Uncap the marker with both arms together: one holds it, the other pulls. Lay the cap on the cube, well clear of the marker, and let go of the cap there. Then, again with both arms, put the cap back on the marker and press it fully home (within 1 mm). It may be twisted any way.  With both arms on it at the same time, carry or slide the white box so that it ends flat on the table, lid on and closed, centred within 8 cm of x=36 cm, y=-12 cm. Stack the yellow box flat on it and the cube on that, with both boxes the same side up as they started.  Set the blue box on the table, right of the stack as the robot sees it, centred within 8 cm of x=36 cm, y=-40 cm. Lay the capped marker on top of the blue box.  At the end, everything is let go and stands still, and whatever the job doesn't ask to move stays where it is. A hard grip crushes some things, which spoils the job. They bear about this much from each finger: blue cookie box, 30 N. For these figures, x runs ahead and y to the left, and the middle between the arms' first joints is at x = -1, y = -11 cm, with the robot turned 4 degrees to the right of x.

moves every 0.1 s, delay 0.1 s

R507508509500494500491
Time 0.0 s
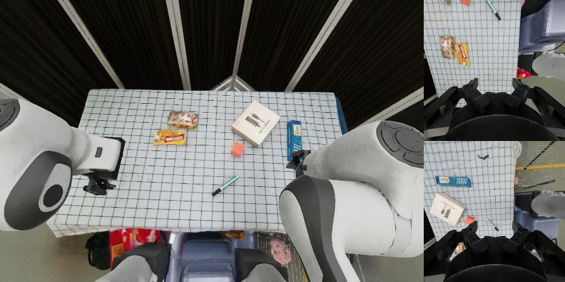C569 R556640270498600501489501401085e548556151 L429639280501600502494502400085e423556160

R513517518500487500491
R524530533500478500494
R532542543499471499500
R537550551497467499500
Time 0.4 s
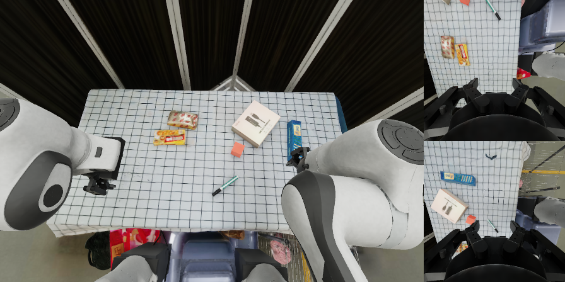C569 R561644276497600504506504400076e550554159 L429639280501600502494502400085e423556160

R538554556497465498500
R539555559497464498500
R540554560497463498500
R540554560497462497500
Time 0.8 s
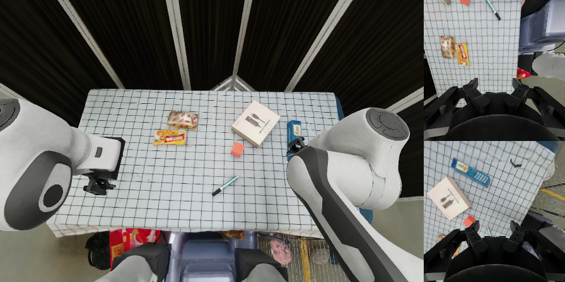C569 R570657288497600503536504407076e554549177 L429639280501600502494502400085e423556160

R540553561497462498500
R539554561498463498500
R539555562498463499500
R539555562499463499500
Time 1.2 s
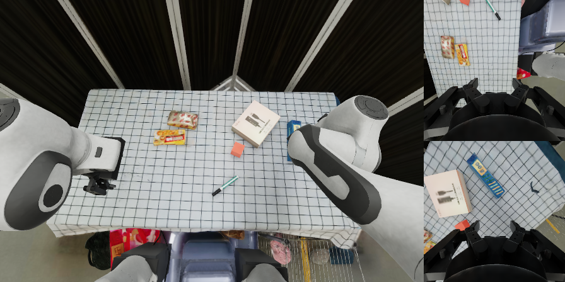C569 R582671303499600501568502427076e556550202 L429639280501600502494502400085e423556160

R540556562499463499500
R541556561499464499500
R541556560499464499500
R535551554499468500500
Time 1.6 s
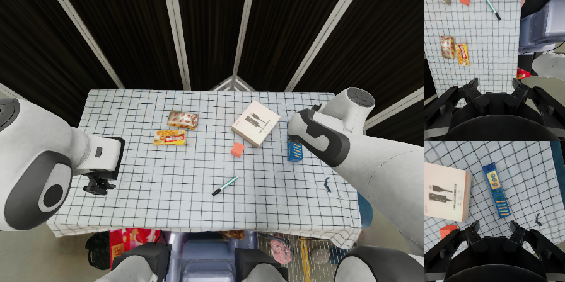C569 R593684318500600500590500457076e557558225 L429639280501600502494502400085e423556160

R530545549500472500500
R519532536500482501500
R510520524501490501500
R503511515501495501500
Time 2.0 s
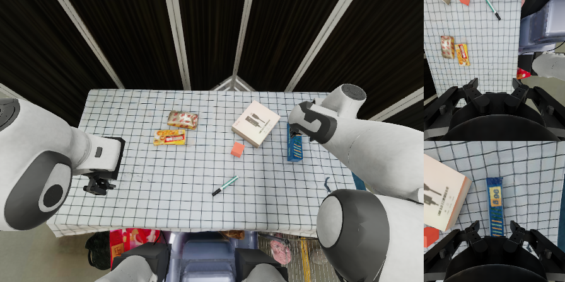C569 R601696330501600499598499481076e561568239 L429639280501600502494502400085e423556160

R500505509501497501500
R499503506
R499504504
R499505503
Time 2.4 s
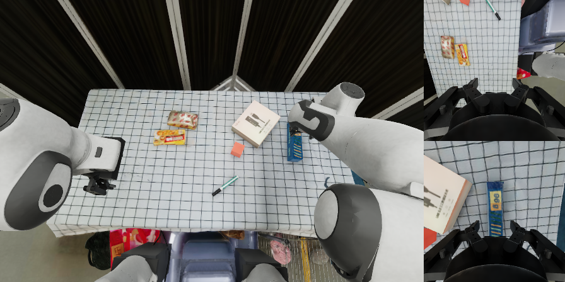C569 R602696332501600500599499483076e562570241 L429639280501600502494502400085e423556160

R499505503
R499505503
R499505502
R499505502
R499505502
R499505502
R499505502
R500505502
R501505502
R501503502
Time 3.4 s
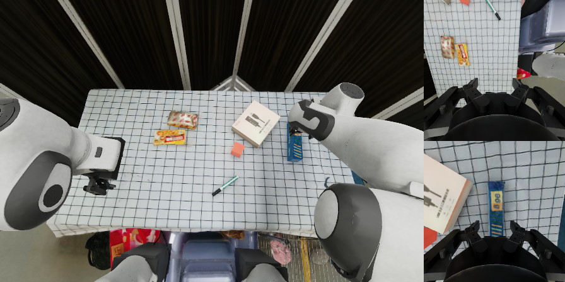C569 R602697332500600500599499484076e562570241 L429639280501600502494502400085e423556160

R501502503
R501501503
R500501503
R501501502
R501501502
R501501502
R501501502
R500501502
R502509504500499501500
R503516505500498501500
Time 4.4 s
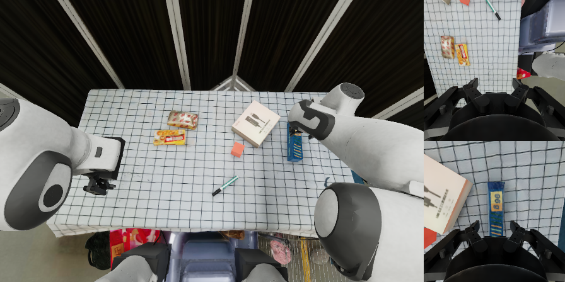C569 R602697332500600500599500484076e562570242 L429639280501600502494503400085e423556160

R504527504
R504536504
R502537503
R501534503
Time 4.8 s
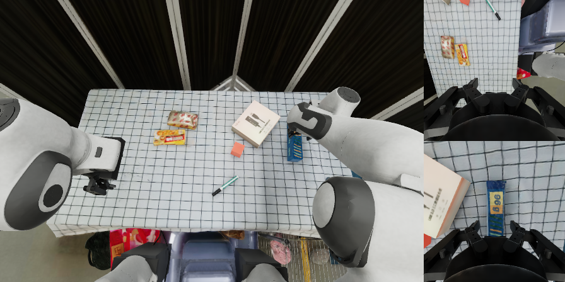C569 R602704333499600500599501486076e564574244 L429639280501600502494503400085e423556160

R501522503
R501510504
R501502504
R501498503
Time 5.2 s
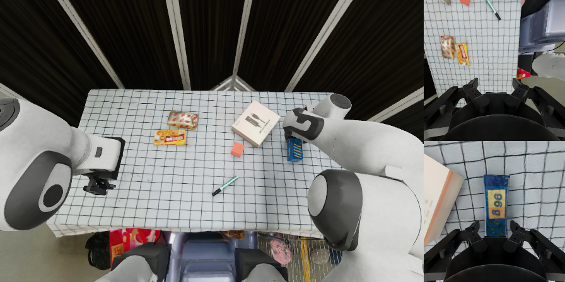C569 R603712333499600499599501486076e565578248 L429639280501600502494503400085e423556160

R500497502
R500498501
hold
hold
R500499500500499500467
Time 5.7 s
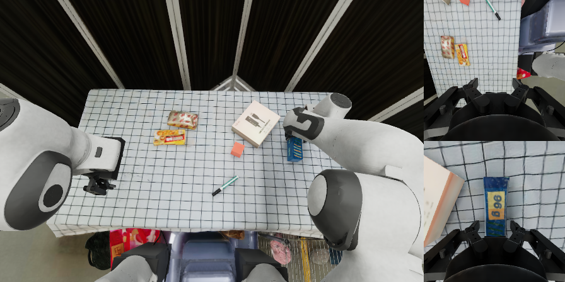C569 R603712333499600499599501486076e565578248 L429639280501600502494503400085e423556160

R500499500500499500467
R500499500500499500471
R500499500500500500481
R500499500500500500491
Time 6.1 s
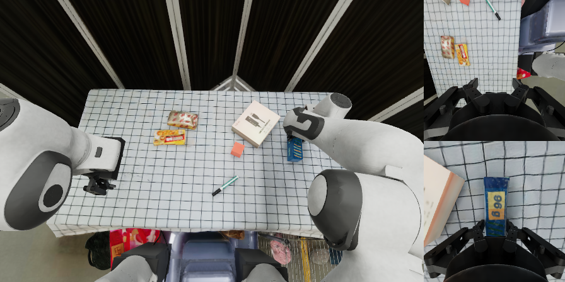C569 R603711333499600500599501487048e565578248 L429639280501600502494503400085e423556160

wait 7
R499487499
R498474498500501500500
R490469484500512500500
R482467470500523500500
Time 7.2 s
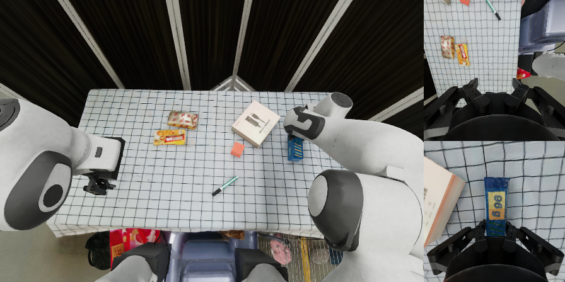C569 R603710334499600501599501486043e564577247 L429639280501600502494503400085e423556160

R473474454499532500500
R467482444498536500500
R465487441499538499500
R466490441500538499500
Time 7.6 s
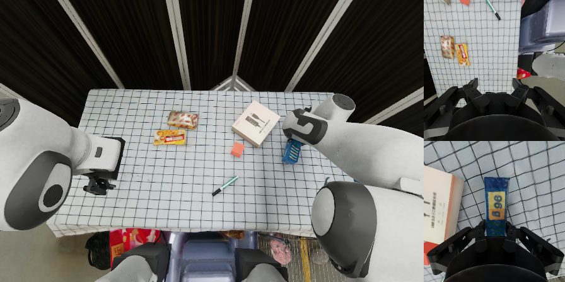C569 R597705326499600500591501458043e561570241 L429639280501600502494503400085e423556160

R467491441500539499500
R468491441501539499500
R469490442501540499500
R468490442502540500500
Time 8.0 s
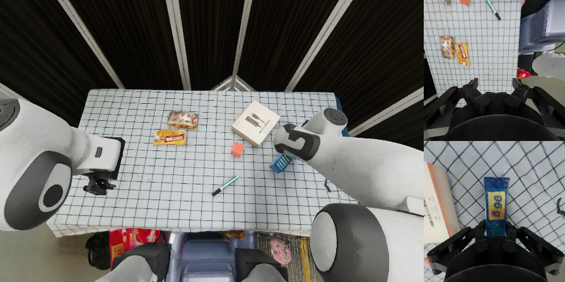C569 R588705312500600498569499428043e556563234 L429639280501600502494503400085e423556160

R468490443502540500500
R467490443502539500500
R467491443502539500500
R467493444501539500500
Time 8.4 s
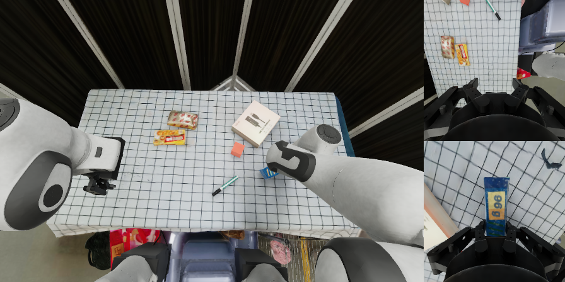C569 R580704298500600499536499407043e553558225 L429639280501600502494503400085e423556160

R473501453501531500500
R479509462501524500500
R488513475502515500500
R493515484501509500500
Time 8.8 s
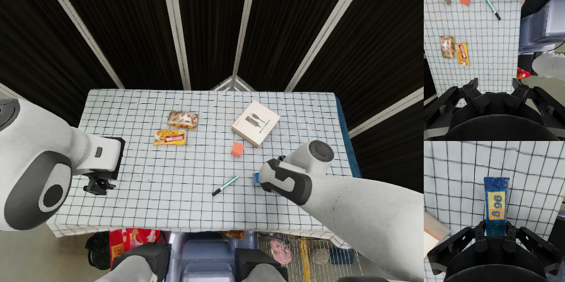C569 R573706287500600499507499400043e551555219 L429639280501600502494503400085e423556160

R496514491501505499500
R496514495
R497510497
R498507497
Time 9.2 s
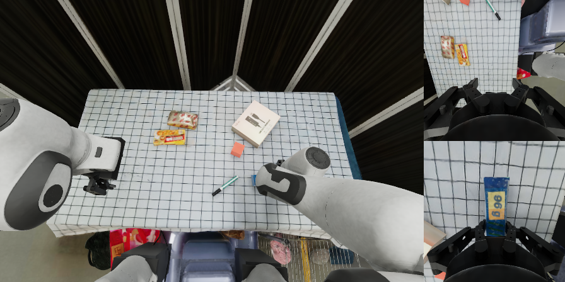C569 R572709284500600500502500400043e551555220 L429639280501600502494503400085e423556160

R499504497
R499502498
R499501498
R499501498
R499501498
R499501498
R499501498
R499501498
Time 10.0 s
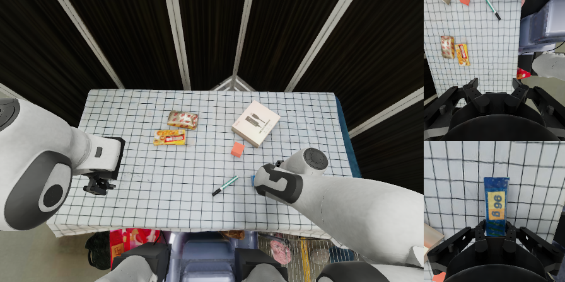C569 R572710284500600500501500400043e550556222 L429639280501600502494503400085e423556160

R499501497
R499501497
R499500498
R499500498
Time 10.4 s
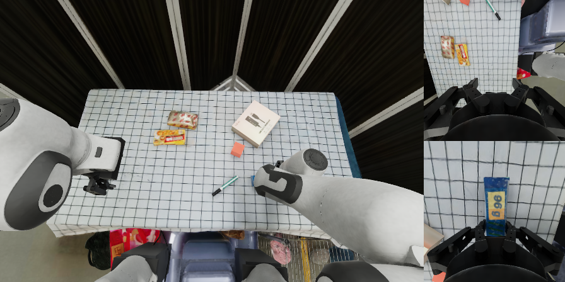C569 R572710284500600500501500400043e550556222 L429639280501600502494503400085e423556160

hold
hold
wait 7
R499499501500500501531
R499499500500500501531
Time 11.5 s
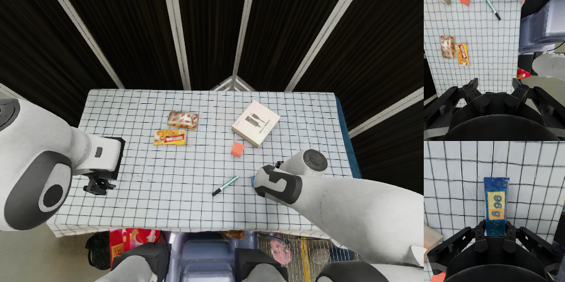C569 R571711283501600500501500400045e550556222 L429639280501600502494503400085e423556160

R499499500500500500528
R500499500500500500518
R500490500500500500509
R500481500
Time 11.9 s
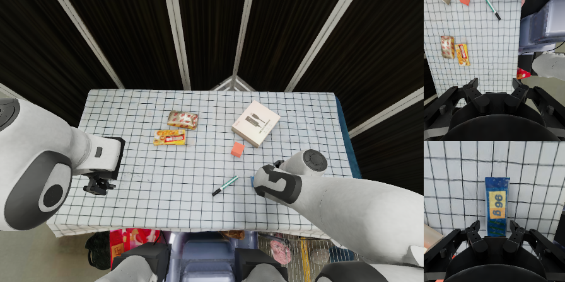C569 R571711284500600500501500400075e550556221 L429639280501600502494503400085e423556160

R500467500
R498457497499500501500
R476459497499491504500
R455465498498483506500
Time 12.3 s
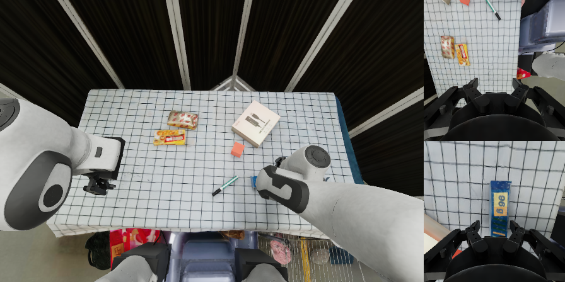C569 R571704286501600501503501400075e551554216 L429639280501600502494503400085e423556160

R436479499497475507500
R425491500496469507500
R423500502495468507500
R425504504495467507500
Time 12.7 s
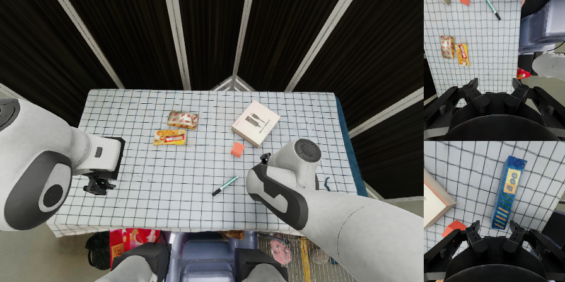C569 R552697287494600501527502404075e550551208 L429639280501600502494503400085e423556160

R438505507495471505500
R450506509494475504500
R471506508495484502500
R488505507495491501500
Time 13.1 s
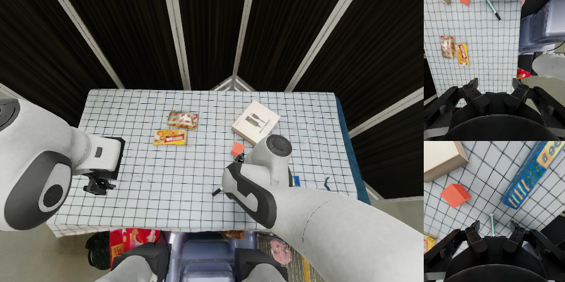C569 R532697288489599496553503415075e546552210 L429639280501600502494503400085e423556160

R499504506496496500500
R503502504496498500500
R503501503497499500500
R503501503497500500500
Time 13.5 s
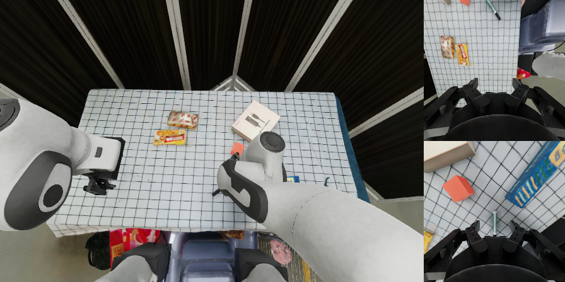C569 R529698289489599495557502418075e544552212 L429639280501600502494503400085e423556160

R503501502497500500500
R503501502497500500500
R503501502497500500500
R503501502497500500500
R503501502497500500500
R503501503
R503501503
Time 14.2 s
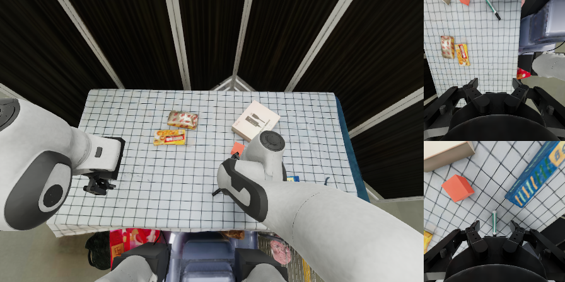C569 R529698289489599494557501418075e544552212 L429639280501600502494503400085e423556160

R503501502
R502501501
hold
hold
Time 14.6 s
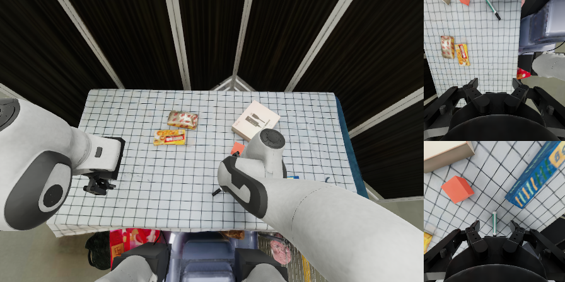C569 R530699289489599493557500418075e544553213 L429639280501600502494503400085e423556160

hold
hold
R500508500500500500470
R498516499500500500470
R496527498500500500474
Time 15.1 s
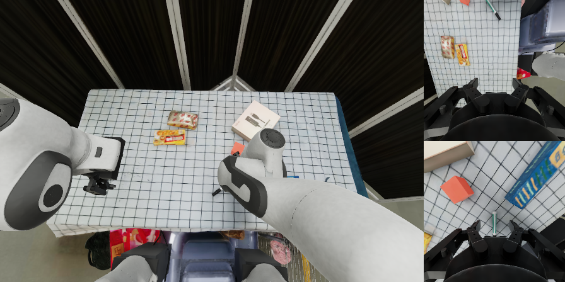C569 R530699289489599492557500418066e543553214 L429639280501600502494503400085e423556160

R494536499501500500484
R494537500501500499494
R494534501
R496527503
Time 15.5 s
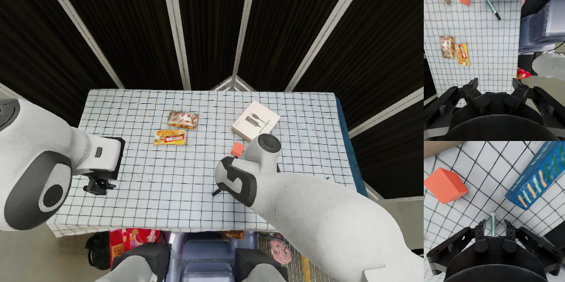C569 R529707287488599490557499418044e540556220 L429639280501600502494503400085e423556160

R497520505
R498515505503500500500
R498511505503500500500
R498507504503500500500
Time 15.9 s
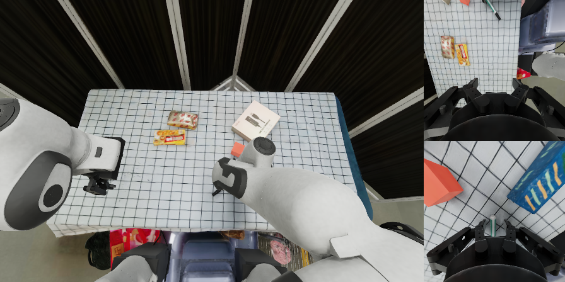C569 R528714287488599489557498418044e538559225 L429639280501600502494503400085e423556160

R498504504503501499500
R498502504503501499500
R498502504503501499500
R498501503
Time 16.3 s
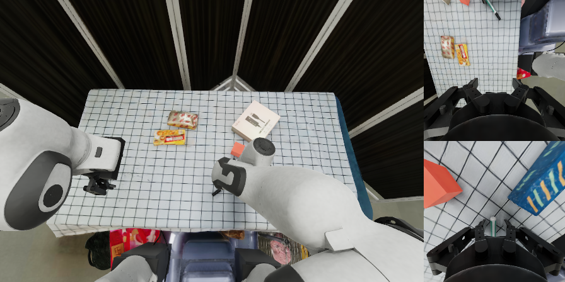C569 R528715287488599490557498418044e537560227 L429639280501600502494503400085e423556160

R498501503
R498501503
R498501503
R498501503
R498502501
R499501500
R500501498
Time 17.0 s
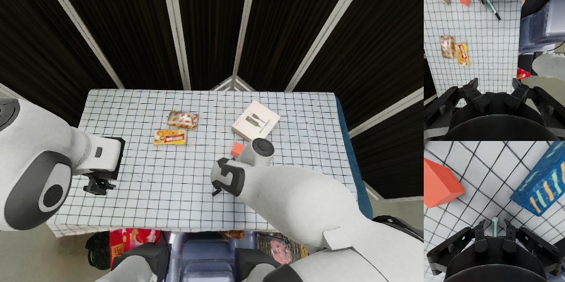C569 R528715288489599492557500418044e537560227 L429639280501600502494503400085e423556160

hold
hold
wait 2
R500500498
R500500498
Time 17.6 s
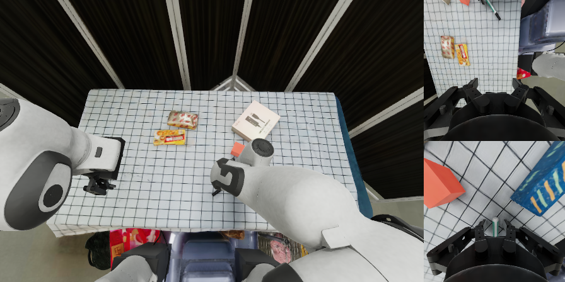C569 R527715288489599492557500418044e537560227 L429639280501600502494503400085e423556160

R500500498
R501500498
R501500498
R501499498
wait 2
R500499499500500500460 L500500500500500500465
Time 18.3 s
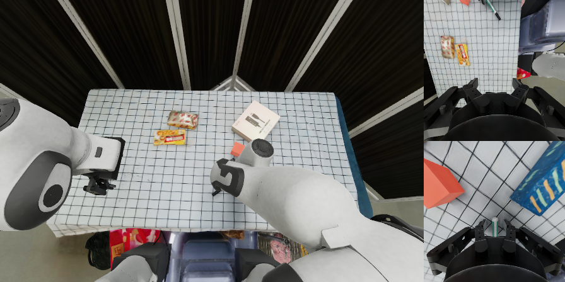C569 R527715288489599492557500418044e537560227 L429639280501600502494503400085e423556160

R500499499500499500460 L500500500500500500465
R500499499500499500460 L500500500500500500468
R500499499500499500470 L500500500500500500477
R500499499500500500479 L500500500500500500486
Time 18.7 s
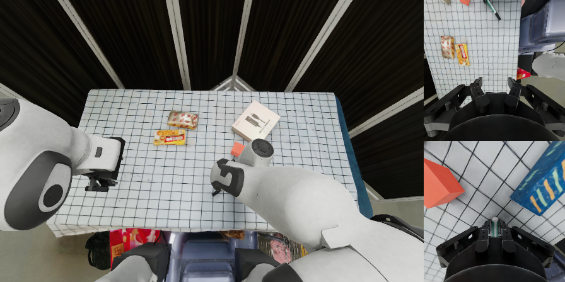C569 R527715288489599492557500418017e537560227 L429639280501600502494503400060e423556160

R500499499500500500486 L500500500500500500495
R501499499500500500486
R501499499500500500486
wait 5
R500484499 L514504506500500498500
R500470499 L529509513500499496500
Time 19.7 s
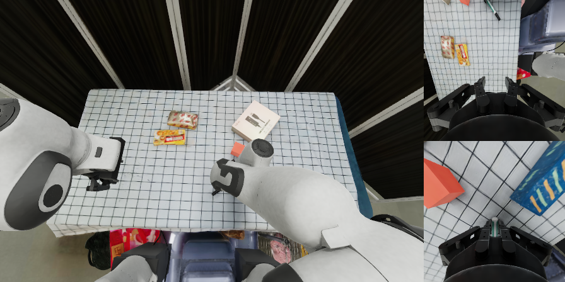C569 R527715288489599492556500417014e537560226 L429639280501600502494503400050e423556160

R504447502500501500490 L551516523499499494500
R506429504499503501490 L567522531499498492500
R521431518499511501490 L577526537498498491500
R535440531499519502490 L580527540497497491500
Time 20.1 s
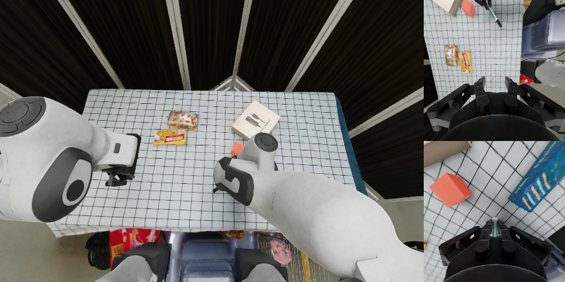C569 R529704291489599493554500416014e541556220 L442642284508600504494504400050e423554166

R548458543499525501490 L581528542496497491500
R556474552498528500490 L581527543496497490500
R558484557497529499490 L582528544497497490500
R556490560496529499490 L582528544497497490500
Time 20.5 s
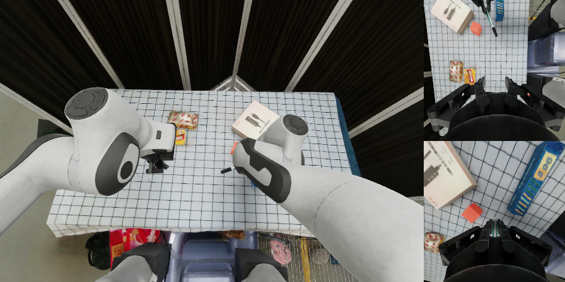C569 R543690303486599499531504405014e547553214 L466649294517598502496503400050e425549183

R547494555496525500490 L582528544497497490500
R539497550496522500490 L583528544497497490500
R523500535496514500490 L584528544497497489500
R510502522496508500490 L584529544498497489500
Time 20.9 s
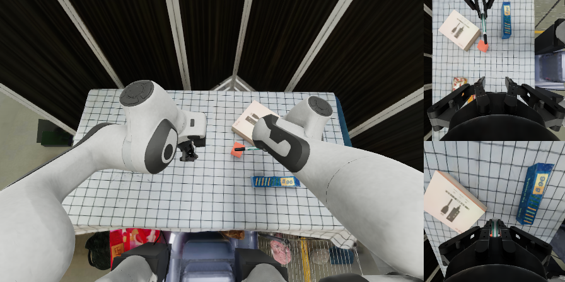C569 R558687316487599503505503400014e548556221 L489656304527596501497502400050e431549202

R501502512496503501490 L584531544498497490500
R498501507497501501490 L584534543498497490500
R498499506 L577545537498497492500
R498498505 L570555531498497493500
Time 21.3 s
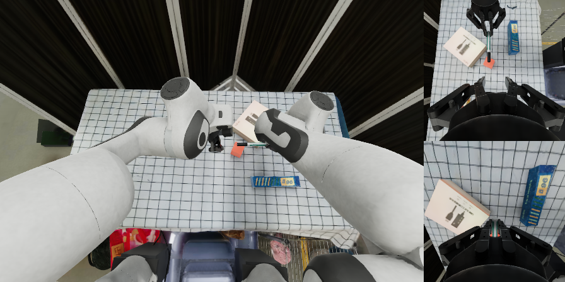C569 R560688319487599502501502400014e548557224 L511664314536593501498502400050e439554220

R498498505 L554558522498497495500
R498498505 L541555516498497497500
R498498505 L529544512499497498500
R498498505 L523534510499498498500
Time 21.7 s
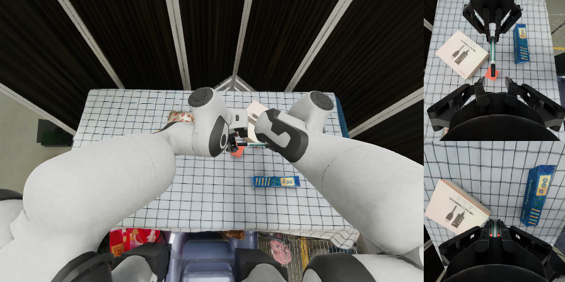C569 R560688320487599502501502400014e548557224 L526680318539592500499500400050e447562235

R499499505 L517519508500498498500
R500500503 L513509507
L510503506
L508501504
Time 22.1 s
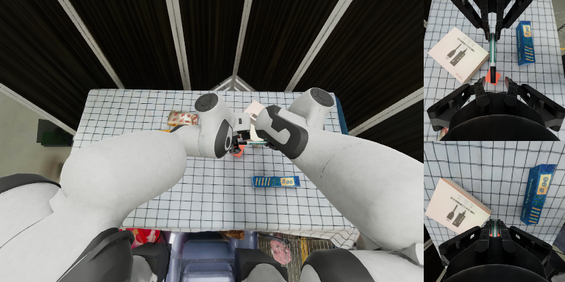C569 R559687321486599501501501400014e548558225 L529686319539592499499500400050e449566240

L507502503
L507502503
L506503503
L506503503
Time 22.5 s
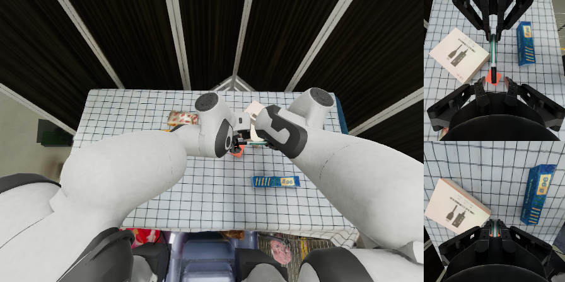C569 R560687321486599500501500400014e547558225 L529686320539592500499500400050e449566240

L506503502
L506503502
L506503502
L506503502
L506503502
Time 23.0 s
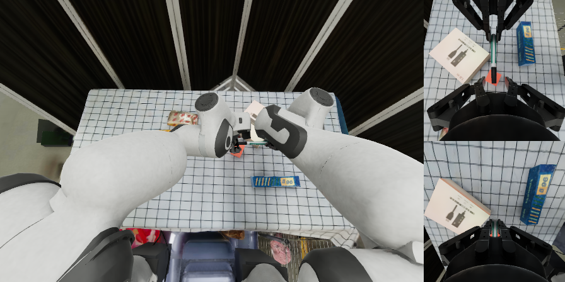C569 R560687321486599500501500400014e547558225 L529686320540592500499500400050e449566240

L506503502
L505502502
L503501502
L502500502
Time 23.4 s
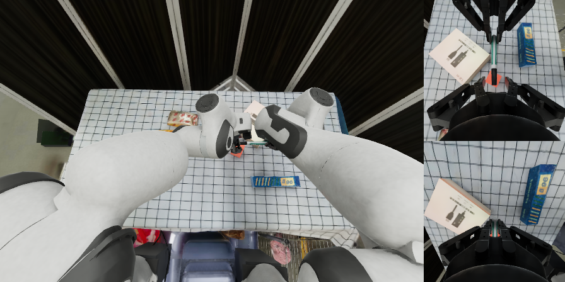C569 R560687321486599500501500400014e547558226 L530687320540592500500500400050e450566240

L501500502
hold
hold
hold
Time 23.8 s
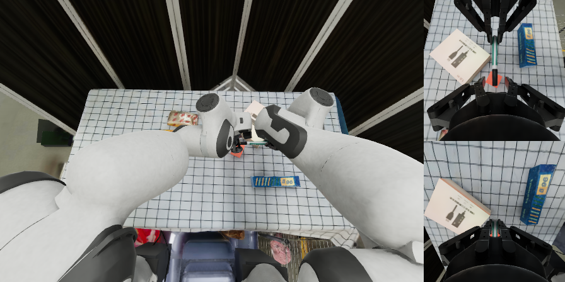C569 R560687321486599500501500400014e547558226 L531687320541591500500500400050e450567240

hold
L500500500500500500460
L500500500500500500460
L500500500500500500460
L500500500500500500461
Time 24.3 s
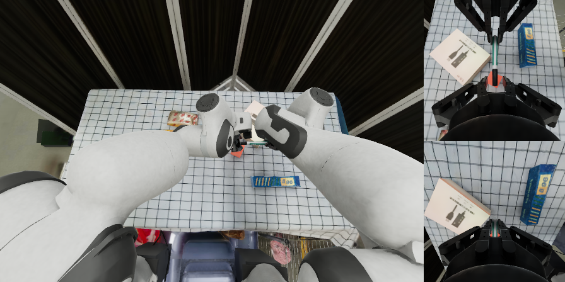C569 R560687321486599500501500400014e547558226 L531687320541591500501500400034e450567240

L500500500500500500470
L500500500500500500479
L500500499500500500486
L500500499500500500486
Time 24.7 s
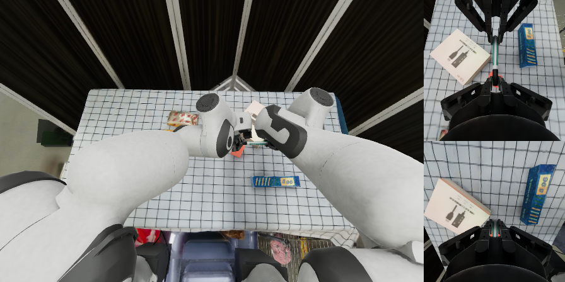C569 R560687321486599500501500400014e547558226 L531687321541591501501500400014e450567241

L500500499500500500486
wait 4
R508500501
R517500501
R526500501
R534500501
R541500502 L496501500
R545501503 L495501501
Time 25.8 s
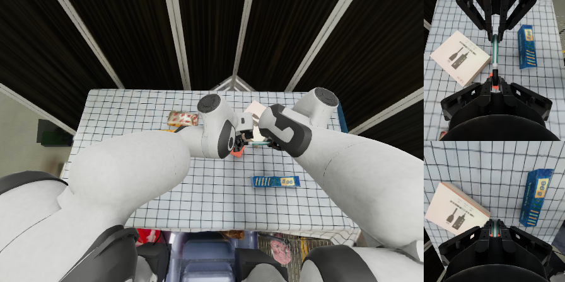C569 R564687320486599500501500400014e548558226 L532687320541591501501501400014e450567240

R548501503 L496501500
R551501503 L496501499
R556501502 L494511499
R559502501 L491520499
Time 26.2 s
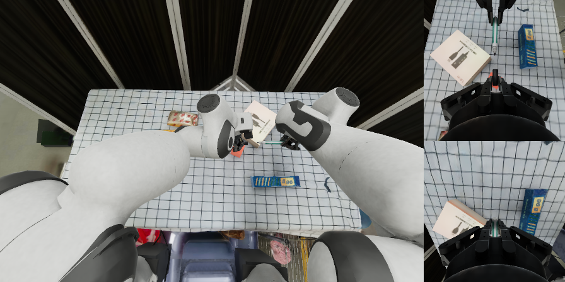C569 R579687321487599501500501400014e552559228 L532687320541591501501500400014e450567241

R553502501 L491530500
R546503502 L492536501
R528503502 L495532502
R513503502 L497526502
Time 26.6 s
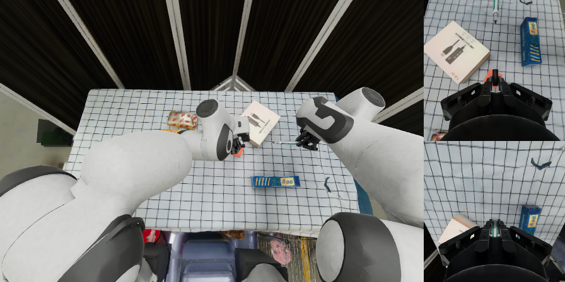C569 R595687321487599501499501400014e556561231 L530695320540592500503499400014e451569243

R503503502 L499517502
R500502501 L501511503501502499490
L501505504501502498490
L502501504501502498490
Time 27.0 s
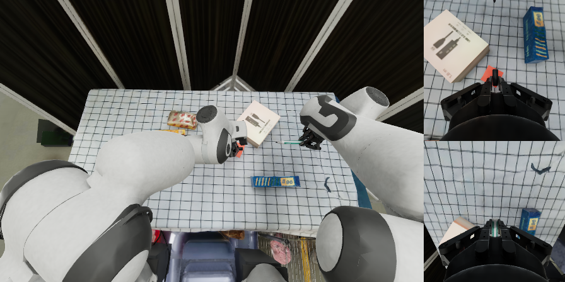C569 R597687321487599500499500400014e557562232 L529702319539592500503499400014e452572246

L502499505502503498490
L502498505502503498490
L502498505502503498490
L502499504501503499490
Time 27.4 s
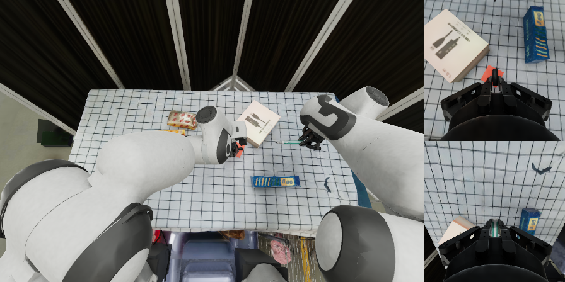C569 R597687321486599500501500400014e557562232 L529702319539592500503499400014e452573247

L502499504501502499490
L502499504501502499490
L502499504501502499490
L502499504501502499490
L502499504501502499490
L501499504501502499490
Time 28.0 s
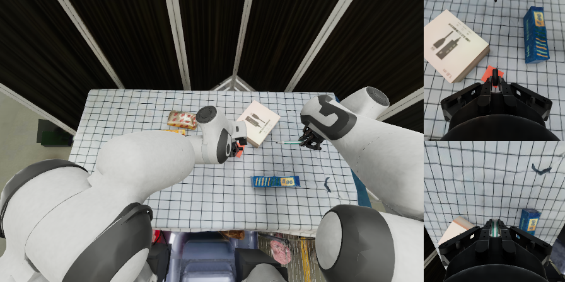C569 R597687321486599500501500400014e557562232 L529702320540592500503499400014e452573247

L501500502
hold
hold
hold
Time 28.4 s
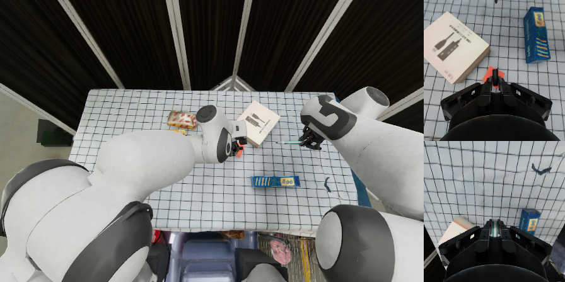C569 R597687321486599500501500400014e557562232 L529702320540592500502500400014e452573247

hold
hold
hold
hold
hold
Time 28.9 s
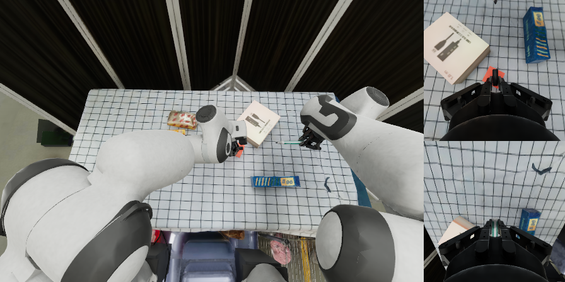C569 R597687321486599500501500400014e557562233 L529702320540591500501500400014e452573247

hold
L500500500500500500528
L500500500500500500528
L500500500500500500527
L500500500500500500519
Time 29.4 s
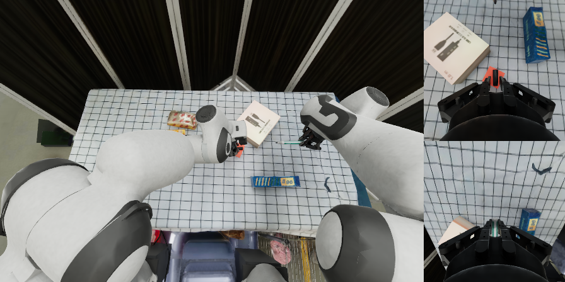C569 R597687321486599500501500400014e557562233 L529702320540591500501500400027e452573247

L500493500500500500511
L500486500
L500479500
L499474498
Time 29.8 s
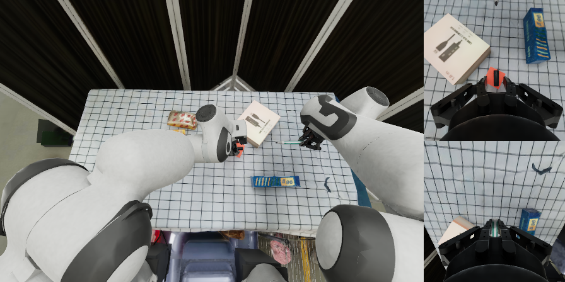C569 R597687321486599500501500400014e557562233 L530701321541591501501500400042e452573247

L497477496
L496483493
L495489492
L494493492
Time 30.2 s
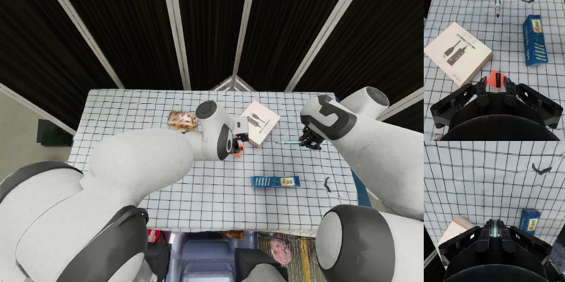C569 R597687321486599500501500400014e557562233 L531696322542591502501502400042e451571246

L494495492497500502500
L494495492497500502500
L494495492
L494495493
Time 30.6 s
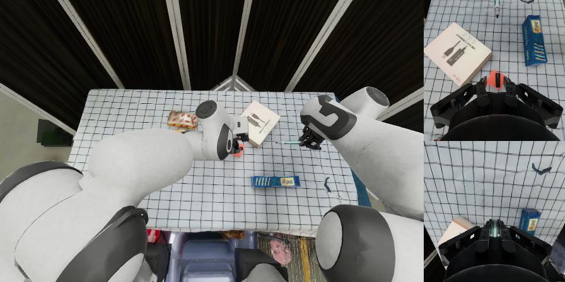C569 R597687321486599500501500400014e557562233 L531696322542591502500502400042e451571246

L494494493
L494494494
L494495495
L494496495
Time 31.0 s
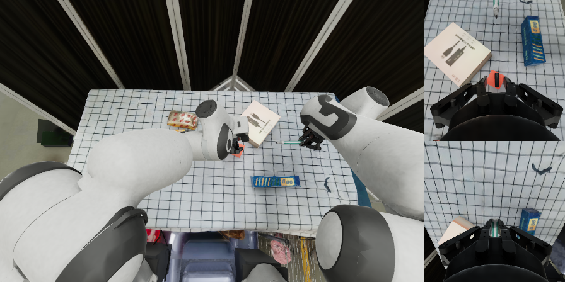C569 R597687321486599500501500400014e557562233 L531696322542591501500501400042e451571245

L494496495
L494496495
L494496495
L494496496
L494497496
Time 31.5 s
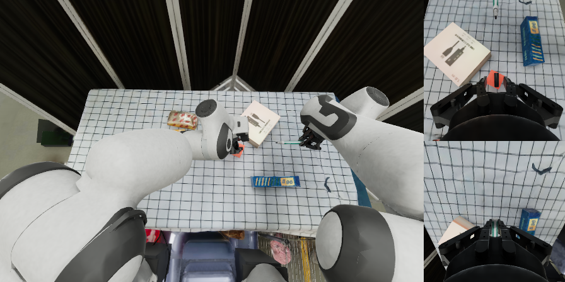C569 R597687321486599500501500400014e557562233 L530695321542591500500500400042e451571245

L496499497
L498500497
L499501498
L500502499
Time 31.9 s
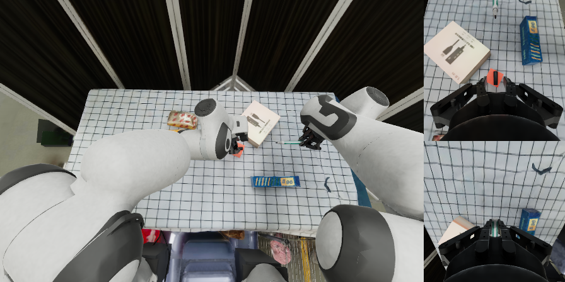C569 R597687321486599500501500400014e557562233 L529694321541591500501499400042e451570244

L500502499
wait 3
L503505500
L505509500
L507516500501501500500
L508522501
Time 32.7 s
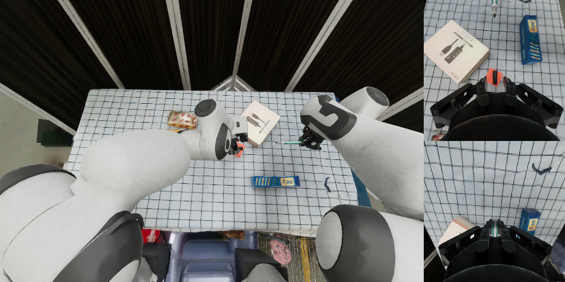C569 R597687321486599500501500400014e557562233 L529695320540592499500499400042e451570244

L508526502
L507526504
L508521506
L508514507503501499500
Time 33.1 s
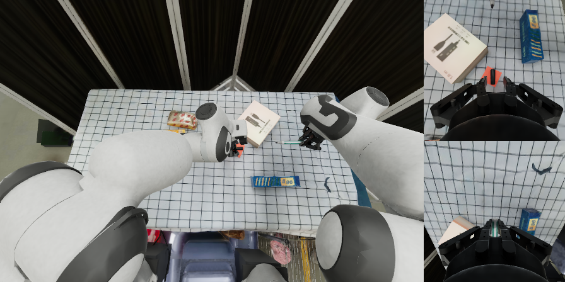C569 R597687321486599500501500400014e557562232 L528699319539592498501497400042e451571246

L509509508503501498500
L510506508503502498500
L510506508503502498500
L510506508503502498500
L510506508503502498500
L510506508503502498500
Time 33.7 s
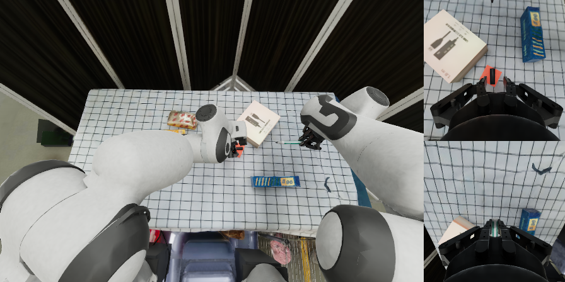C569 R597687321486599500501500400014e557562232 L528701318539592498501497400042e452572246

L509506507503501498500
L506505506
L503504504
L502501502
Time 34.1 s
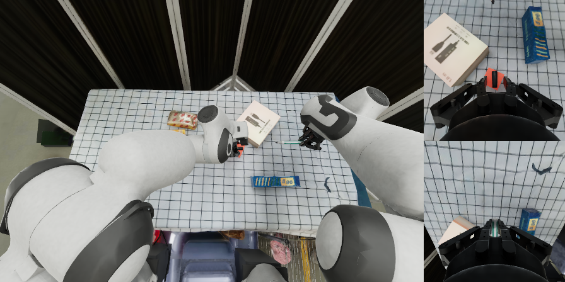C569 R597687321486599500501500400014e557562232 L530702320540592500500500400042e453574248

L501500502
hold
hold
L501499501500500499460
L501500501500500499460
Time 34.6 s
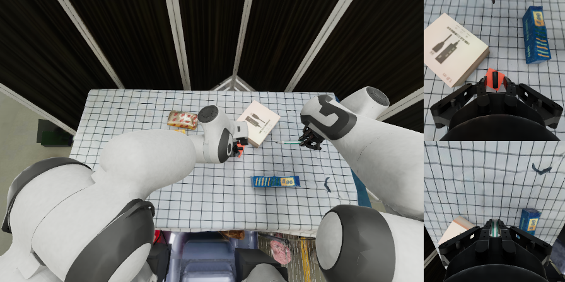C569 R597687321486599500501500400014e557562232 L531702320540592500499500400041e453574248

L500500501500500500461
L500500500500500500469
L500500500500500500478
L500500500500500500486
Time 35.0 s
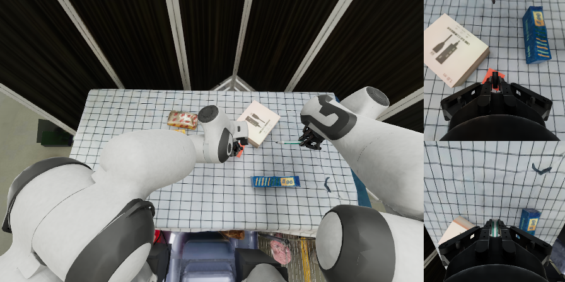C569 R597687321486599500501500400014e557562232 L531702320540592500499500400014e453574248

L500500500500500500486
L500500500500500500486
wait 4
R489501499 L500492500
R479501499 L500484500
R464502498 L500472500
R452503497 L499461498
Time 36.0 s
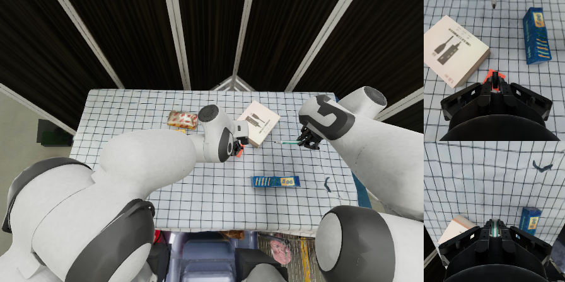C569 R594688321485599500501500400014e556562232 L531701321541591501499501400014e453574248

R446503496 L497459495498499500490
R444503495 L495460494498498501490
R453503494 L493472493497497502490
R462502493 L492483491497497502490
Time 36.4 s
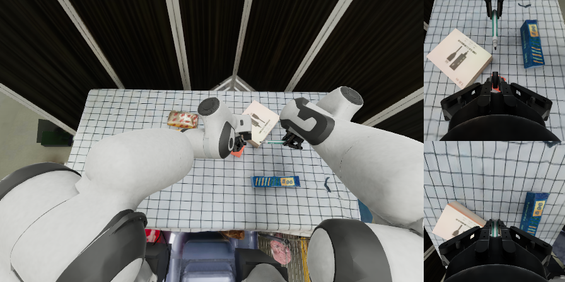C569 R577689322484599499501500400014e552561230 L533691323542591502498503400014e451570244

R479501493 L491492490497497502490
R493500494 L491497490497498503490
R500500495 L492497490497498502490
R502500496 L494496490497498502490
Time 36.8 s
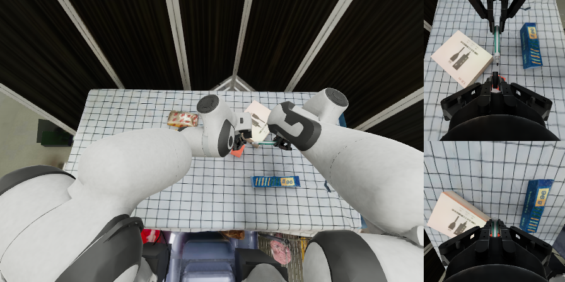C569 R570689321485599500501500400014e550560228 L532690323542591502499502400014e451569243

R502500497 L494496490497498502490
R501500498 L494496490497498502490
L493496491497498502490
L493496491497498502490
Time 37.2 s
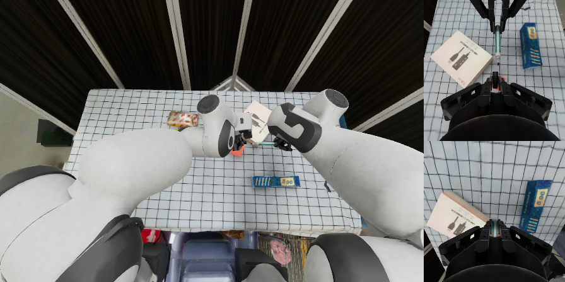C569 R570689320485599500501500400014e550559228 L533690323542591502499502400014e451569243

L493495492498498502490
L493495493498499502490
L493496493
L493496493
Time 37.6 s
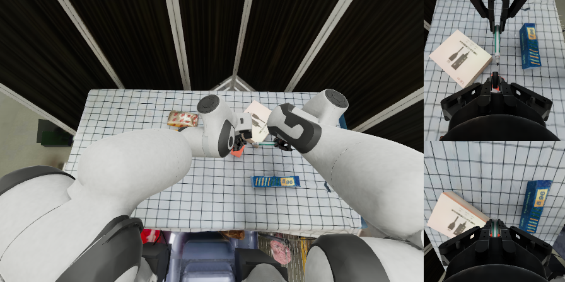C569 R570689320486599500501500400014e550559227 L532689322542591501500501400014e451569243

L493496494
L493496494
L493496494
L493496494
L493496494
L494496494
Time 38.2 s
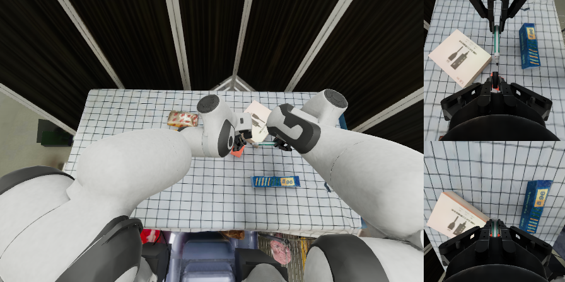C569 R570689320486599500501500400014e550559227 L532689322542591500500500400014e451569243

L496497496
L498498497
hold
hold
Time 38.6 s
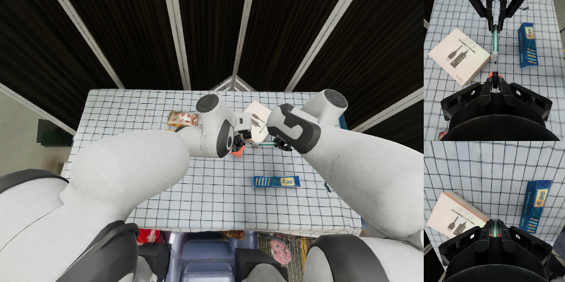C569 R570689320486599500501500400014e550559227 L531688321541591500500500400014e450567241

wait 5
R498500500
R496500500
R493500499
R492500499
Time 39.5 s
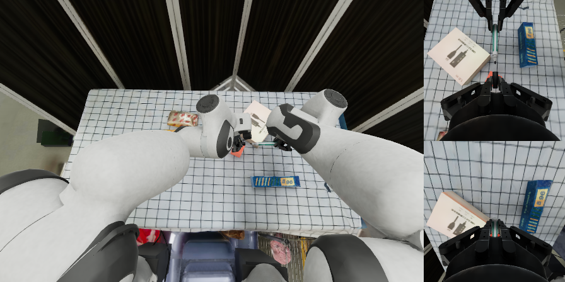C569 R569689320486599500501500400014e550559227 L531688320541591500501500400014e450567241

R490500500
R488500500
R487500500
R486500500
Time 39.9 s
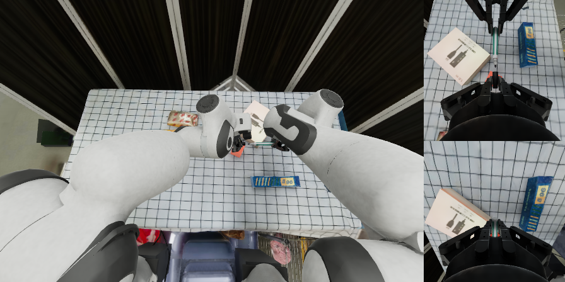C569 R567689320486599500501500400014e549559227 L531688320541591500500500400014e450567241

R483499500
R480499500
R477500500
R475500500
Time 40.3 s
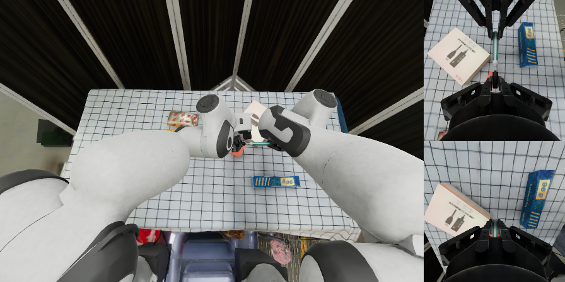C569 R562689320487599500501500400014e548559227 L531688320541591500501500400014e450567241

R475500500
R475500499
R477500499
R476499499 L504499499
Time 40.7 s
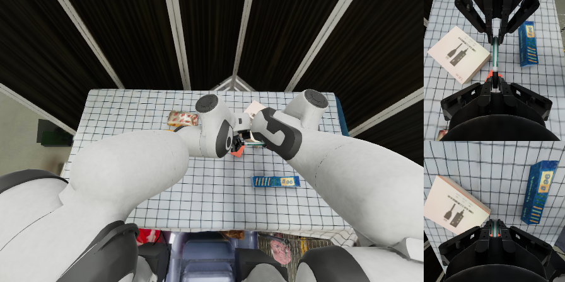C569 R557689320487599500501500400014e547558226 L530689321540592500501500400014e450567241

R479499499 L505499499
R481498499 L506498499
R481498499 L507498499
R481498499 L507498499
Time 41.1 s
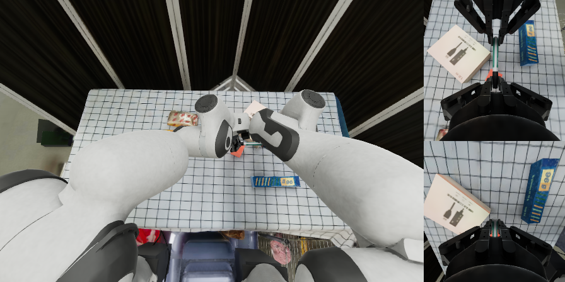C569 R556689320488599500501500400014e547558226 L529689321540592500501499400014e450567241

R485498499 L507498499
R489498499 L507498499
R493498499 L507498499
R497498499 L507498499
R499499499 L507498499
R501499499 L506498500
R503499500 L505498500
R504499501 L503499501
R505500502 L502500501
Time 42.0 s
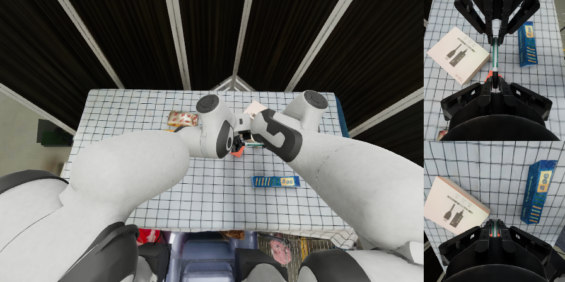C569 R558689320488599501500501400014e547558225 L530688320540592500500500400014e450567241

R503501502
R502501502
R502501502 L499501501
R502502502 L499502501
R502502502 L499502501
R501502502 L499501501
R501502502 L499502501
R501502502 L499502501
R501501502 L499501501
R501502502 L499501501
R501501502 L498502502
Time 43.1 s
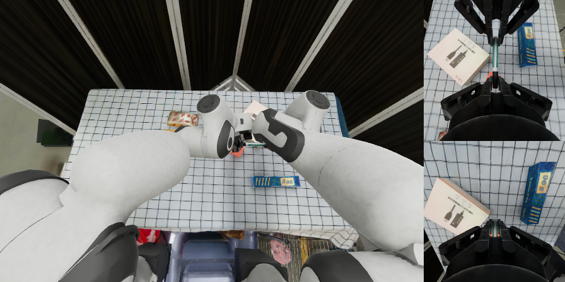C569 R558688320487599501500501400014e548558225 L531688320540591500500500400014e450567241

R501502502 L498502502
R500502502 L498502502
R500502502 L498502502
R500502502 L498502502
R500501502 L498502502
R500502502 L498502502
R500501503 L498502502
R500501503 L498502502
R500501503 L498501502
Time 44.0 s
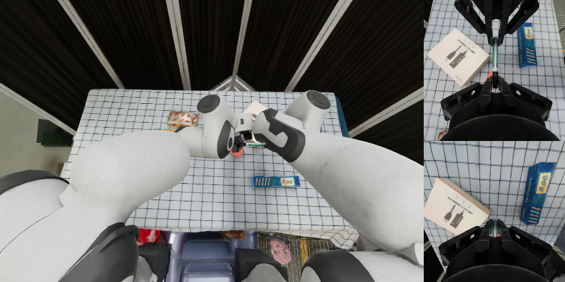C569 R559689320487599501500501400014e548558225 L531688320541591500500500400014e450567241

R500501503 L498501502
R500501503 L498501502
R500501503 L498501502
R500501502 L498501502
R500501502 L498501502
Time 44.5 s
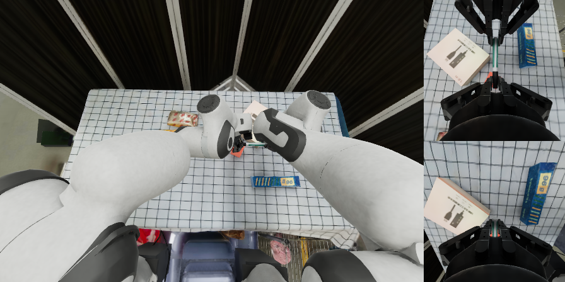C569 R559689320487599501501501400014e548558225 L531688320541591500500499400014e450567241

R500501502 L498501502
L498501502
L499501501
hold
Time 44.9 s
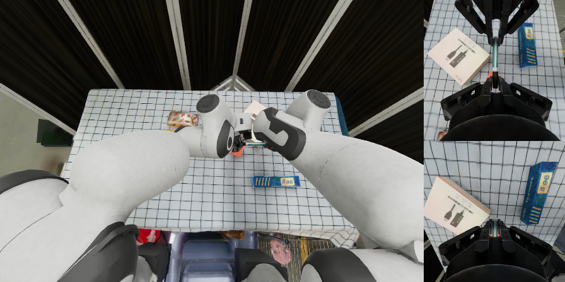C569 R558689320486599500501501400014e548558226 L531688320541591500501499400014e450567241

hold
hold
hold
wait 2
L499500501500500500540
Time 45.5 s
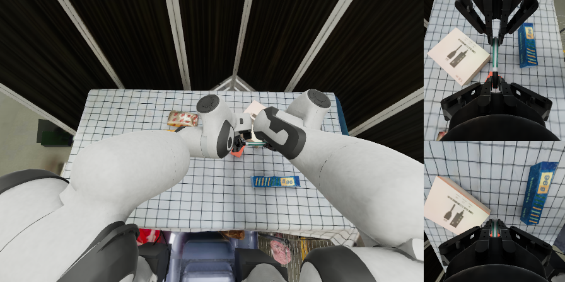C569 R558689320486599500501500400014e548558226 L531688320541591500501500400014e450567241

L499500500500500500540
L499500500500500500540
L501500499500500500540
R497500500 L497486499501501500534
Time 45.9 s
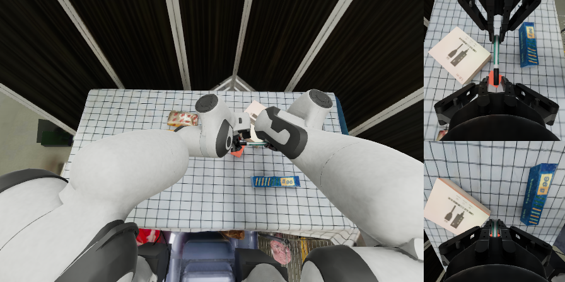C569 R560689320486599500501500400014e548558226 L530689321541591500502499400036e450567241

R496500500 L492473499501502500526
R496500500 L493474522503511502517
R496500500 L496478543504520504509
R507502488 L502492562506528505500
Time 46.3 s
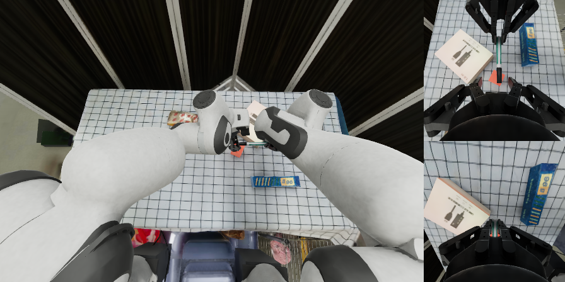C569 R559689320486599500501500400014e548558226 L529684325541591501497502400066e449568242

R518503476 L508507576507531505500
R534506456 L514521582508533504500
R546506440 L519528585508534504500
R553504429 L521530583508533503500
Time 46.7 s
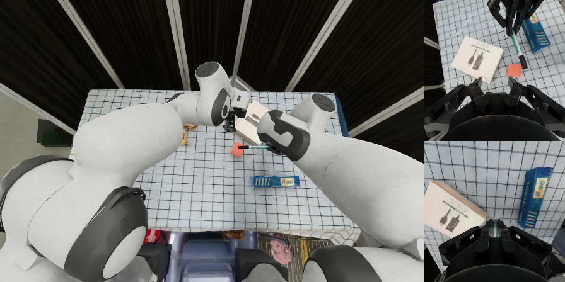C569 R564691315486599498501498400014e549558225 L528683345537593497468510406066e450578252

R538499443 L519523562505524502500
R536498441 L520515560506520501500
R520496460503499499490 L517505549506517501500
R523501457503499499490 L516514535505514501500
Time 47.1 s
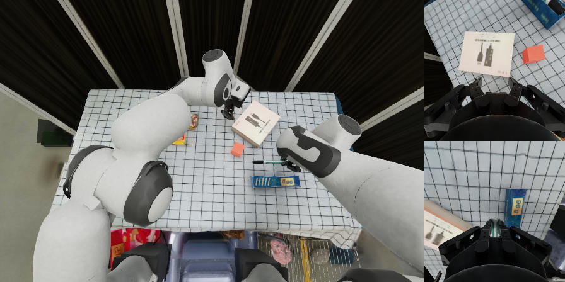C569 R578693299485599498500498400014e554555218 L530692363535594494446514417066e454599265

R528506452503499499490 L515528524504510502500
R525515458502499498490 L515526512502507502500
R519521466 L514518505501505502500
R508521480 L512506501501503502500
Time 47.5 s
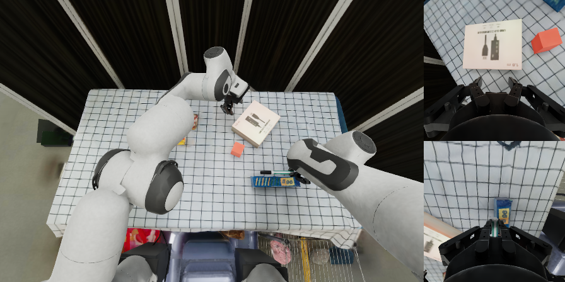C569 R585696289485599498500498400014e556553214 L531698370535593493440517422066e456615269

R502520490 L511496499501503502500
R500518495 L509492497501503503500
R500516497 L509492496501503503500
R500512497 L509494495501503503500
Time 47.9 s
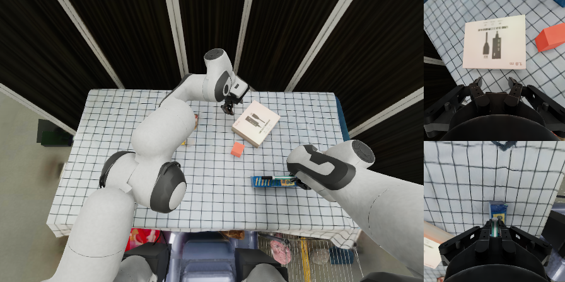C569 R586701285486599498501498400014e557554216 L532700372536593494440518422066e457619270

R500507498 L509496494500503503500
R500504498 L508497493500503503500
R500502499 L508497493500503503500
L508497493500503503500
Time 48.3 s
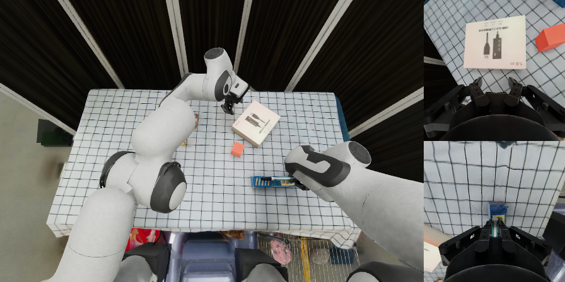C569 R586703285486599498501498400014e556555218 L532699372536593494439518423066e457620270

R500502499 L508497493500503503500
R500502499 L508497494500503503500
R501502499 L508497494500503503500
R501502499 L508497494500503503500
R501502499 L508497493501503503500
R501502499 L509497493501503503500
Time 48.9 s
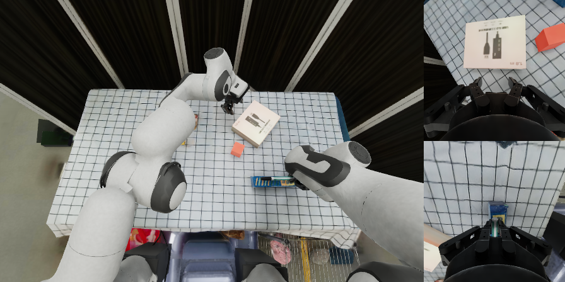C569 R586703285486599498501498400014e556555218 L532700372535593494439518423066e457620270

R501502499 L508496494500502503500
R500502498 L506496495
R500502497 L504496496
R500501496 L504497497
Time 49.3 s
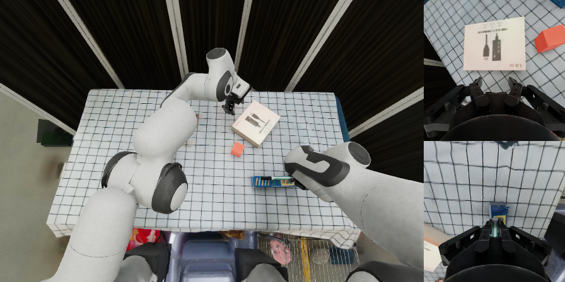C569 R586703286487599499501499400014e557555219 L533699371535594494438518424066e458620269

R500500497 L504498497
R499500498 L504499497
R499500498 L504499497
R499500498 L504499496
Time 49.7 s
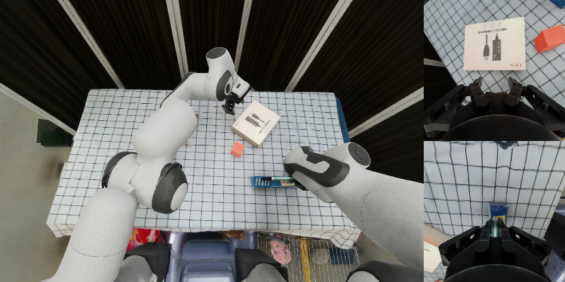C569 R587703285487599499501499400014e557555219 L533699371535594493438518424066e458620269

R499500498 L504498496
R499500498 L504498496
R499500498 L504498496
R499499498 L504498496
L504498496
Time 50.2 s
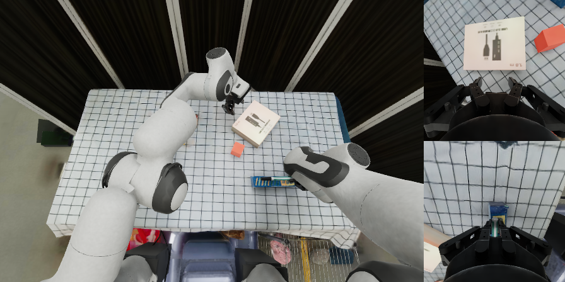C569 R586704285487599499501499400014e557555219 L533699371535594493438518424066e458621269

L504497496
L503498498
hold
hold
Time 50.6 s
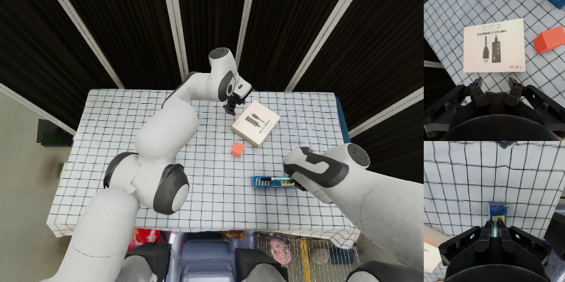C569 R586704285487599499501499400014e557555219 L534699370534594493436517425066e459621269

L498500501
L498500501
hold
hold
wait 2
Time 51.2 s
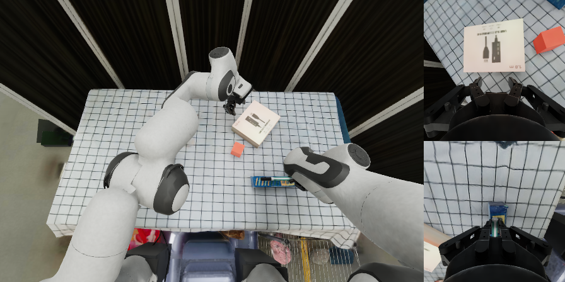C569 R586703285487599500501500400014e557555218 L534698370533594493437517425066e459621269

R500500500500500501540
R501500500500500500540
R501501500500500500540
R500501500500500500540
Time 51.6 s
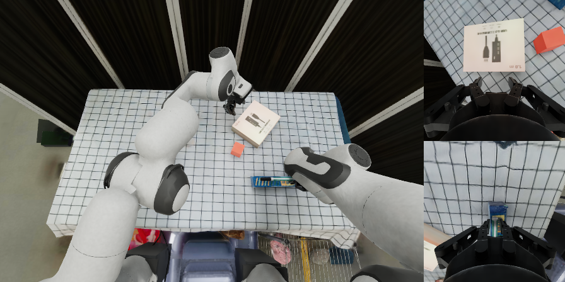C569 R586703285487599500500500400030e557555218 L534699370533594493437516424066e459621269

R500486500500500500532
R500472500500500500522
R496464518500507502513
R491461535499516505500
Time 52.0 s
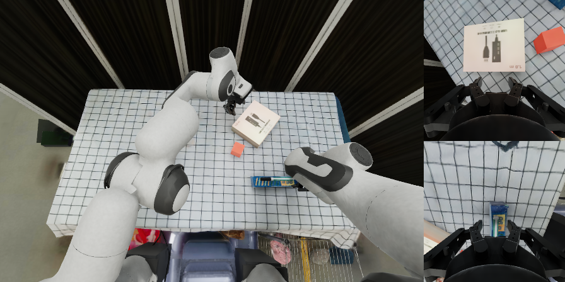C569 R586700286487599501501501400065e557554216 L534699370533594493437516424066e459621269

R487474555499524507500
R484489572499528507500
R481504582498531508500
R480516586497532508500
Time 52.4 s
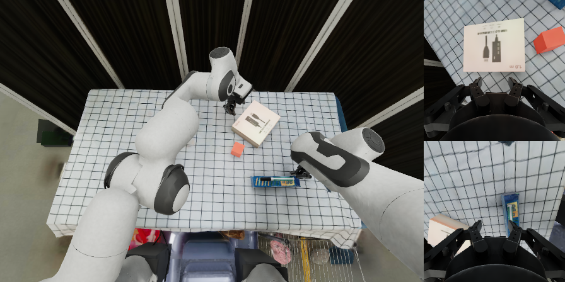C569 R583689300482598509478505403066e556553214 L534699370533594493437516424066e459621269

R482522588497532508500
R484524588498532507500
R488528575498526506500
R491531562498521504500
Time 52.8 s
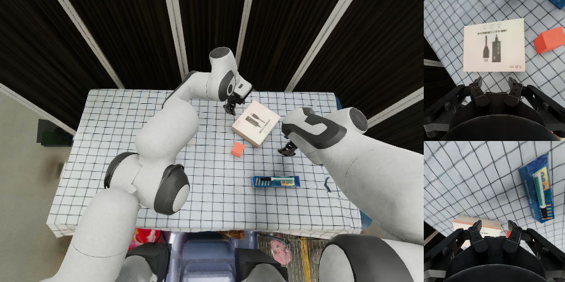C569 R577691323478596517448503414066e554559228 L534699370533594493437516424066e459621269

R496527542498513502500
R499520527498508501500
R501513518499505500500
R501508513499503500500
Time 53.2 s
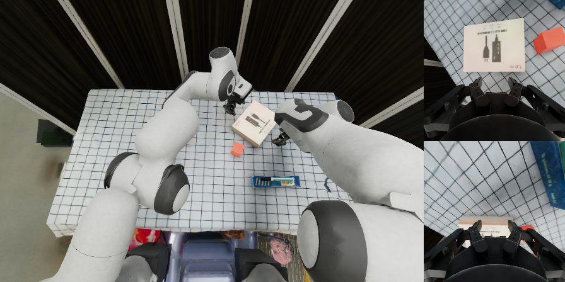C569 R575697333477596518438500421066e553565237 L534699370533594493437516424066e459621269

R500506511
R500506510
R500507509
R500507509
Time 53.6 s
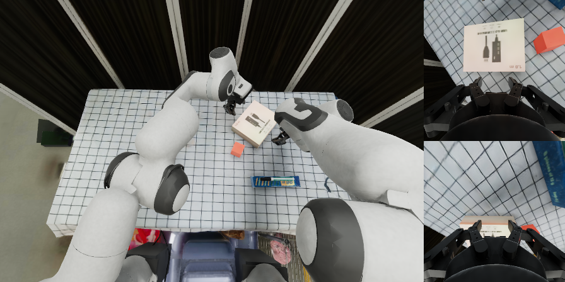C569 R576697334477596519437501422066e553566238 L534699370533594493437516424066e459621269

R500507508
R499506506
R499504504
R498502503
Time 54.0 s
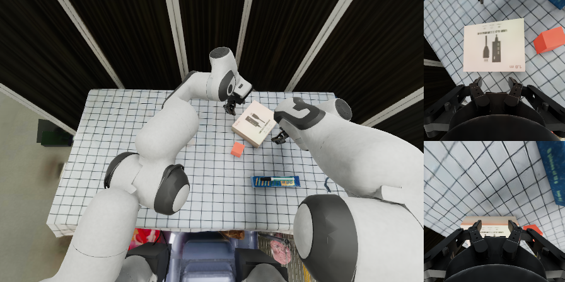C569 R576698335478596519437500423066e553567239 L534699370533594493437516424066e459621269

R498502502
R498501501
hold
hold
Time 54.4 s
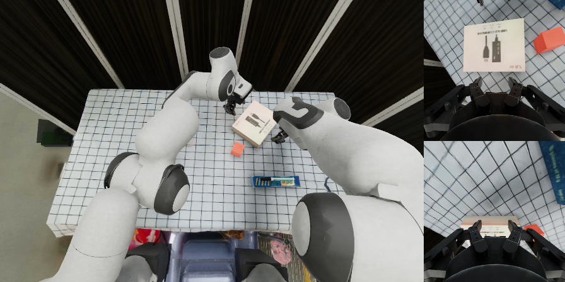C569 R576699336478596519436500423066e552568240 L534699370533594493437516424066e459621269

hold
R501512501 L501512501
R502521503 L501521502500499500500
R503522503500499500500 L502522503e503519500
R503525503 L503524503
R502523504 L504522503e503519499
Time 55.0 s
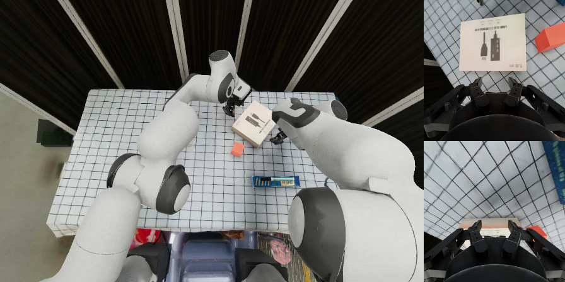C569 R575703336477596517435499424066e552570242 L533703370532594492437515423066e459624269

R503520504502498499500 L504518503e503517499
R503517504502498499500 L504515503e503514499
R504513503502498499500 L505511502e502511499
R504511504502498499500 L505509502e502508499
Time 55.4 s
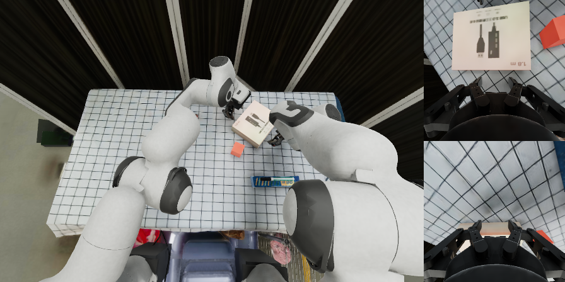C569 R575709336477596517435498424066e552573246 L533709370532595493437515423066e460630269

R503510504503498499500 L505508501
R503510504503498499500 L506508501e502507499
R502510504503498499500 L506508500
R503508503502498499500 L506506501e502505499
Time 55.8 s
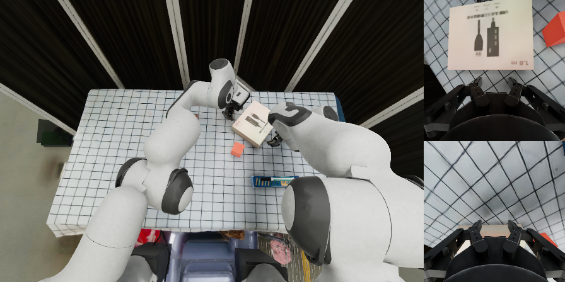C569 R575712336477596517436498423066e552575247 L533712370531595493437515424066e460633269

R503505503 L506503501
R503502503 L506501502e501500499
R503500503502498499500 L505499501e501498500
R503500503503498499500 L505499501e501496500
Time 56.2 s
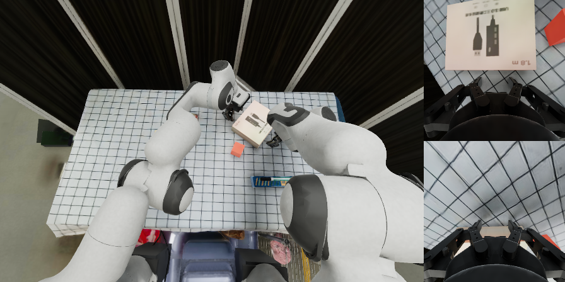C569 R575714337477596517436498423066e553576248 L534714371532595493437515424066e461635268

R503500502 L504499501
R503500501 L504499500e500495500
R502500500 L504499500e500494500
R502500500 L504499499
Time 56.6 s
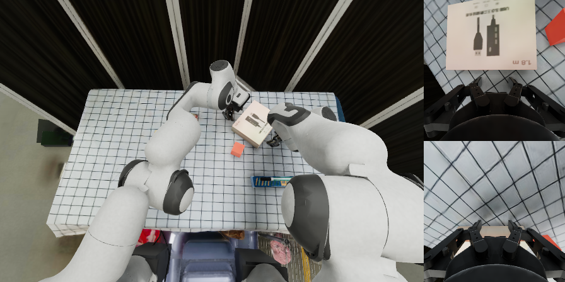C569 R575713337477596518436499423066e553576248 L534714371532595493437516424066e461636268

L504499500e500494500
L504499500
L504499500e500493500
L504499499e500493500
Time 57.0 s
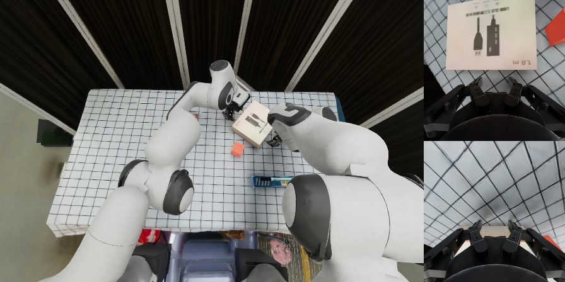C569 R576713338478596518437500422066e553576248 L534714371532595493437516424066e461636268

L504500499e500493500
R500500498 L504500499
R500500498 L504500499
R500500498 L504499499
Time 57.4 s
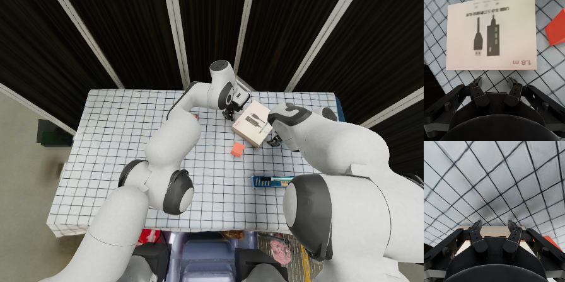C569 R576714337478596519437501422066e554576248 L534714371532595493437516424066e461636268

R500500498 L504500499
R500500498 L504500499
L504500499
L504500499
L504500499
L504500500
L503500500
Le500493501
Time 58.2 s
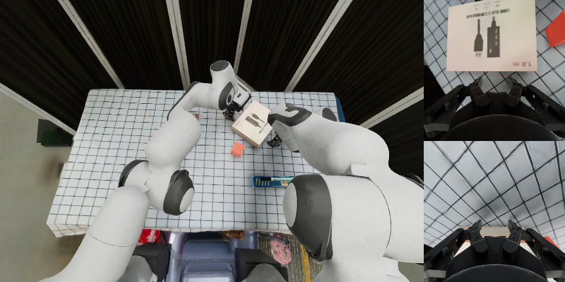C569 R576714337478596519437501422066e554576248 L534714370532594493437516424066e461636268

Le499493501
Le499493501
R495500503 L505501498e499487501
R490501507 L510502494e500482501
R484501512 L516501489e501476500
R481501516 L519500485
R480501519 L519496483
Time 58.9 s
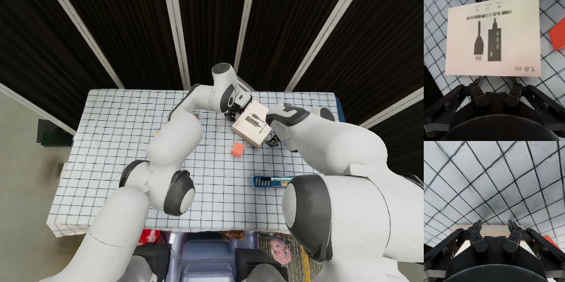C569 R573714338477596519438501422066e553576248 L537715369533594494438517423066e461635268

R481501521 L519496481
R485502519 L516496482
R485501518 L515496483
R485501518 L515496483
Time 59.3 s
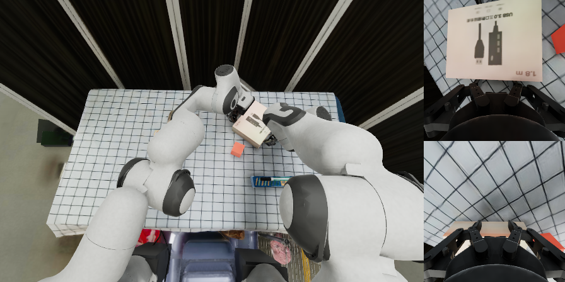C569 R572714339478596519437501422066e552576248 L539715368532595496439517423066e462631268

R485501518 L515496483
R485491518 L515486483
R485481518 L515476483
R485464518 L515459483
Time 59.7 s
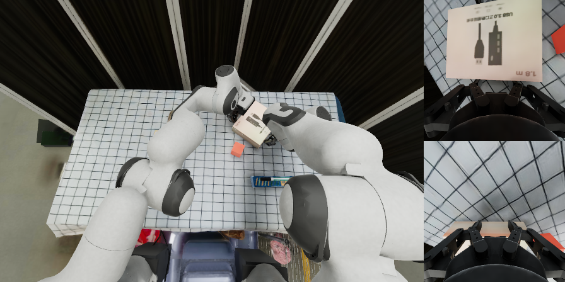C569 R572714339478596519437501422066e552576248 L539715368532595496439518423066e462629268

R484448518 L515445484498502499500
R479436512499499502500 L509438478497501499500
R474431505499498503500 L504436471496499499500
R465445493499496503500 L494452457495497500500
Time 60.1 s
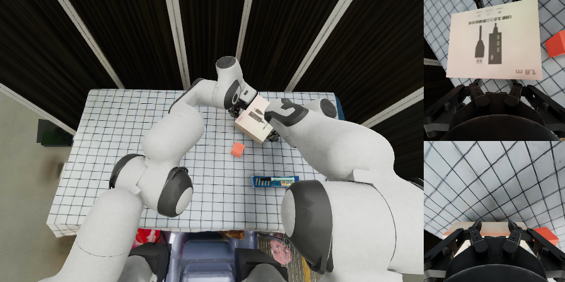C569 R573704341480596519438503422066e551572245 L539702370533595499440520423066e461620268

R459460483498495503500 L487467445495496499500
R459476478498494503500 L487482440495495499500
R457486473497493502500 L484490434494494498500
R456490471497491502500 L483493430495493498500
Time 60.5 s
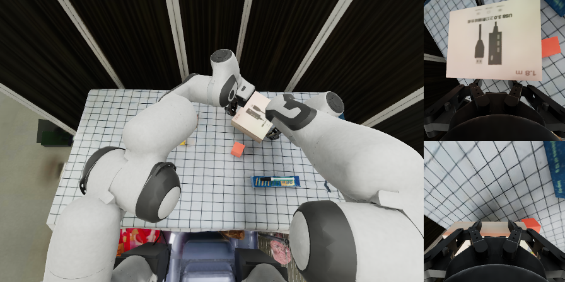C569 R567694338478596519441502419066e550565237 L533693365531595500443519420066e456602265

R459491474498491501500 L486492435496493497500
R458490475499491501500 L485489435497493497500
R457489475500490501500 L485486435498492497500
R459489478500491501500 L488485439498493497500
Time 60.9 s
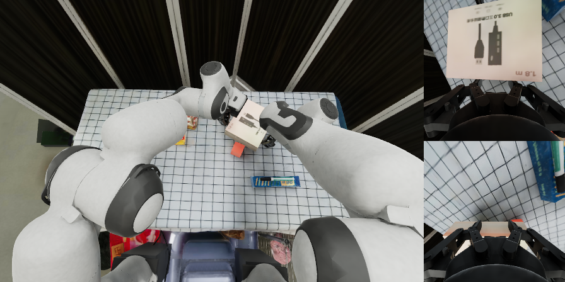C569 R560694329476596515447500415066e549562232 L524695354531595500449517415066e450588260

R457488477501491501500 L487485439498493497500
R456488476501490501500 L487485438498492497500
R458488478501491501500 L490486442499493497500
R457488477501491501500 L489487441499493498500
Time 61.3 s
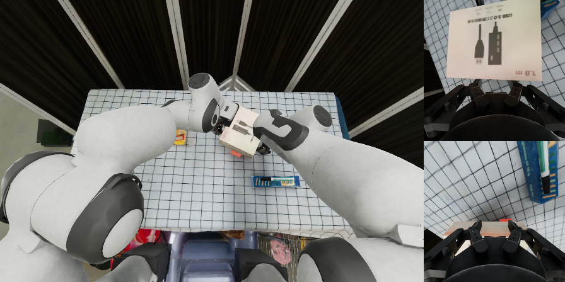C569 R554694322475596513454500411066e548559228 L515695343532595502456517412066e446577254

R456488476500490501500 L488487441499492498500
R458489479500491501500 L491487445499493498500
R457488478501491501500 L490487444499492498500
R455489476501491501500 L490487444500492498500
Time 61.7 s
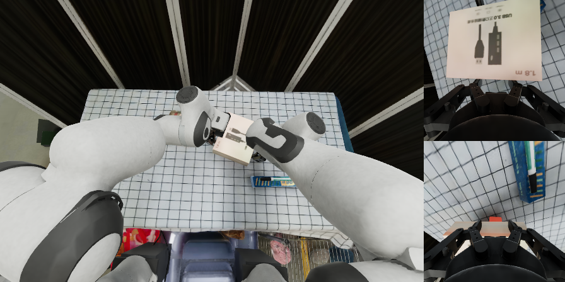C569 R547694314474596510462500408066e548557223 L507694333531595504463516408066e442569246

R457489478501491501500 L493488447500493498500
R455488477500491501500 L492488446500493498500
R454488476500491501500 L491487446500493498500
R456488478500492502500 L493487450500494498500
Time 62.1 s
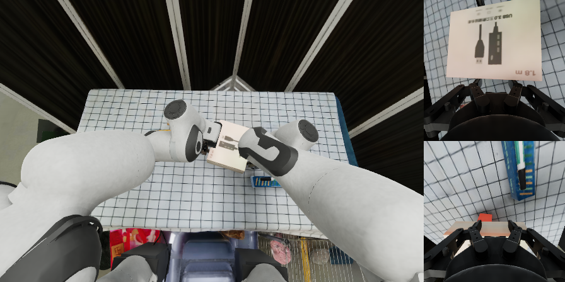C569 R540694307474596509470500405066e547555218 L499694322531595507472516405066e439562239

R454488477500491502500 L492487450501495498500
R452488475500491502500 L492487449501495498500
R454489478500492502500 L494488453501496498500
R452489476500492502500 L493488452501495499500
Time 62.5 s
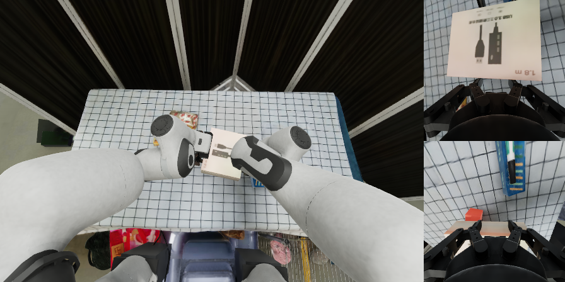C569 R533694300473596506478500403066e546553214 L491694311531595509481515403066e437557231

R451489475500491502500 L492488452502495499500
R453489477500492502500 L495488456502496499500
R451488476500492502500 L494488455502496499500
R450488474500492502500 L493488455502496499500
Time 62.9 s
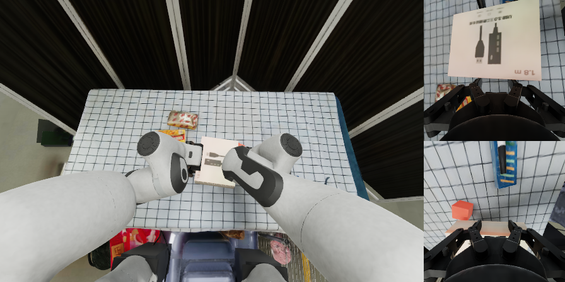C569 R526694293473596504486500401066e546552210 L483694300530595512490515402066e436554222

R452488476500493502500 L496488459502497499500
R451491475500492502500 L495490458501497499500
R450493473500492502500 L494492458501496499500
R453494476500493503500 L497493463502497499500
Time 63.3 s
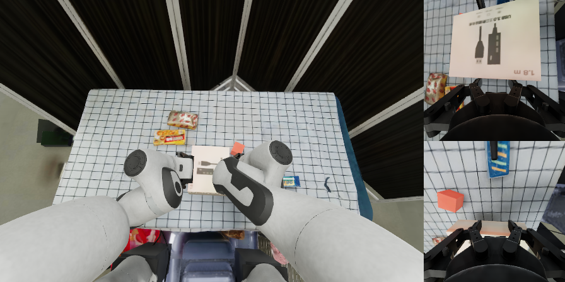C569 R519694286473596502494500400066e545551206 L475694289529595514498515401066e436551213

R458508481500495503500 L502506470502499499500
R464520485499496503500 L508518477502500498500
R470522491499498502500 L515519485502502498500
R474528496 L519525492501503498500
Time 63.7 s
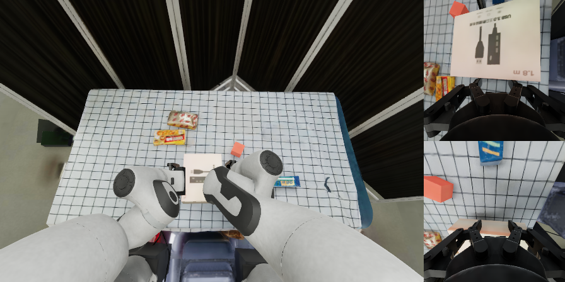C569 R512697280472596501500502400066e543551206 L468698281527595517504517401066e437550209

R477520500 L522518499500504498500
R479512504 L524512503500505498500
R478504507 L523505505500504498500
R477499508499499503500 L522500506501504498500
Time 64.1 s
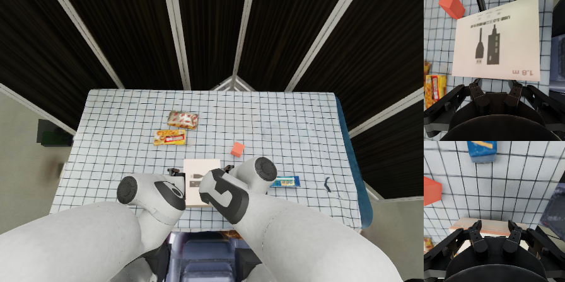C569 R512704277473596501500501400066e540553211 L468703278527595516504516401066e438552216

R476497508499499503500 L521497505501504498500
R476497507499499503500 L522496505501504497500
R477497507499499503500 L522496504501504497500
R477497506499499503500 L522496504501504497500
R476501509499499506500 L522500506501504496500
R476505511499499509500 L522504509501504495500
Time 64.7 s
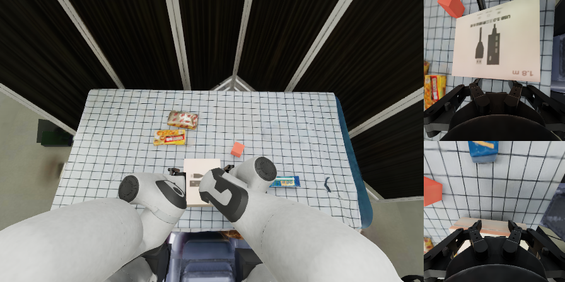C569 R512704278473596501500501400066e540553212 L468704279526595516504516401066e438553218

R476511513498499511500 L522511511501504495500
R475514515498499510500 L521515513501504494500
R474514514497499510500 L520515513501504495500
R473513513497499508500 L519515512501504496500
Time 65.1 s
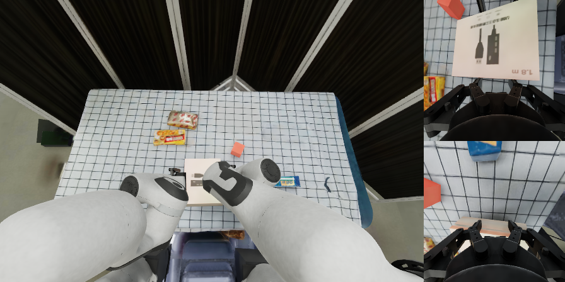C569 R513707279469595503500503400066e539554216 L469706279528594517504516401066e438554222

R473511511497499507500 L519513510501504496500
R473511509497499506500 L519511508501504497500
R474510508497500506500 L519510506501503497500
R474510507497500505500 L520509506501503497500
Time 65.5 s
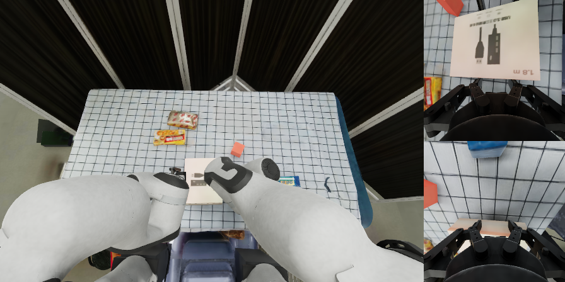C569 R512710280467594502501503400066e538556220 L469710281529594517504516401066e439556228

R475511508497500505500 L521509505501503497500
R475509508497500505500 L521506505501504497500
R476506508498500505500 L521503505501504497500
R476504508498500505500 L521501505501503497500
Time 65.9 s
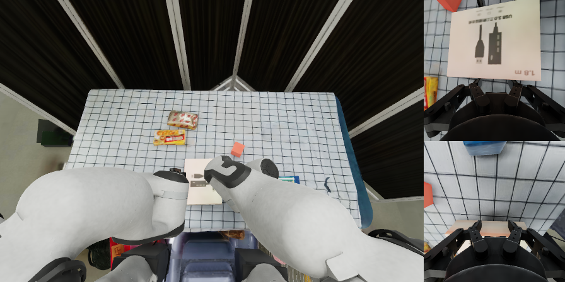C569 R512713280466594501501502400066e537557222 L468713281529594516504516401066e439558232

R476502508498500505500 L521499505501503497500
R476502508498500505500 L521498505502503497500
R476501508498500504500 L521498505502503497500
R476501508498500504500 L521498505502503497500
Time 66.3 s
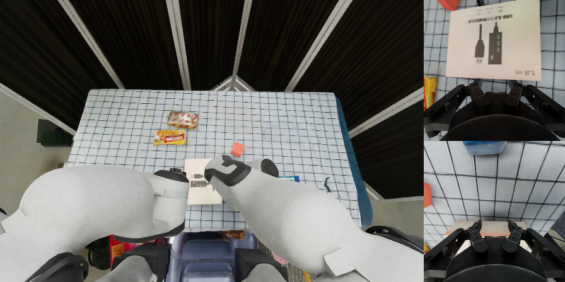C569 R512713280466594501501502400066e537558223 L468714281529594516504516401066e439559232

R476501508498500504500 L521498505501503497500
R476501508498500504500 L521498505501503497500
R476501508498500504500 L521497505501503497500
R483500507498500503500 L515497503501503497500
R490499506498500501500 L510496502501503498500
R500498505498500499500 L502495501501503499500
R510497504498500497500 L494493500501503499500
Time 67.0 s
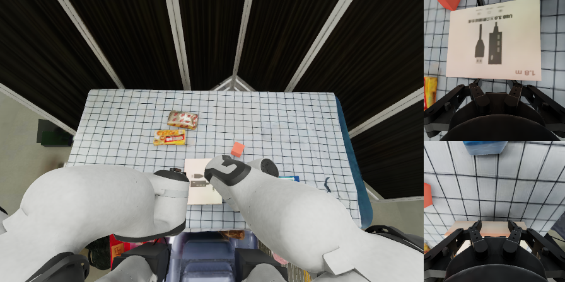C569 R512713280466594501501502400066e537558223 L468714281529594516504516401066e439559232

R517496503498500496500 L489492499501503500500
R521495501498501496500 L484491497
R518479500499501497500 L485477496
R513462499 L487463496
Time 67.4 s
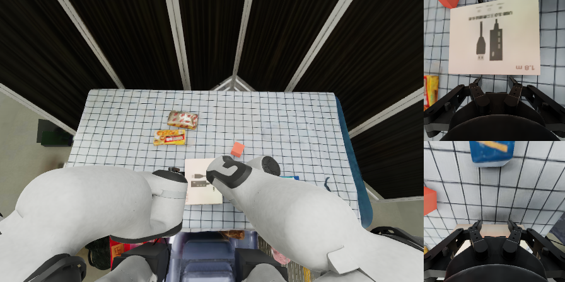C569 R517713281470595500502501400066e538557222 L466713282528595516502516401066e438558231

R512447512499506497500 L487447504500501500500
R512436522499510496500 L484435509500501501500
R515452544498518492500 L477451528498501505500e485482446
R519472560497524488500 L469471545496500508500e483494485
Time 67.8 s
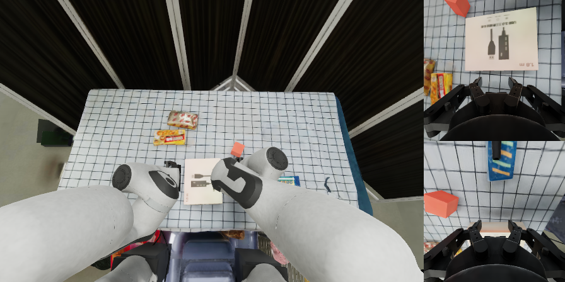C569 R522701287476597503498502400066e542553214 L464702287528595516501516401066e435553220

R522493574494527486500 L463491560493499511500
R525507583492529484500 L462507571491498512500e480515551
R524516580491527484500 L465516581490498512500e482523568
R522519574491524485500 L466522588490498512500e486531577
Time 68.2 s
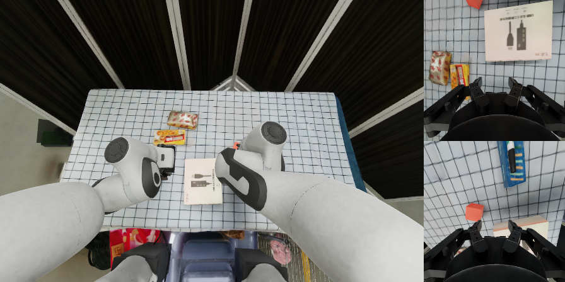C569 R528693306488599506473503404066e543554216 L455695301518597513500513401066e431552218

R514518552492516489500 L468525590490497512500
R508515532494510492500 L471527587490498511500
R505510516495505494500 L478525575491498510500
R505506508496503495500 L484521565492499509500
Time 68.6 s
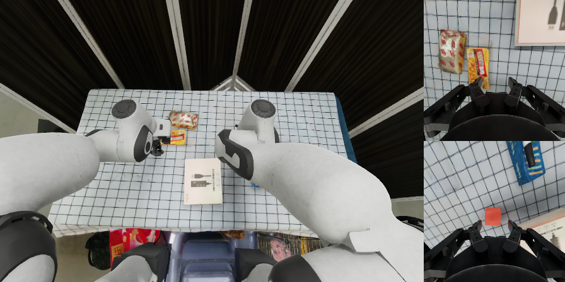C569 R531697320496600503459501409066e539560228 L444699326507600505502505400066e428559236

R505502505497502496500 L492516543495500506500
R506501504497502496500 L497511525497501504500
R506501504497502497500 L499507511498501503500
R506501503497502497500 L499503503498501503500
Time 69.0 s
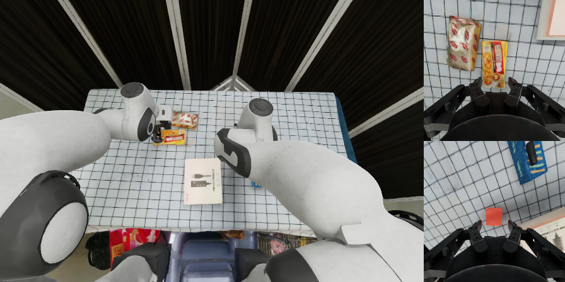C569 R531698321497600502459501409066e539561229 L442703339502600502503502400066e429567247

R506501503497502497500 L498501501498501502500
R506501503497502497500 L498500501498501502500
R506501503497502497500 L498500501498501502500
R506501503497502497500 L498500500498501502500
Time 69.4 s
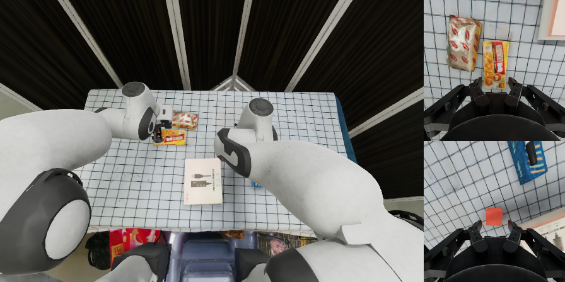C569 R531698321497600502459501409066e539561229 L442703339502600501504501400066e429568248

R505501504498502497500
R502502503499501497500 L498501500
R500503502 L498501500
R500503500 L498501500
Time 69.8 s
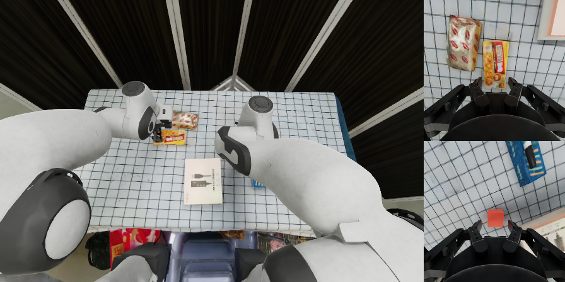C569 R533697321499600500457500410066e538561230 L442703339502600501504501400066e429568248

R500502500 L498501500
hold
hold
hold
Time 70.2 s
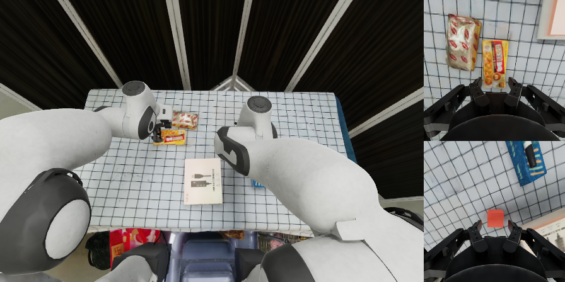C569 R532698321500600500457500409066e538562230 L441703339501600500503500400066e429568248

hold
hold
hold
hold
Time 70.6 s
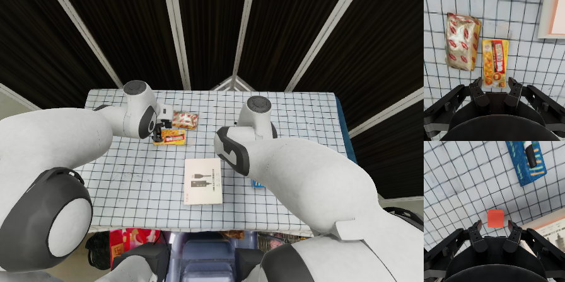C569 R532698321500600500457500410066e538562230 L441703339500600500503500400066e429568248

hold
hold
R499504500500499500506 L499502500500500500519
R498508499500498500506 L498505501500500500519
R498514499 L498510501500500500516
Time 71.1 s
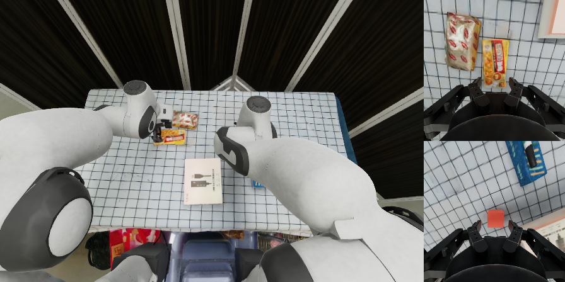C569 R532698321501600500457500410070e538562231 L441703339500600499503499400073e429568248

R497518500500497501500 L499514501501500500507
R497523502501497501500 L500520502
R497526504502497501500 L501524503
R496527504502498502500 L501527504
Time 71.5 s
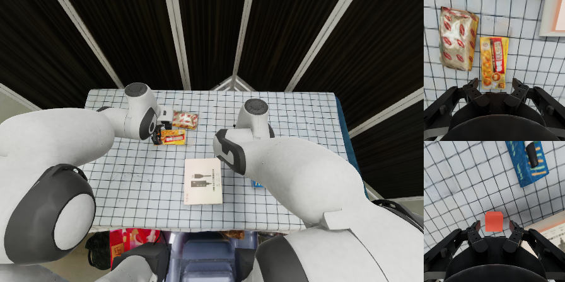C569 R533703320502600498458499409072e537564233 L440707339500600498503498400085e429570250

R496526504502498502500 L501529505
R496522505502498503500 L501526505
R497519506503499503500 L501522506
R497512506503499503500 L501514506
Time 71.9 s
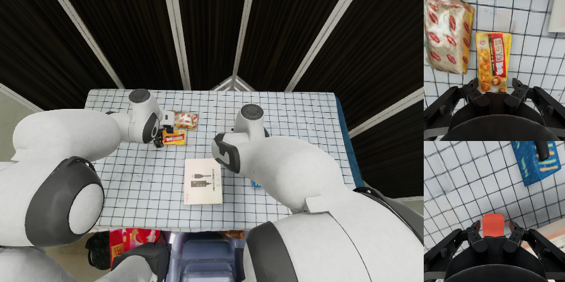C569 R533710320503600498459499409072e535567237 L440715338500600498503498400085e430573254

R497507505503499504500 L501508506
R496503505502499504500 L501503506
R496501505502499504500 L500500505
R496500504502499503500 L500500505
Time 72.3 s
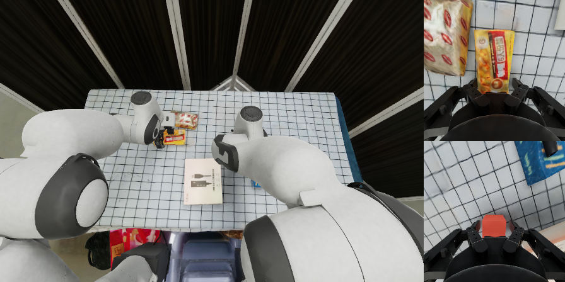C569 R533712320503600498459499409072e534568238 L441718339500600498503498400085e430575256

R496501503502499503500 L500500504
R496501503502499503500 L501501504
R496501502502499503500 L501501503
R496501502502499503500 L501501503
R496501502502499503500 L501501503
R496502502502499503500 L500501503
R496501502502499503500 L500501503
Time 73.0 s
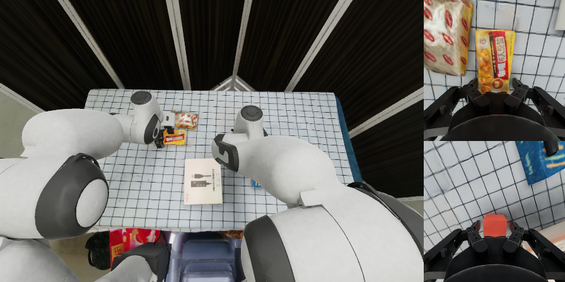C569 R533712321503600498459499409072e535568238 L441717339500600498503498400085e430575256

R497501502502499503500 L500501502
R498501502502499503500
R498501502502499503500
R499501502502499502500
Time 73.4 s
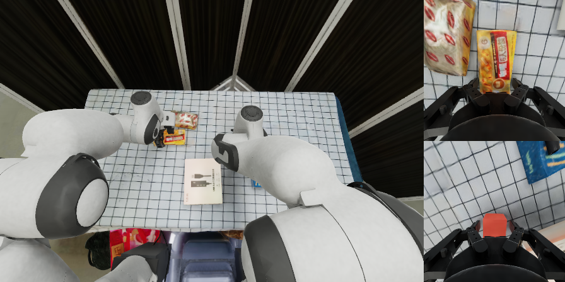C569 R532712321502600498460499409072e535568238 L441717340500600499503499400085e430575256

R498501502
R498501501
R498501501
R498501501
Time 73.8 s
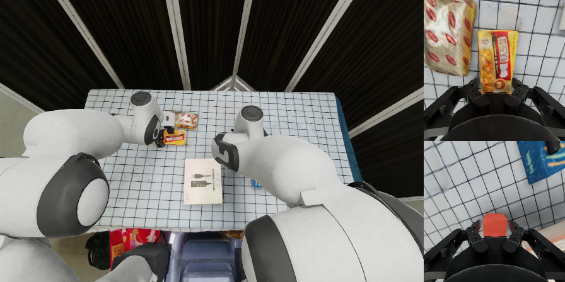C569 R532712321502600498460499409072e535568238 L441718340500600500503500400085e430576256

R498501501
R498501501
R499501500
R500501499
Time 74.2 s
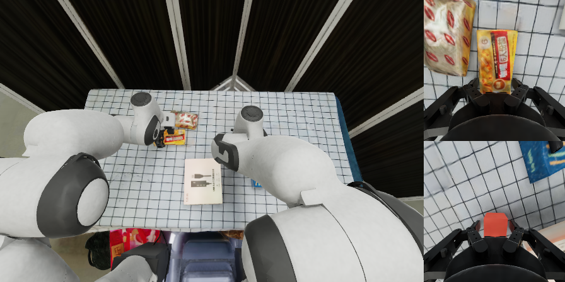C569 R532712321501600500460500408072e535569239 L441718340500600500503500400085e430576256

R501501498
R501501498
R500500498
hold
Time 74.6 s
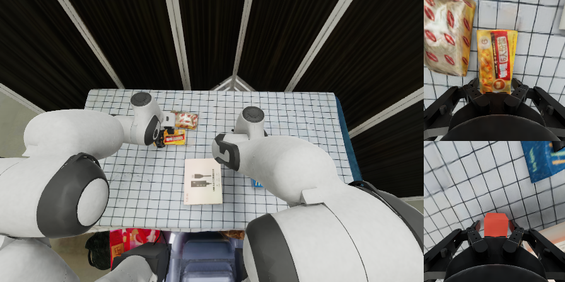C569 R532712321501600500460500408072e535569239 L441718340500600500503500400085e430576256

hold
hold
R499499499500501500460 L500498500500500500470
R499499499500501500460 L500498500500500500470
R499499499500500500460 L500499499499500500473
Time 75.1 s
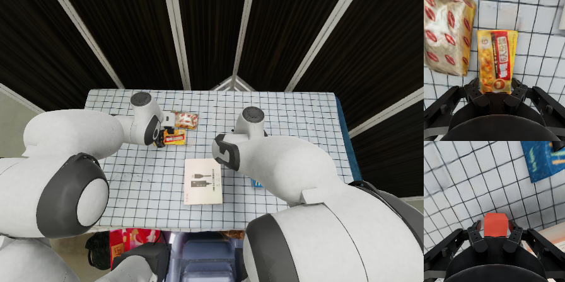C569 R532713321500600500460500408063e535569239 L441718340500600500503500400077e430576256

R499499499500500500460 L500499499499500500482
R499499499500500500460 L500500499499500500484
R500499499500500500460 L500500499499500500485
R500499499500500500460 L500500499499500500485
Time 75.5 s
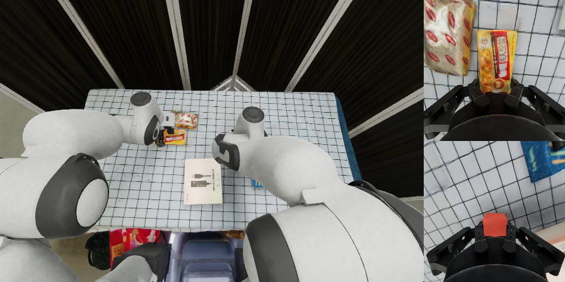C569 R532713321500600500460500408045e535569239 L441718340500600500503500400071e430575256

R500499499500500500460
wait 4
R500488499 L500484499
R500478499 L500468500
R500461499 L503444497
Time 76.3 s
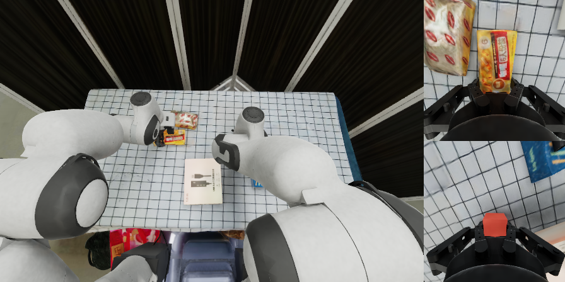C569 R532712322500600501460501408045e536568238 L441717339500600500503500400071e430574255

R500446497 L506425494
R507437492498498499490 L522436472
R514434487498496499490 L538454450
R527443478498491498490 L551477430
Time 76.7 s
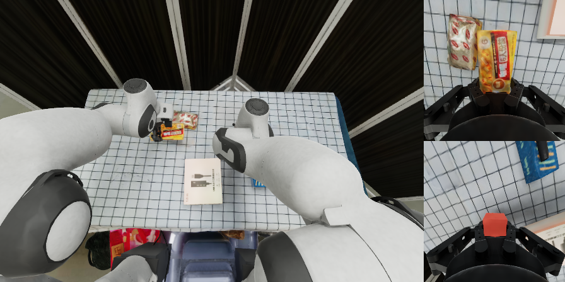C569 R531700323499600502462501408045e538563232 L442699338499600500503500400071e430566246

R538453471498486498490 L556492420
R540466468498485498490 L556498420501501499490
R539474469498485498490 L554498424
R526483477498490498490 L552497426503501499490
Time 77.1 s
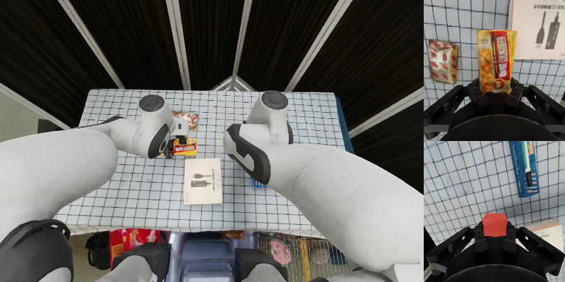C569 R540686318499600502473502404045e543556221 L459697316499600497502497400071e434558233

R515489484498494498490 L551495428503501499490
R507494489497497498490 L548495433504500499490
R504496492497498498490 L546497437504500498490
R504497494497499498490 L534505454504500498490
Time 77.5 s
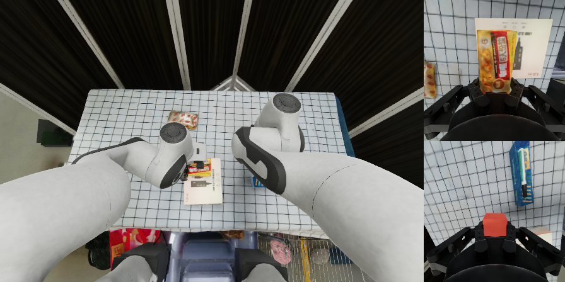C569 R544684315499600502479502402045e546554217 L474697294498600497501497400071e437554223

R504496495498499498490 L523513469503500498490
R504496495498499498490 L512517487502499498490
R504496495498499498490 L506518498
R504496495498499498490 L505517504
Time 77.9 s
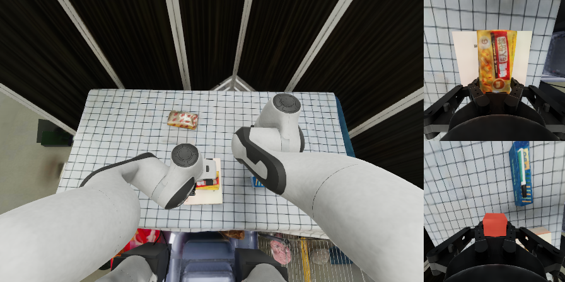C569 R544684314499600502479502402045e546554217 L481700283498600498501498400071e438553219

R504496496498499498490 L506517506
R504496496 L505513506
R503497498 L505509507
R503497498 L505506507
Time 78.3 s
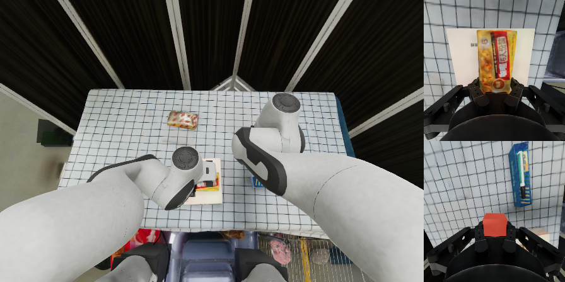C569 R544684314499600501480501402045e546554216 L481704282498600498501498400071e439554222

R502498498 L506504508
R502498499 L506503508502500498490
R502498499 L506503508
R502498499 L506503508
R502498499 L505503507
R502498499 L505503507
R502498499 L504503506
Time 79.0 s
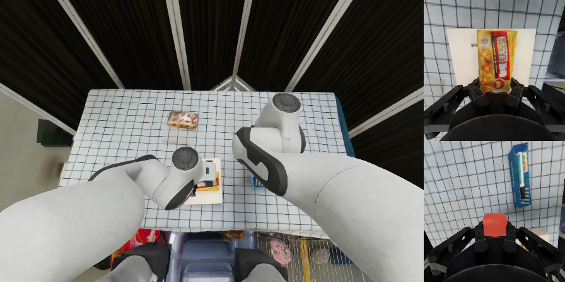C569 R545683313500600501481500402045e546554216 L481704283499600499501499400071e439554222

L504503505
L504503505
L503503505
L503502504
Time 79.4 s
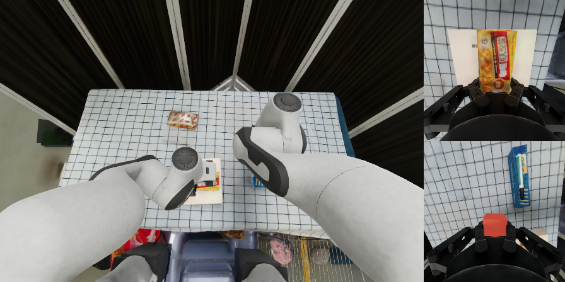C569 R545683313500600500481500402045e547554216 L481704283499600499501499400071e439554223

L503502504
L503502504
L503502504
L503502504
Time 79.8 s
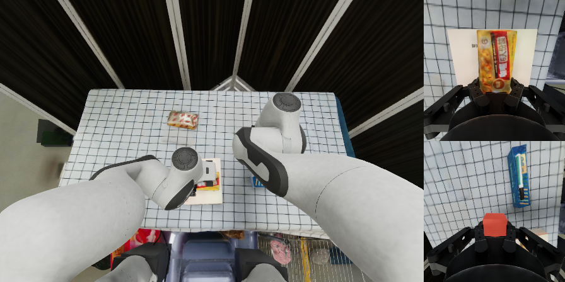C569 R545683313500600500480500402045e546554216 L481704283499600499501499400071e440554223

L503502504
L503501504
L502501503
L502500502
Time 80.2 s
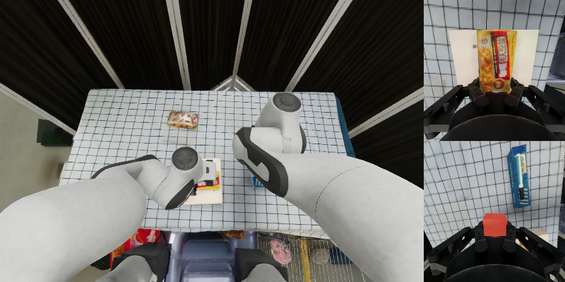C569 R545683313500600500480500402045e546554216 L482705284500600500501500400071e440555223

hold
hold
hold
L501500500500500500515
L501500500500500500515
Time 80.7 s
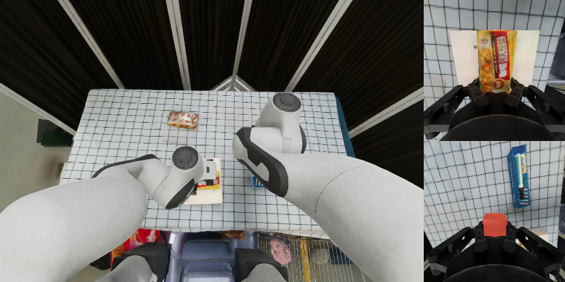C569 R545683313500600500480500402045e546554216 L482705284500600500501500400071e440555224

L500500500500500500515
L500500500500500500507
L500485499
L500469499
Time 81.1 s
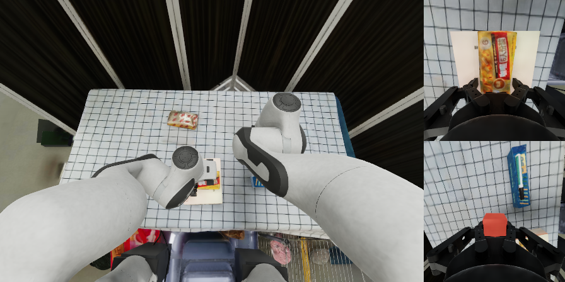C569 R545683313500600500480500402045e546554216 L482705284500600500501500400085e440554223

L482452496
L465439492
L440441488
L421449483
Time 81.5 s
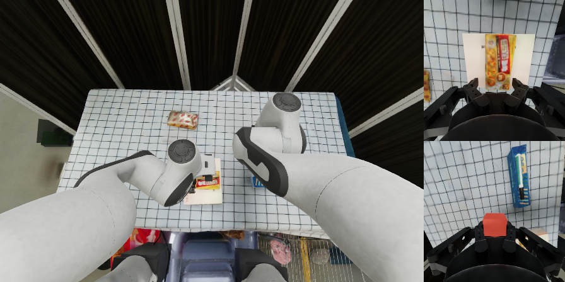C569 R545683313500600500480500402045e546554216 L479695287500600500502500400085e436552215

R486501493500498500490 L410458479
R472502485500497500490 L408464476
R450503472500495500490 L411466475
R434503461500493501490 L415467475499503499500
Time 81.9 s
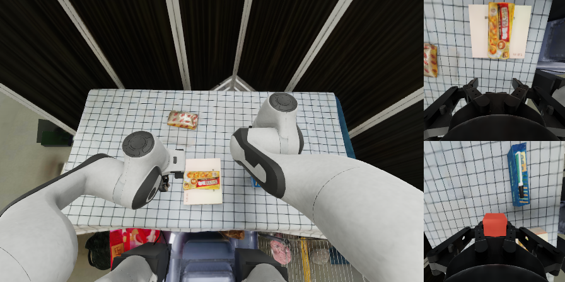C569 R541683312501600500482500402045e546553215 L454683286499600501503501400085e428548197

R425503453501492501490 L427471477500503499500
R423502450501491501490 L438475478500503499500
R425501450502492501490 L462484481499503499500
R427502452503492501490 L481491483499504500500
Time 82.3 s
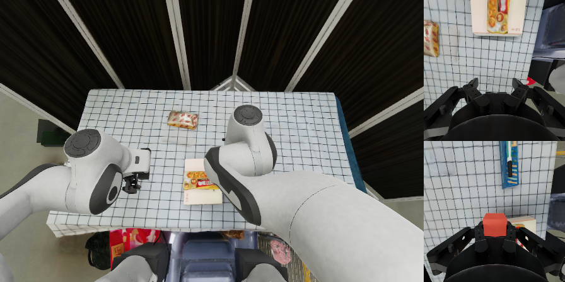C569 R518684300501600497490497401045e543552210 L432674284500600501504501400085e423549184

R432504455503492501490 L494496485499504500500
R436507459503493502490 L499499486498504500500
R455515470503495502490 L499500487498503500500
R472523480503497502490 L499500487498503500500
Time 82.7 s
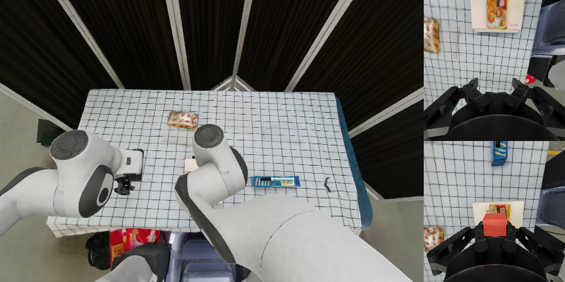C569 R496685287502600498499498400045e540551207 L429673283500600502504502400085e423550180

R489526491503499502490 L499500488498503500500
R498527497 L499500488498503500500
R500524500 L499500488498503500500
R500520501 L499500488498503500500
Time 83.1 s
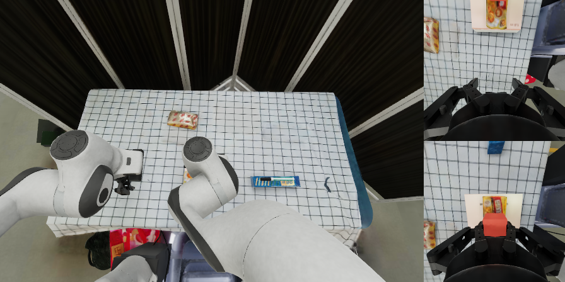C569 R491690284501600499501499400045e537552208 L429673283500600502504502400085e423550180

R499515501 L499500488498503500500
R499510501 L499499490499503500500
R499507501 L500498493
R499505501 L500498496
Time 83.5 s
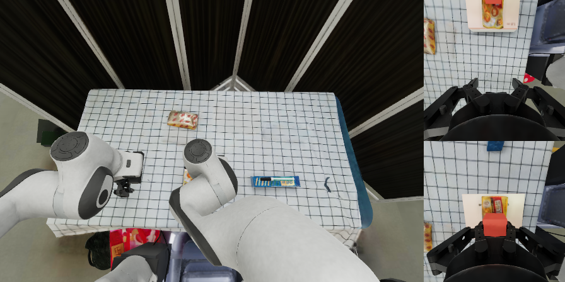C569 R491693284501600499501499400045e536553210 L429673281500600500501500400085e423550179

R499505501 L500498497
R499505501 L499499498
R500505500
R501504499
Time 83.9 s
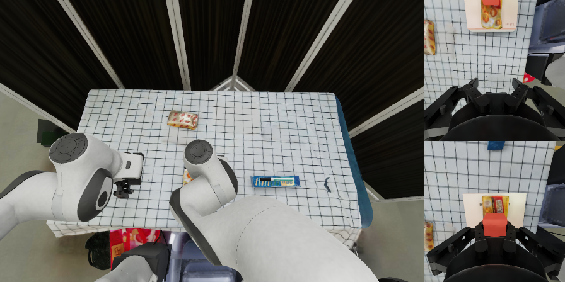C569 R491694284500600500501500400045e536553210 L429673280500600500501500400085e423550178

R500503499
hold
hold
hold
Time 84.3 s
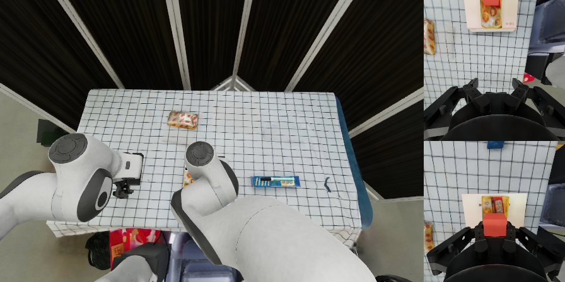C569 R491695284500600500501500400045e535553211 L428673280499600500501500400085e423550178

hold
hold
hold
R500499500500500500540
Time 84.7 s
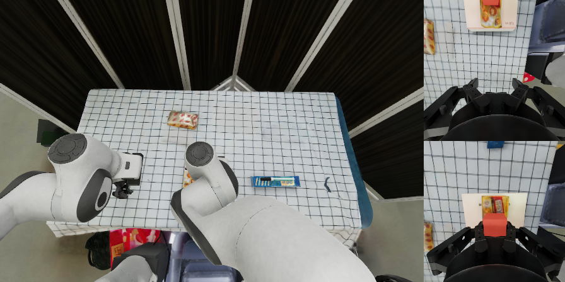C569 R491695284500600500501500400045e535553211 L428673280499600500500500400085e423550177

R500499500500500500540
R500499500500500500540
R500499500500500500532
R500484500500500500523
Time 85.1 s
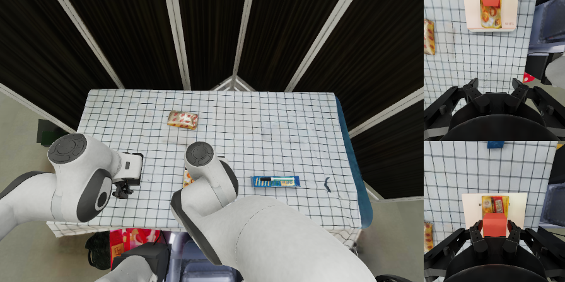C569 R491695284500600500501500400067e536553210 L428673280500600500501500400085e423550177

R500469500500500500513
R513449499
R527434497
R551435495
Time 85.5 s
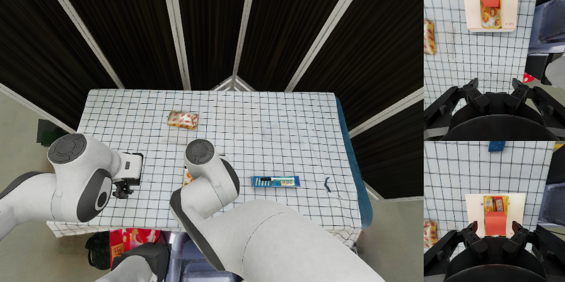C569 R492689285500600501500501400085e538552206 L428673280500600500501500400085e423550177

R570442493
R583453489
R586462485498498499500
R575469483498497500500
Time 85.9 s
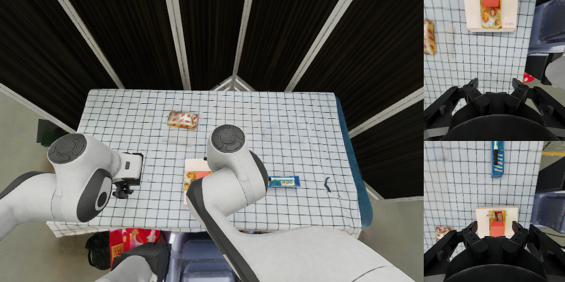C569 R510673286500600501498501400085e549548192 L428673280500600500501500400085e423550177

R562473484498497500500
R538481486499496500500
R519488487499496500500
R507494489499496500500
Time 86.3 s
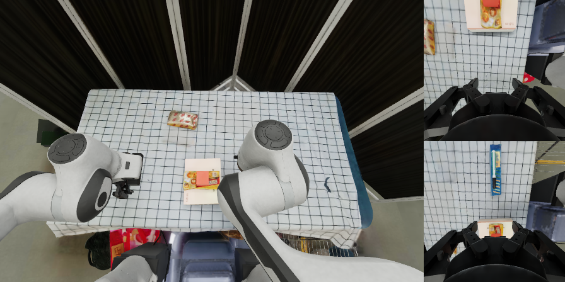C569 R527665284500600502498502400085e555549181 L428673280500600500501500400085e423550177

R503498490498497500500
R502499491498497500500
R502498492498497500500
R502498493498497500500
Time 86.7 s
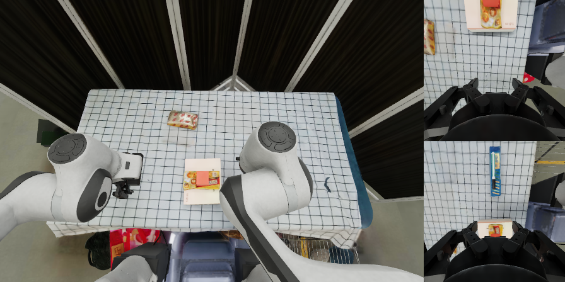C569 R528665284500600502498502400085e556549180 L428673280500600500501500400085e423550177

R502497493498497500500
R502497493498497500500
R502497493498497500500
R502497493498497500500
R502497493498497500500
R502497494498497500500
R501497496
R500498497
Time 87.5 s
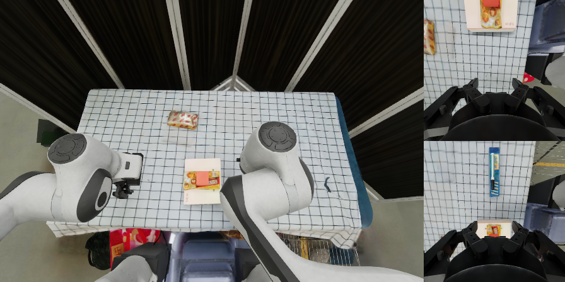C569 R529665282500600500500500400085e556549179 L428673280500600500501500400085e423550177

hold
hold
hold
hold
hold
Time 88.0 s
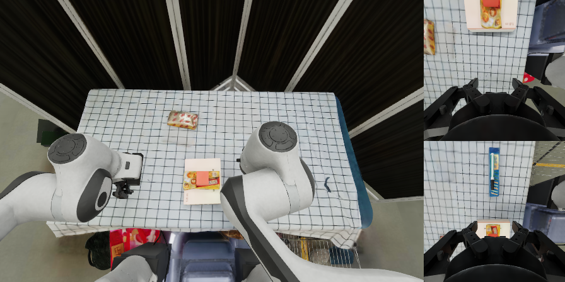C569 R528664282500600500501500400085e557549179 L428673280500600500501500400085e423550177

hold
hold
hold
hold
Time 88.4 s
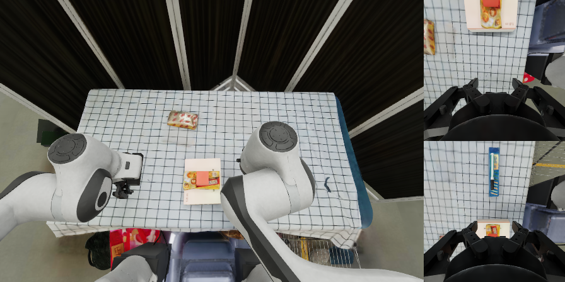C569 R529664282500600500501500400085e557549179 L428673280500600500501500400085e423550177

hold
hold
hold
hold
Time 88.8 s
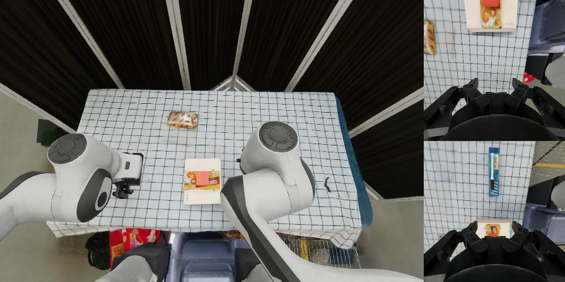C569 R528664282500600500501500400085e557549179 L428673280500600500501500400085e423550177

hold
hold
hold
hold
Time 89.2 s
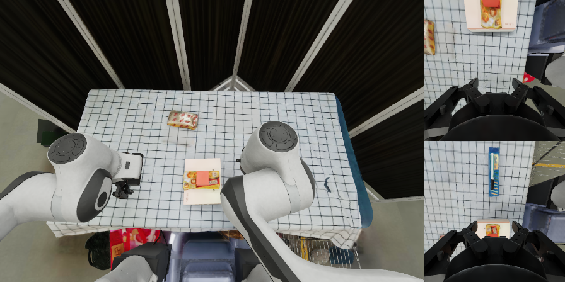C569 R529664282500600500501500400085e557549179 L428673280500600500501500400085e423550177

done
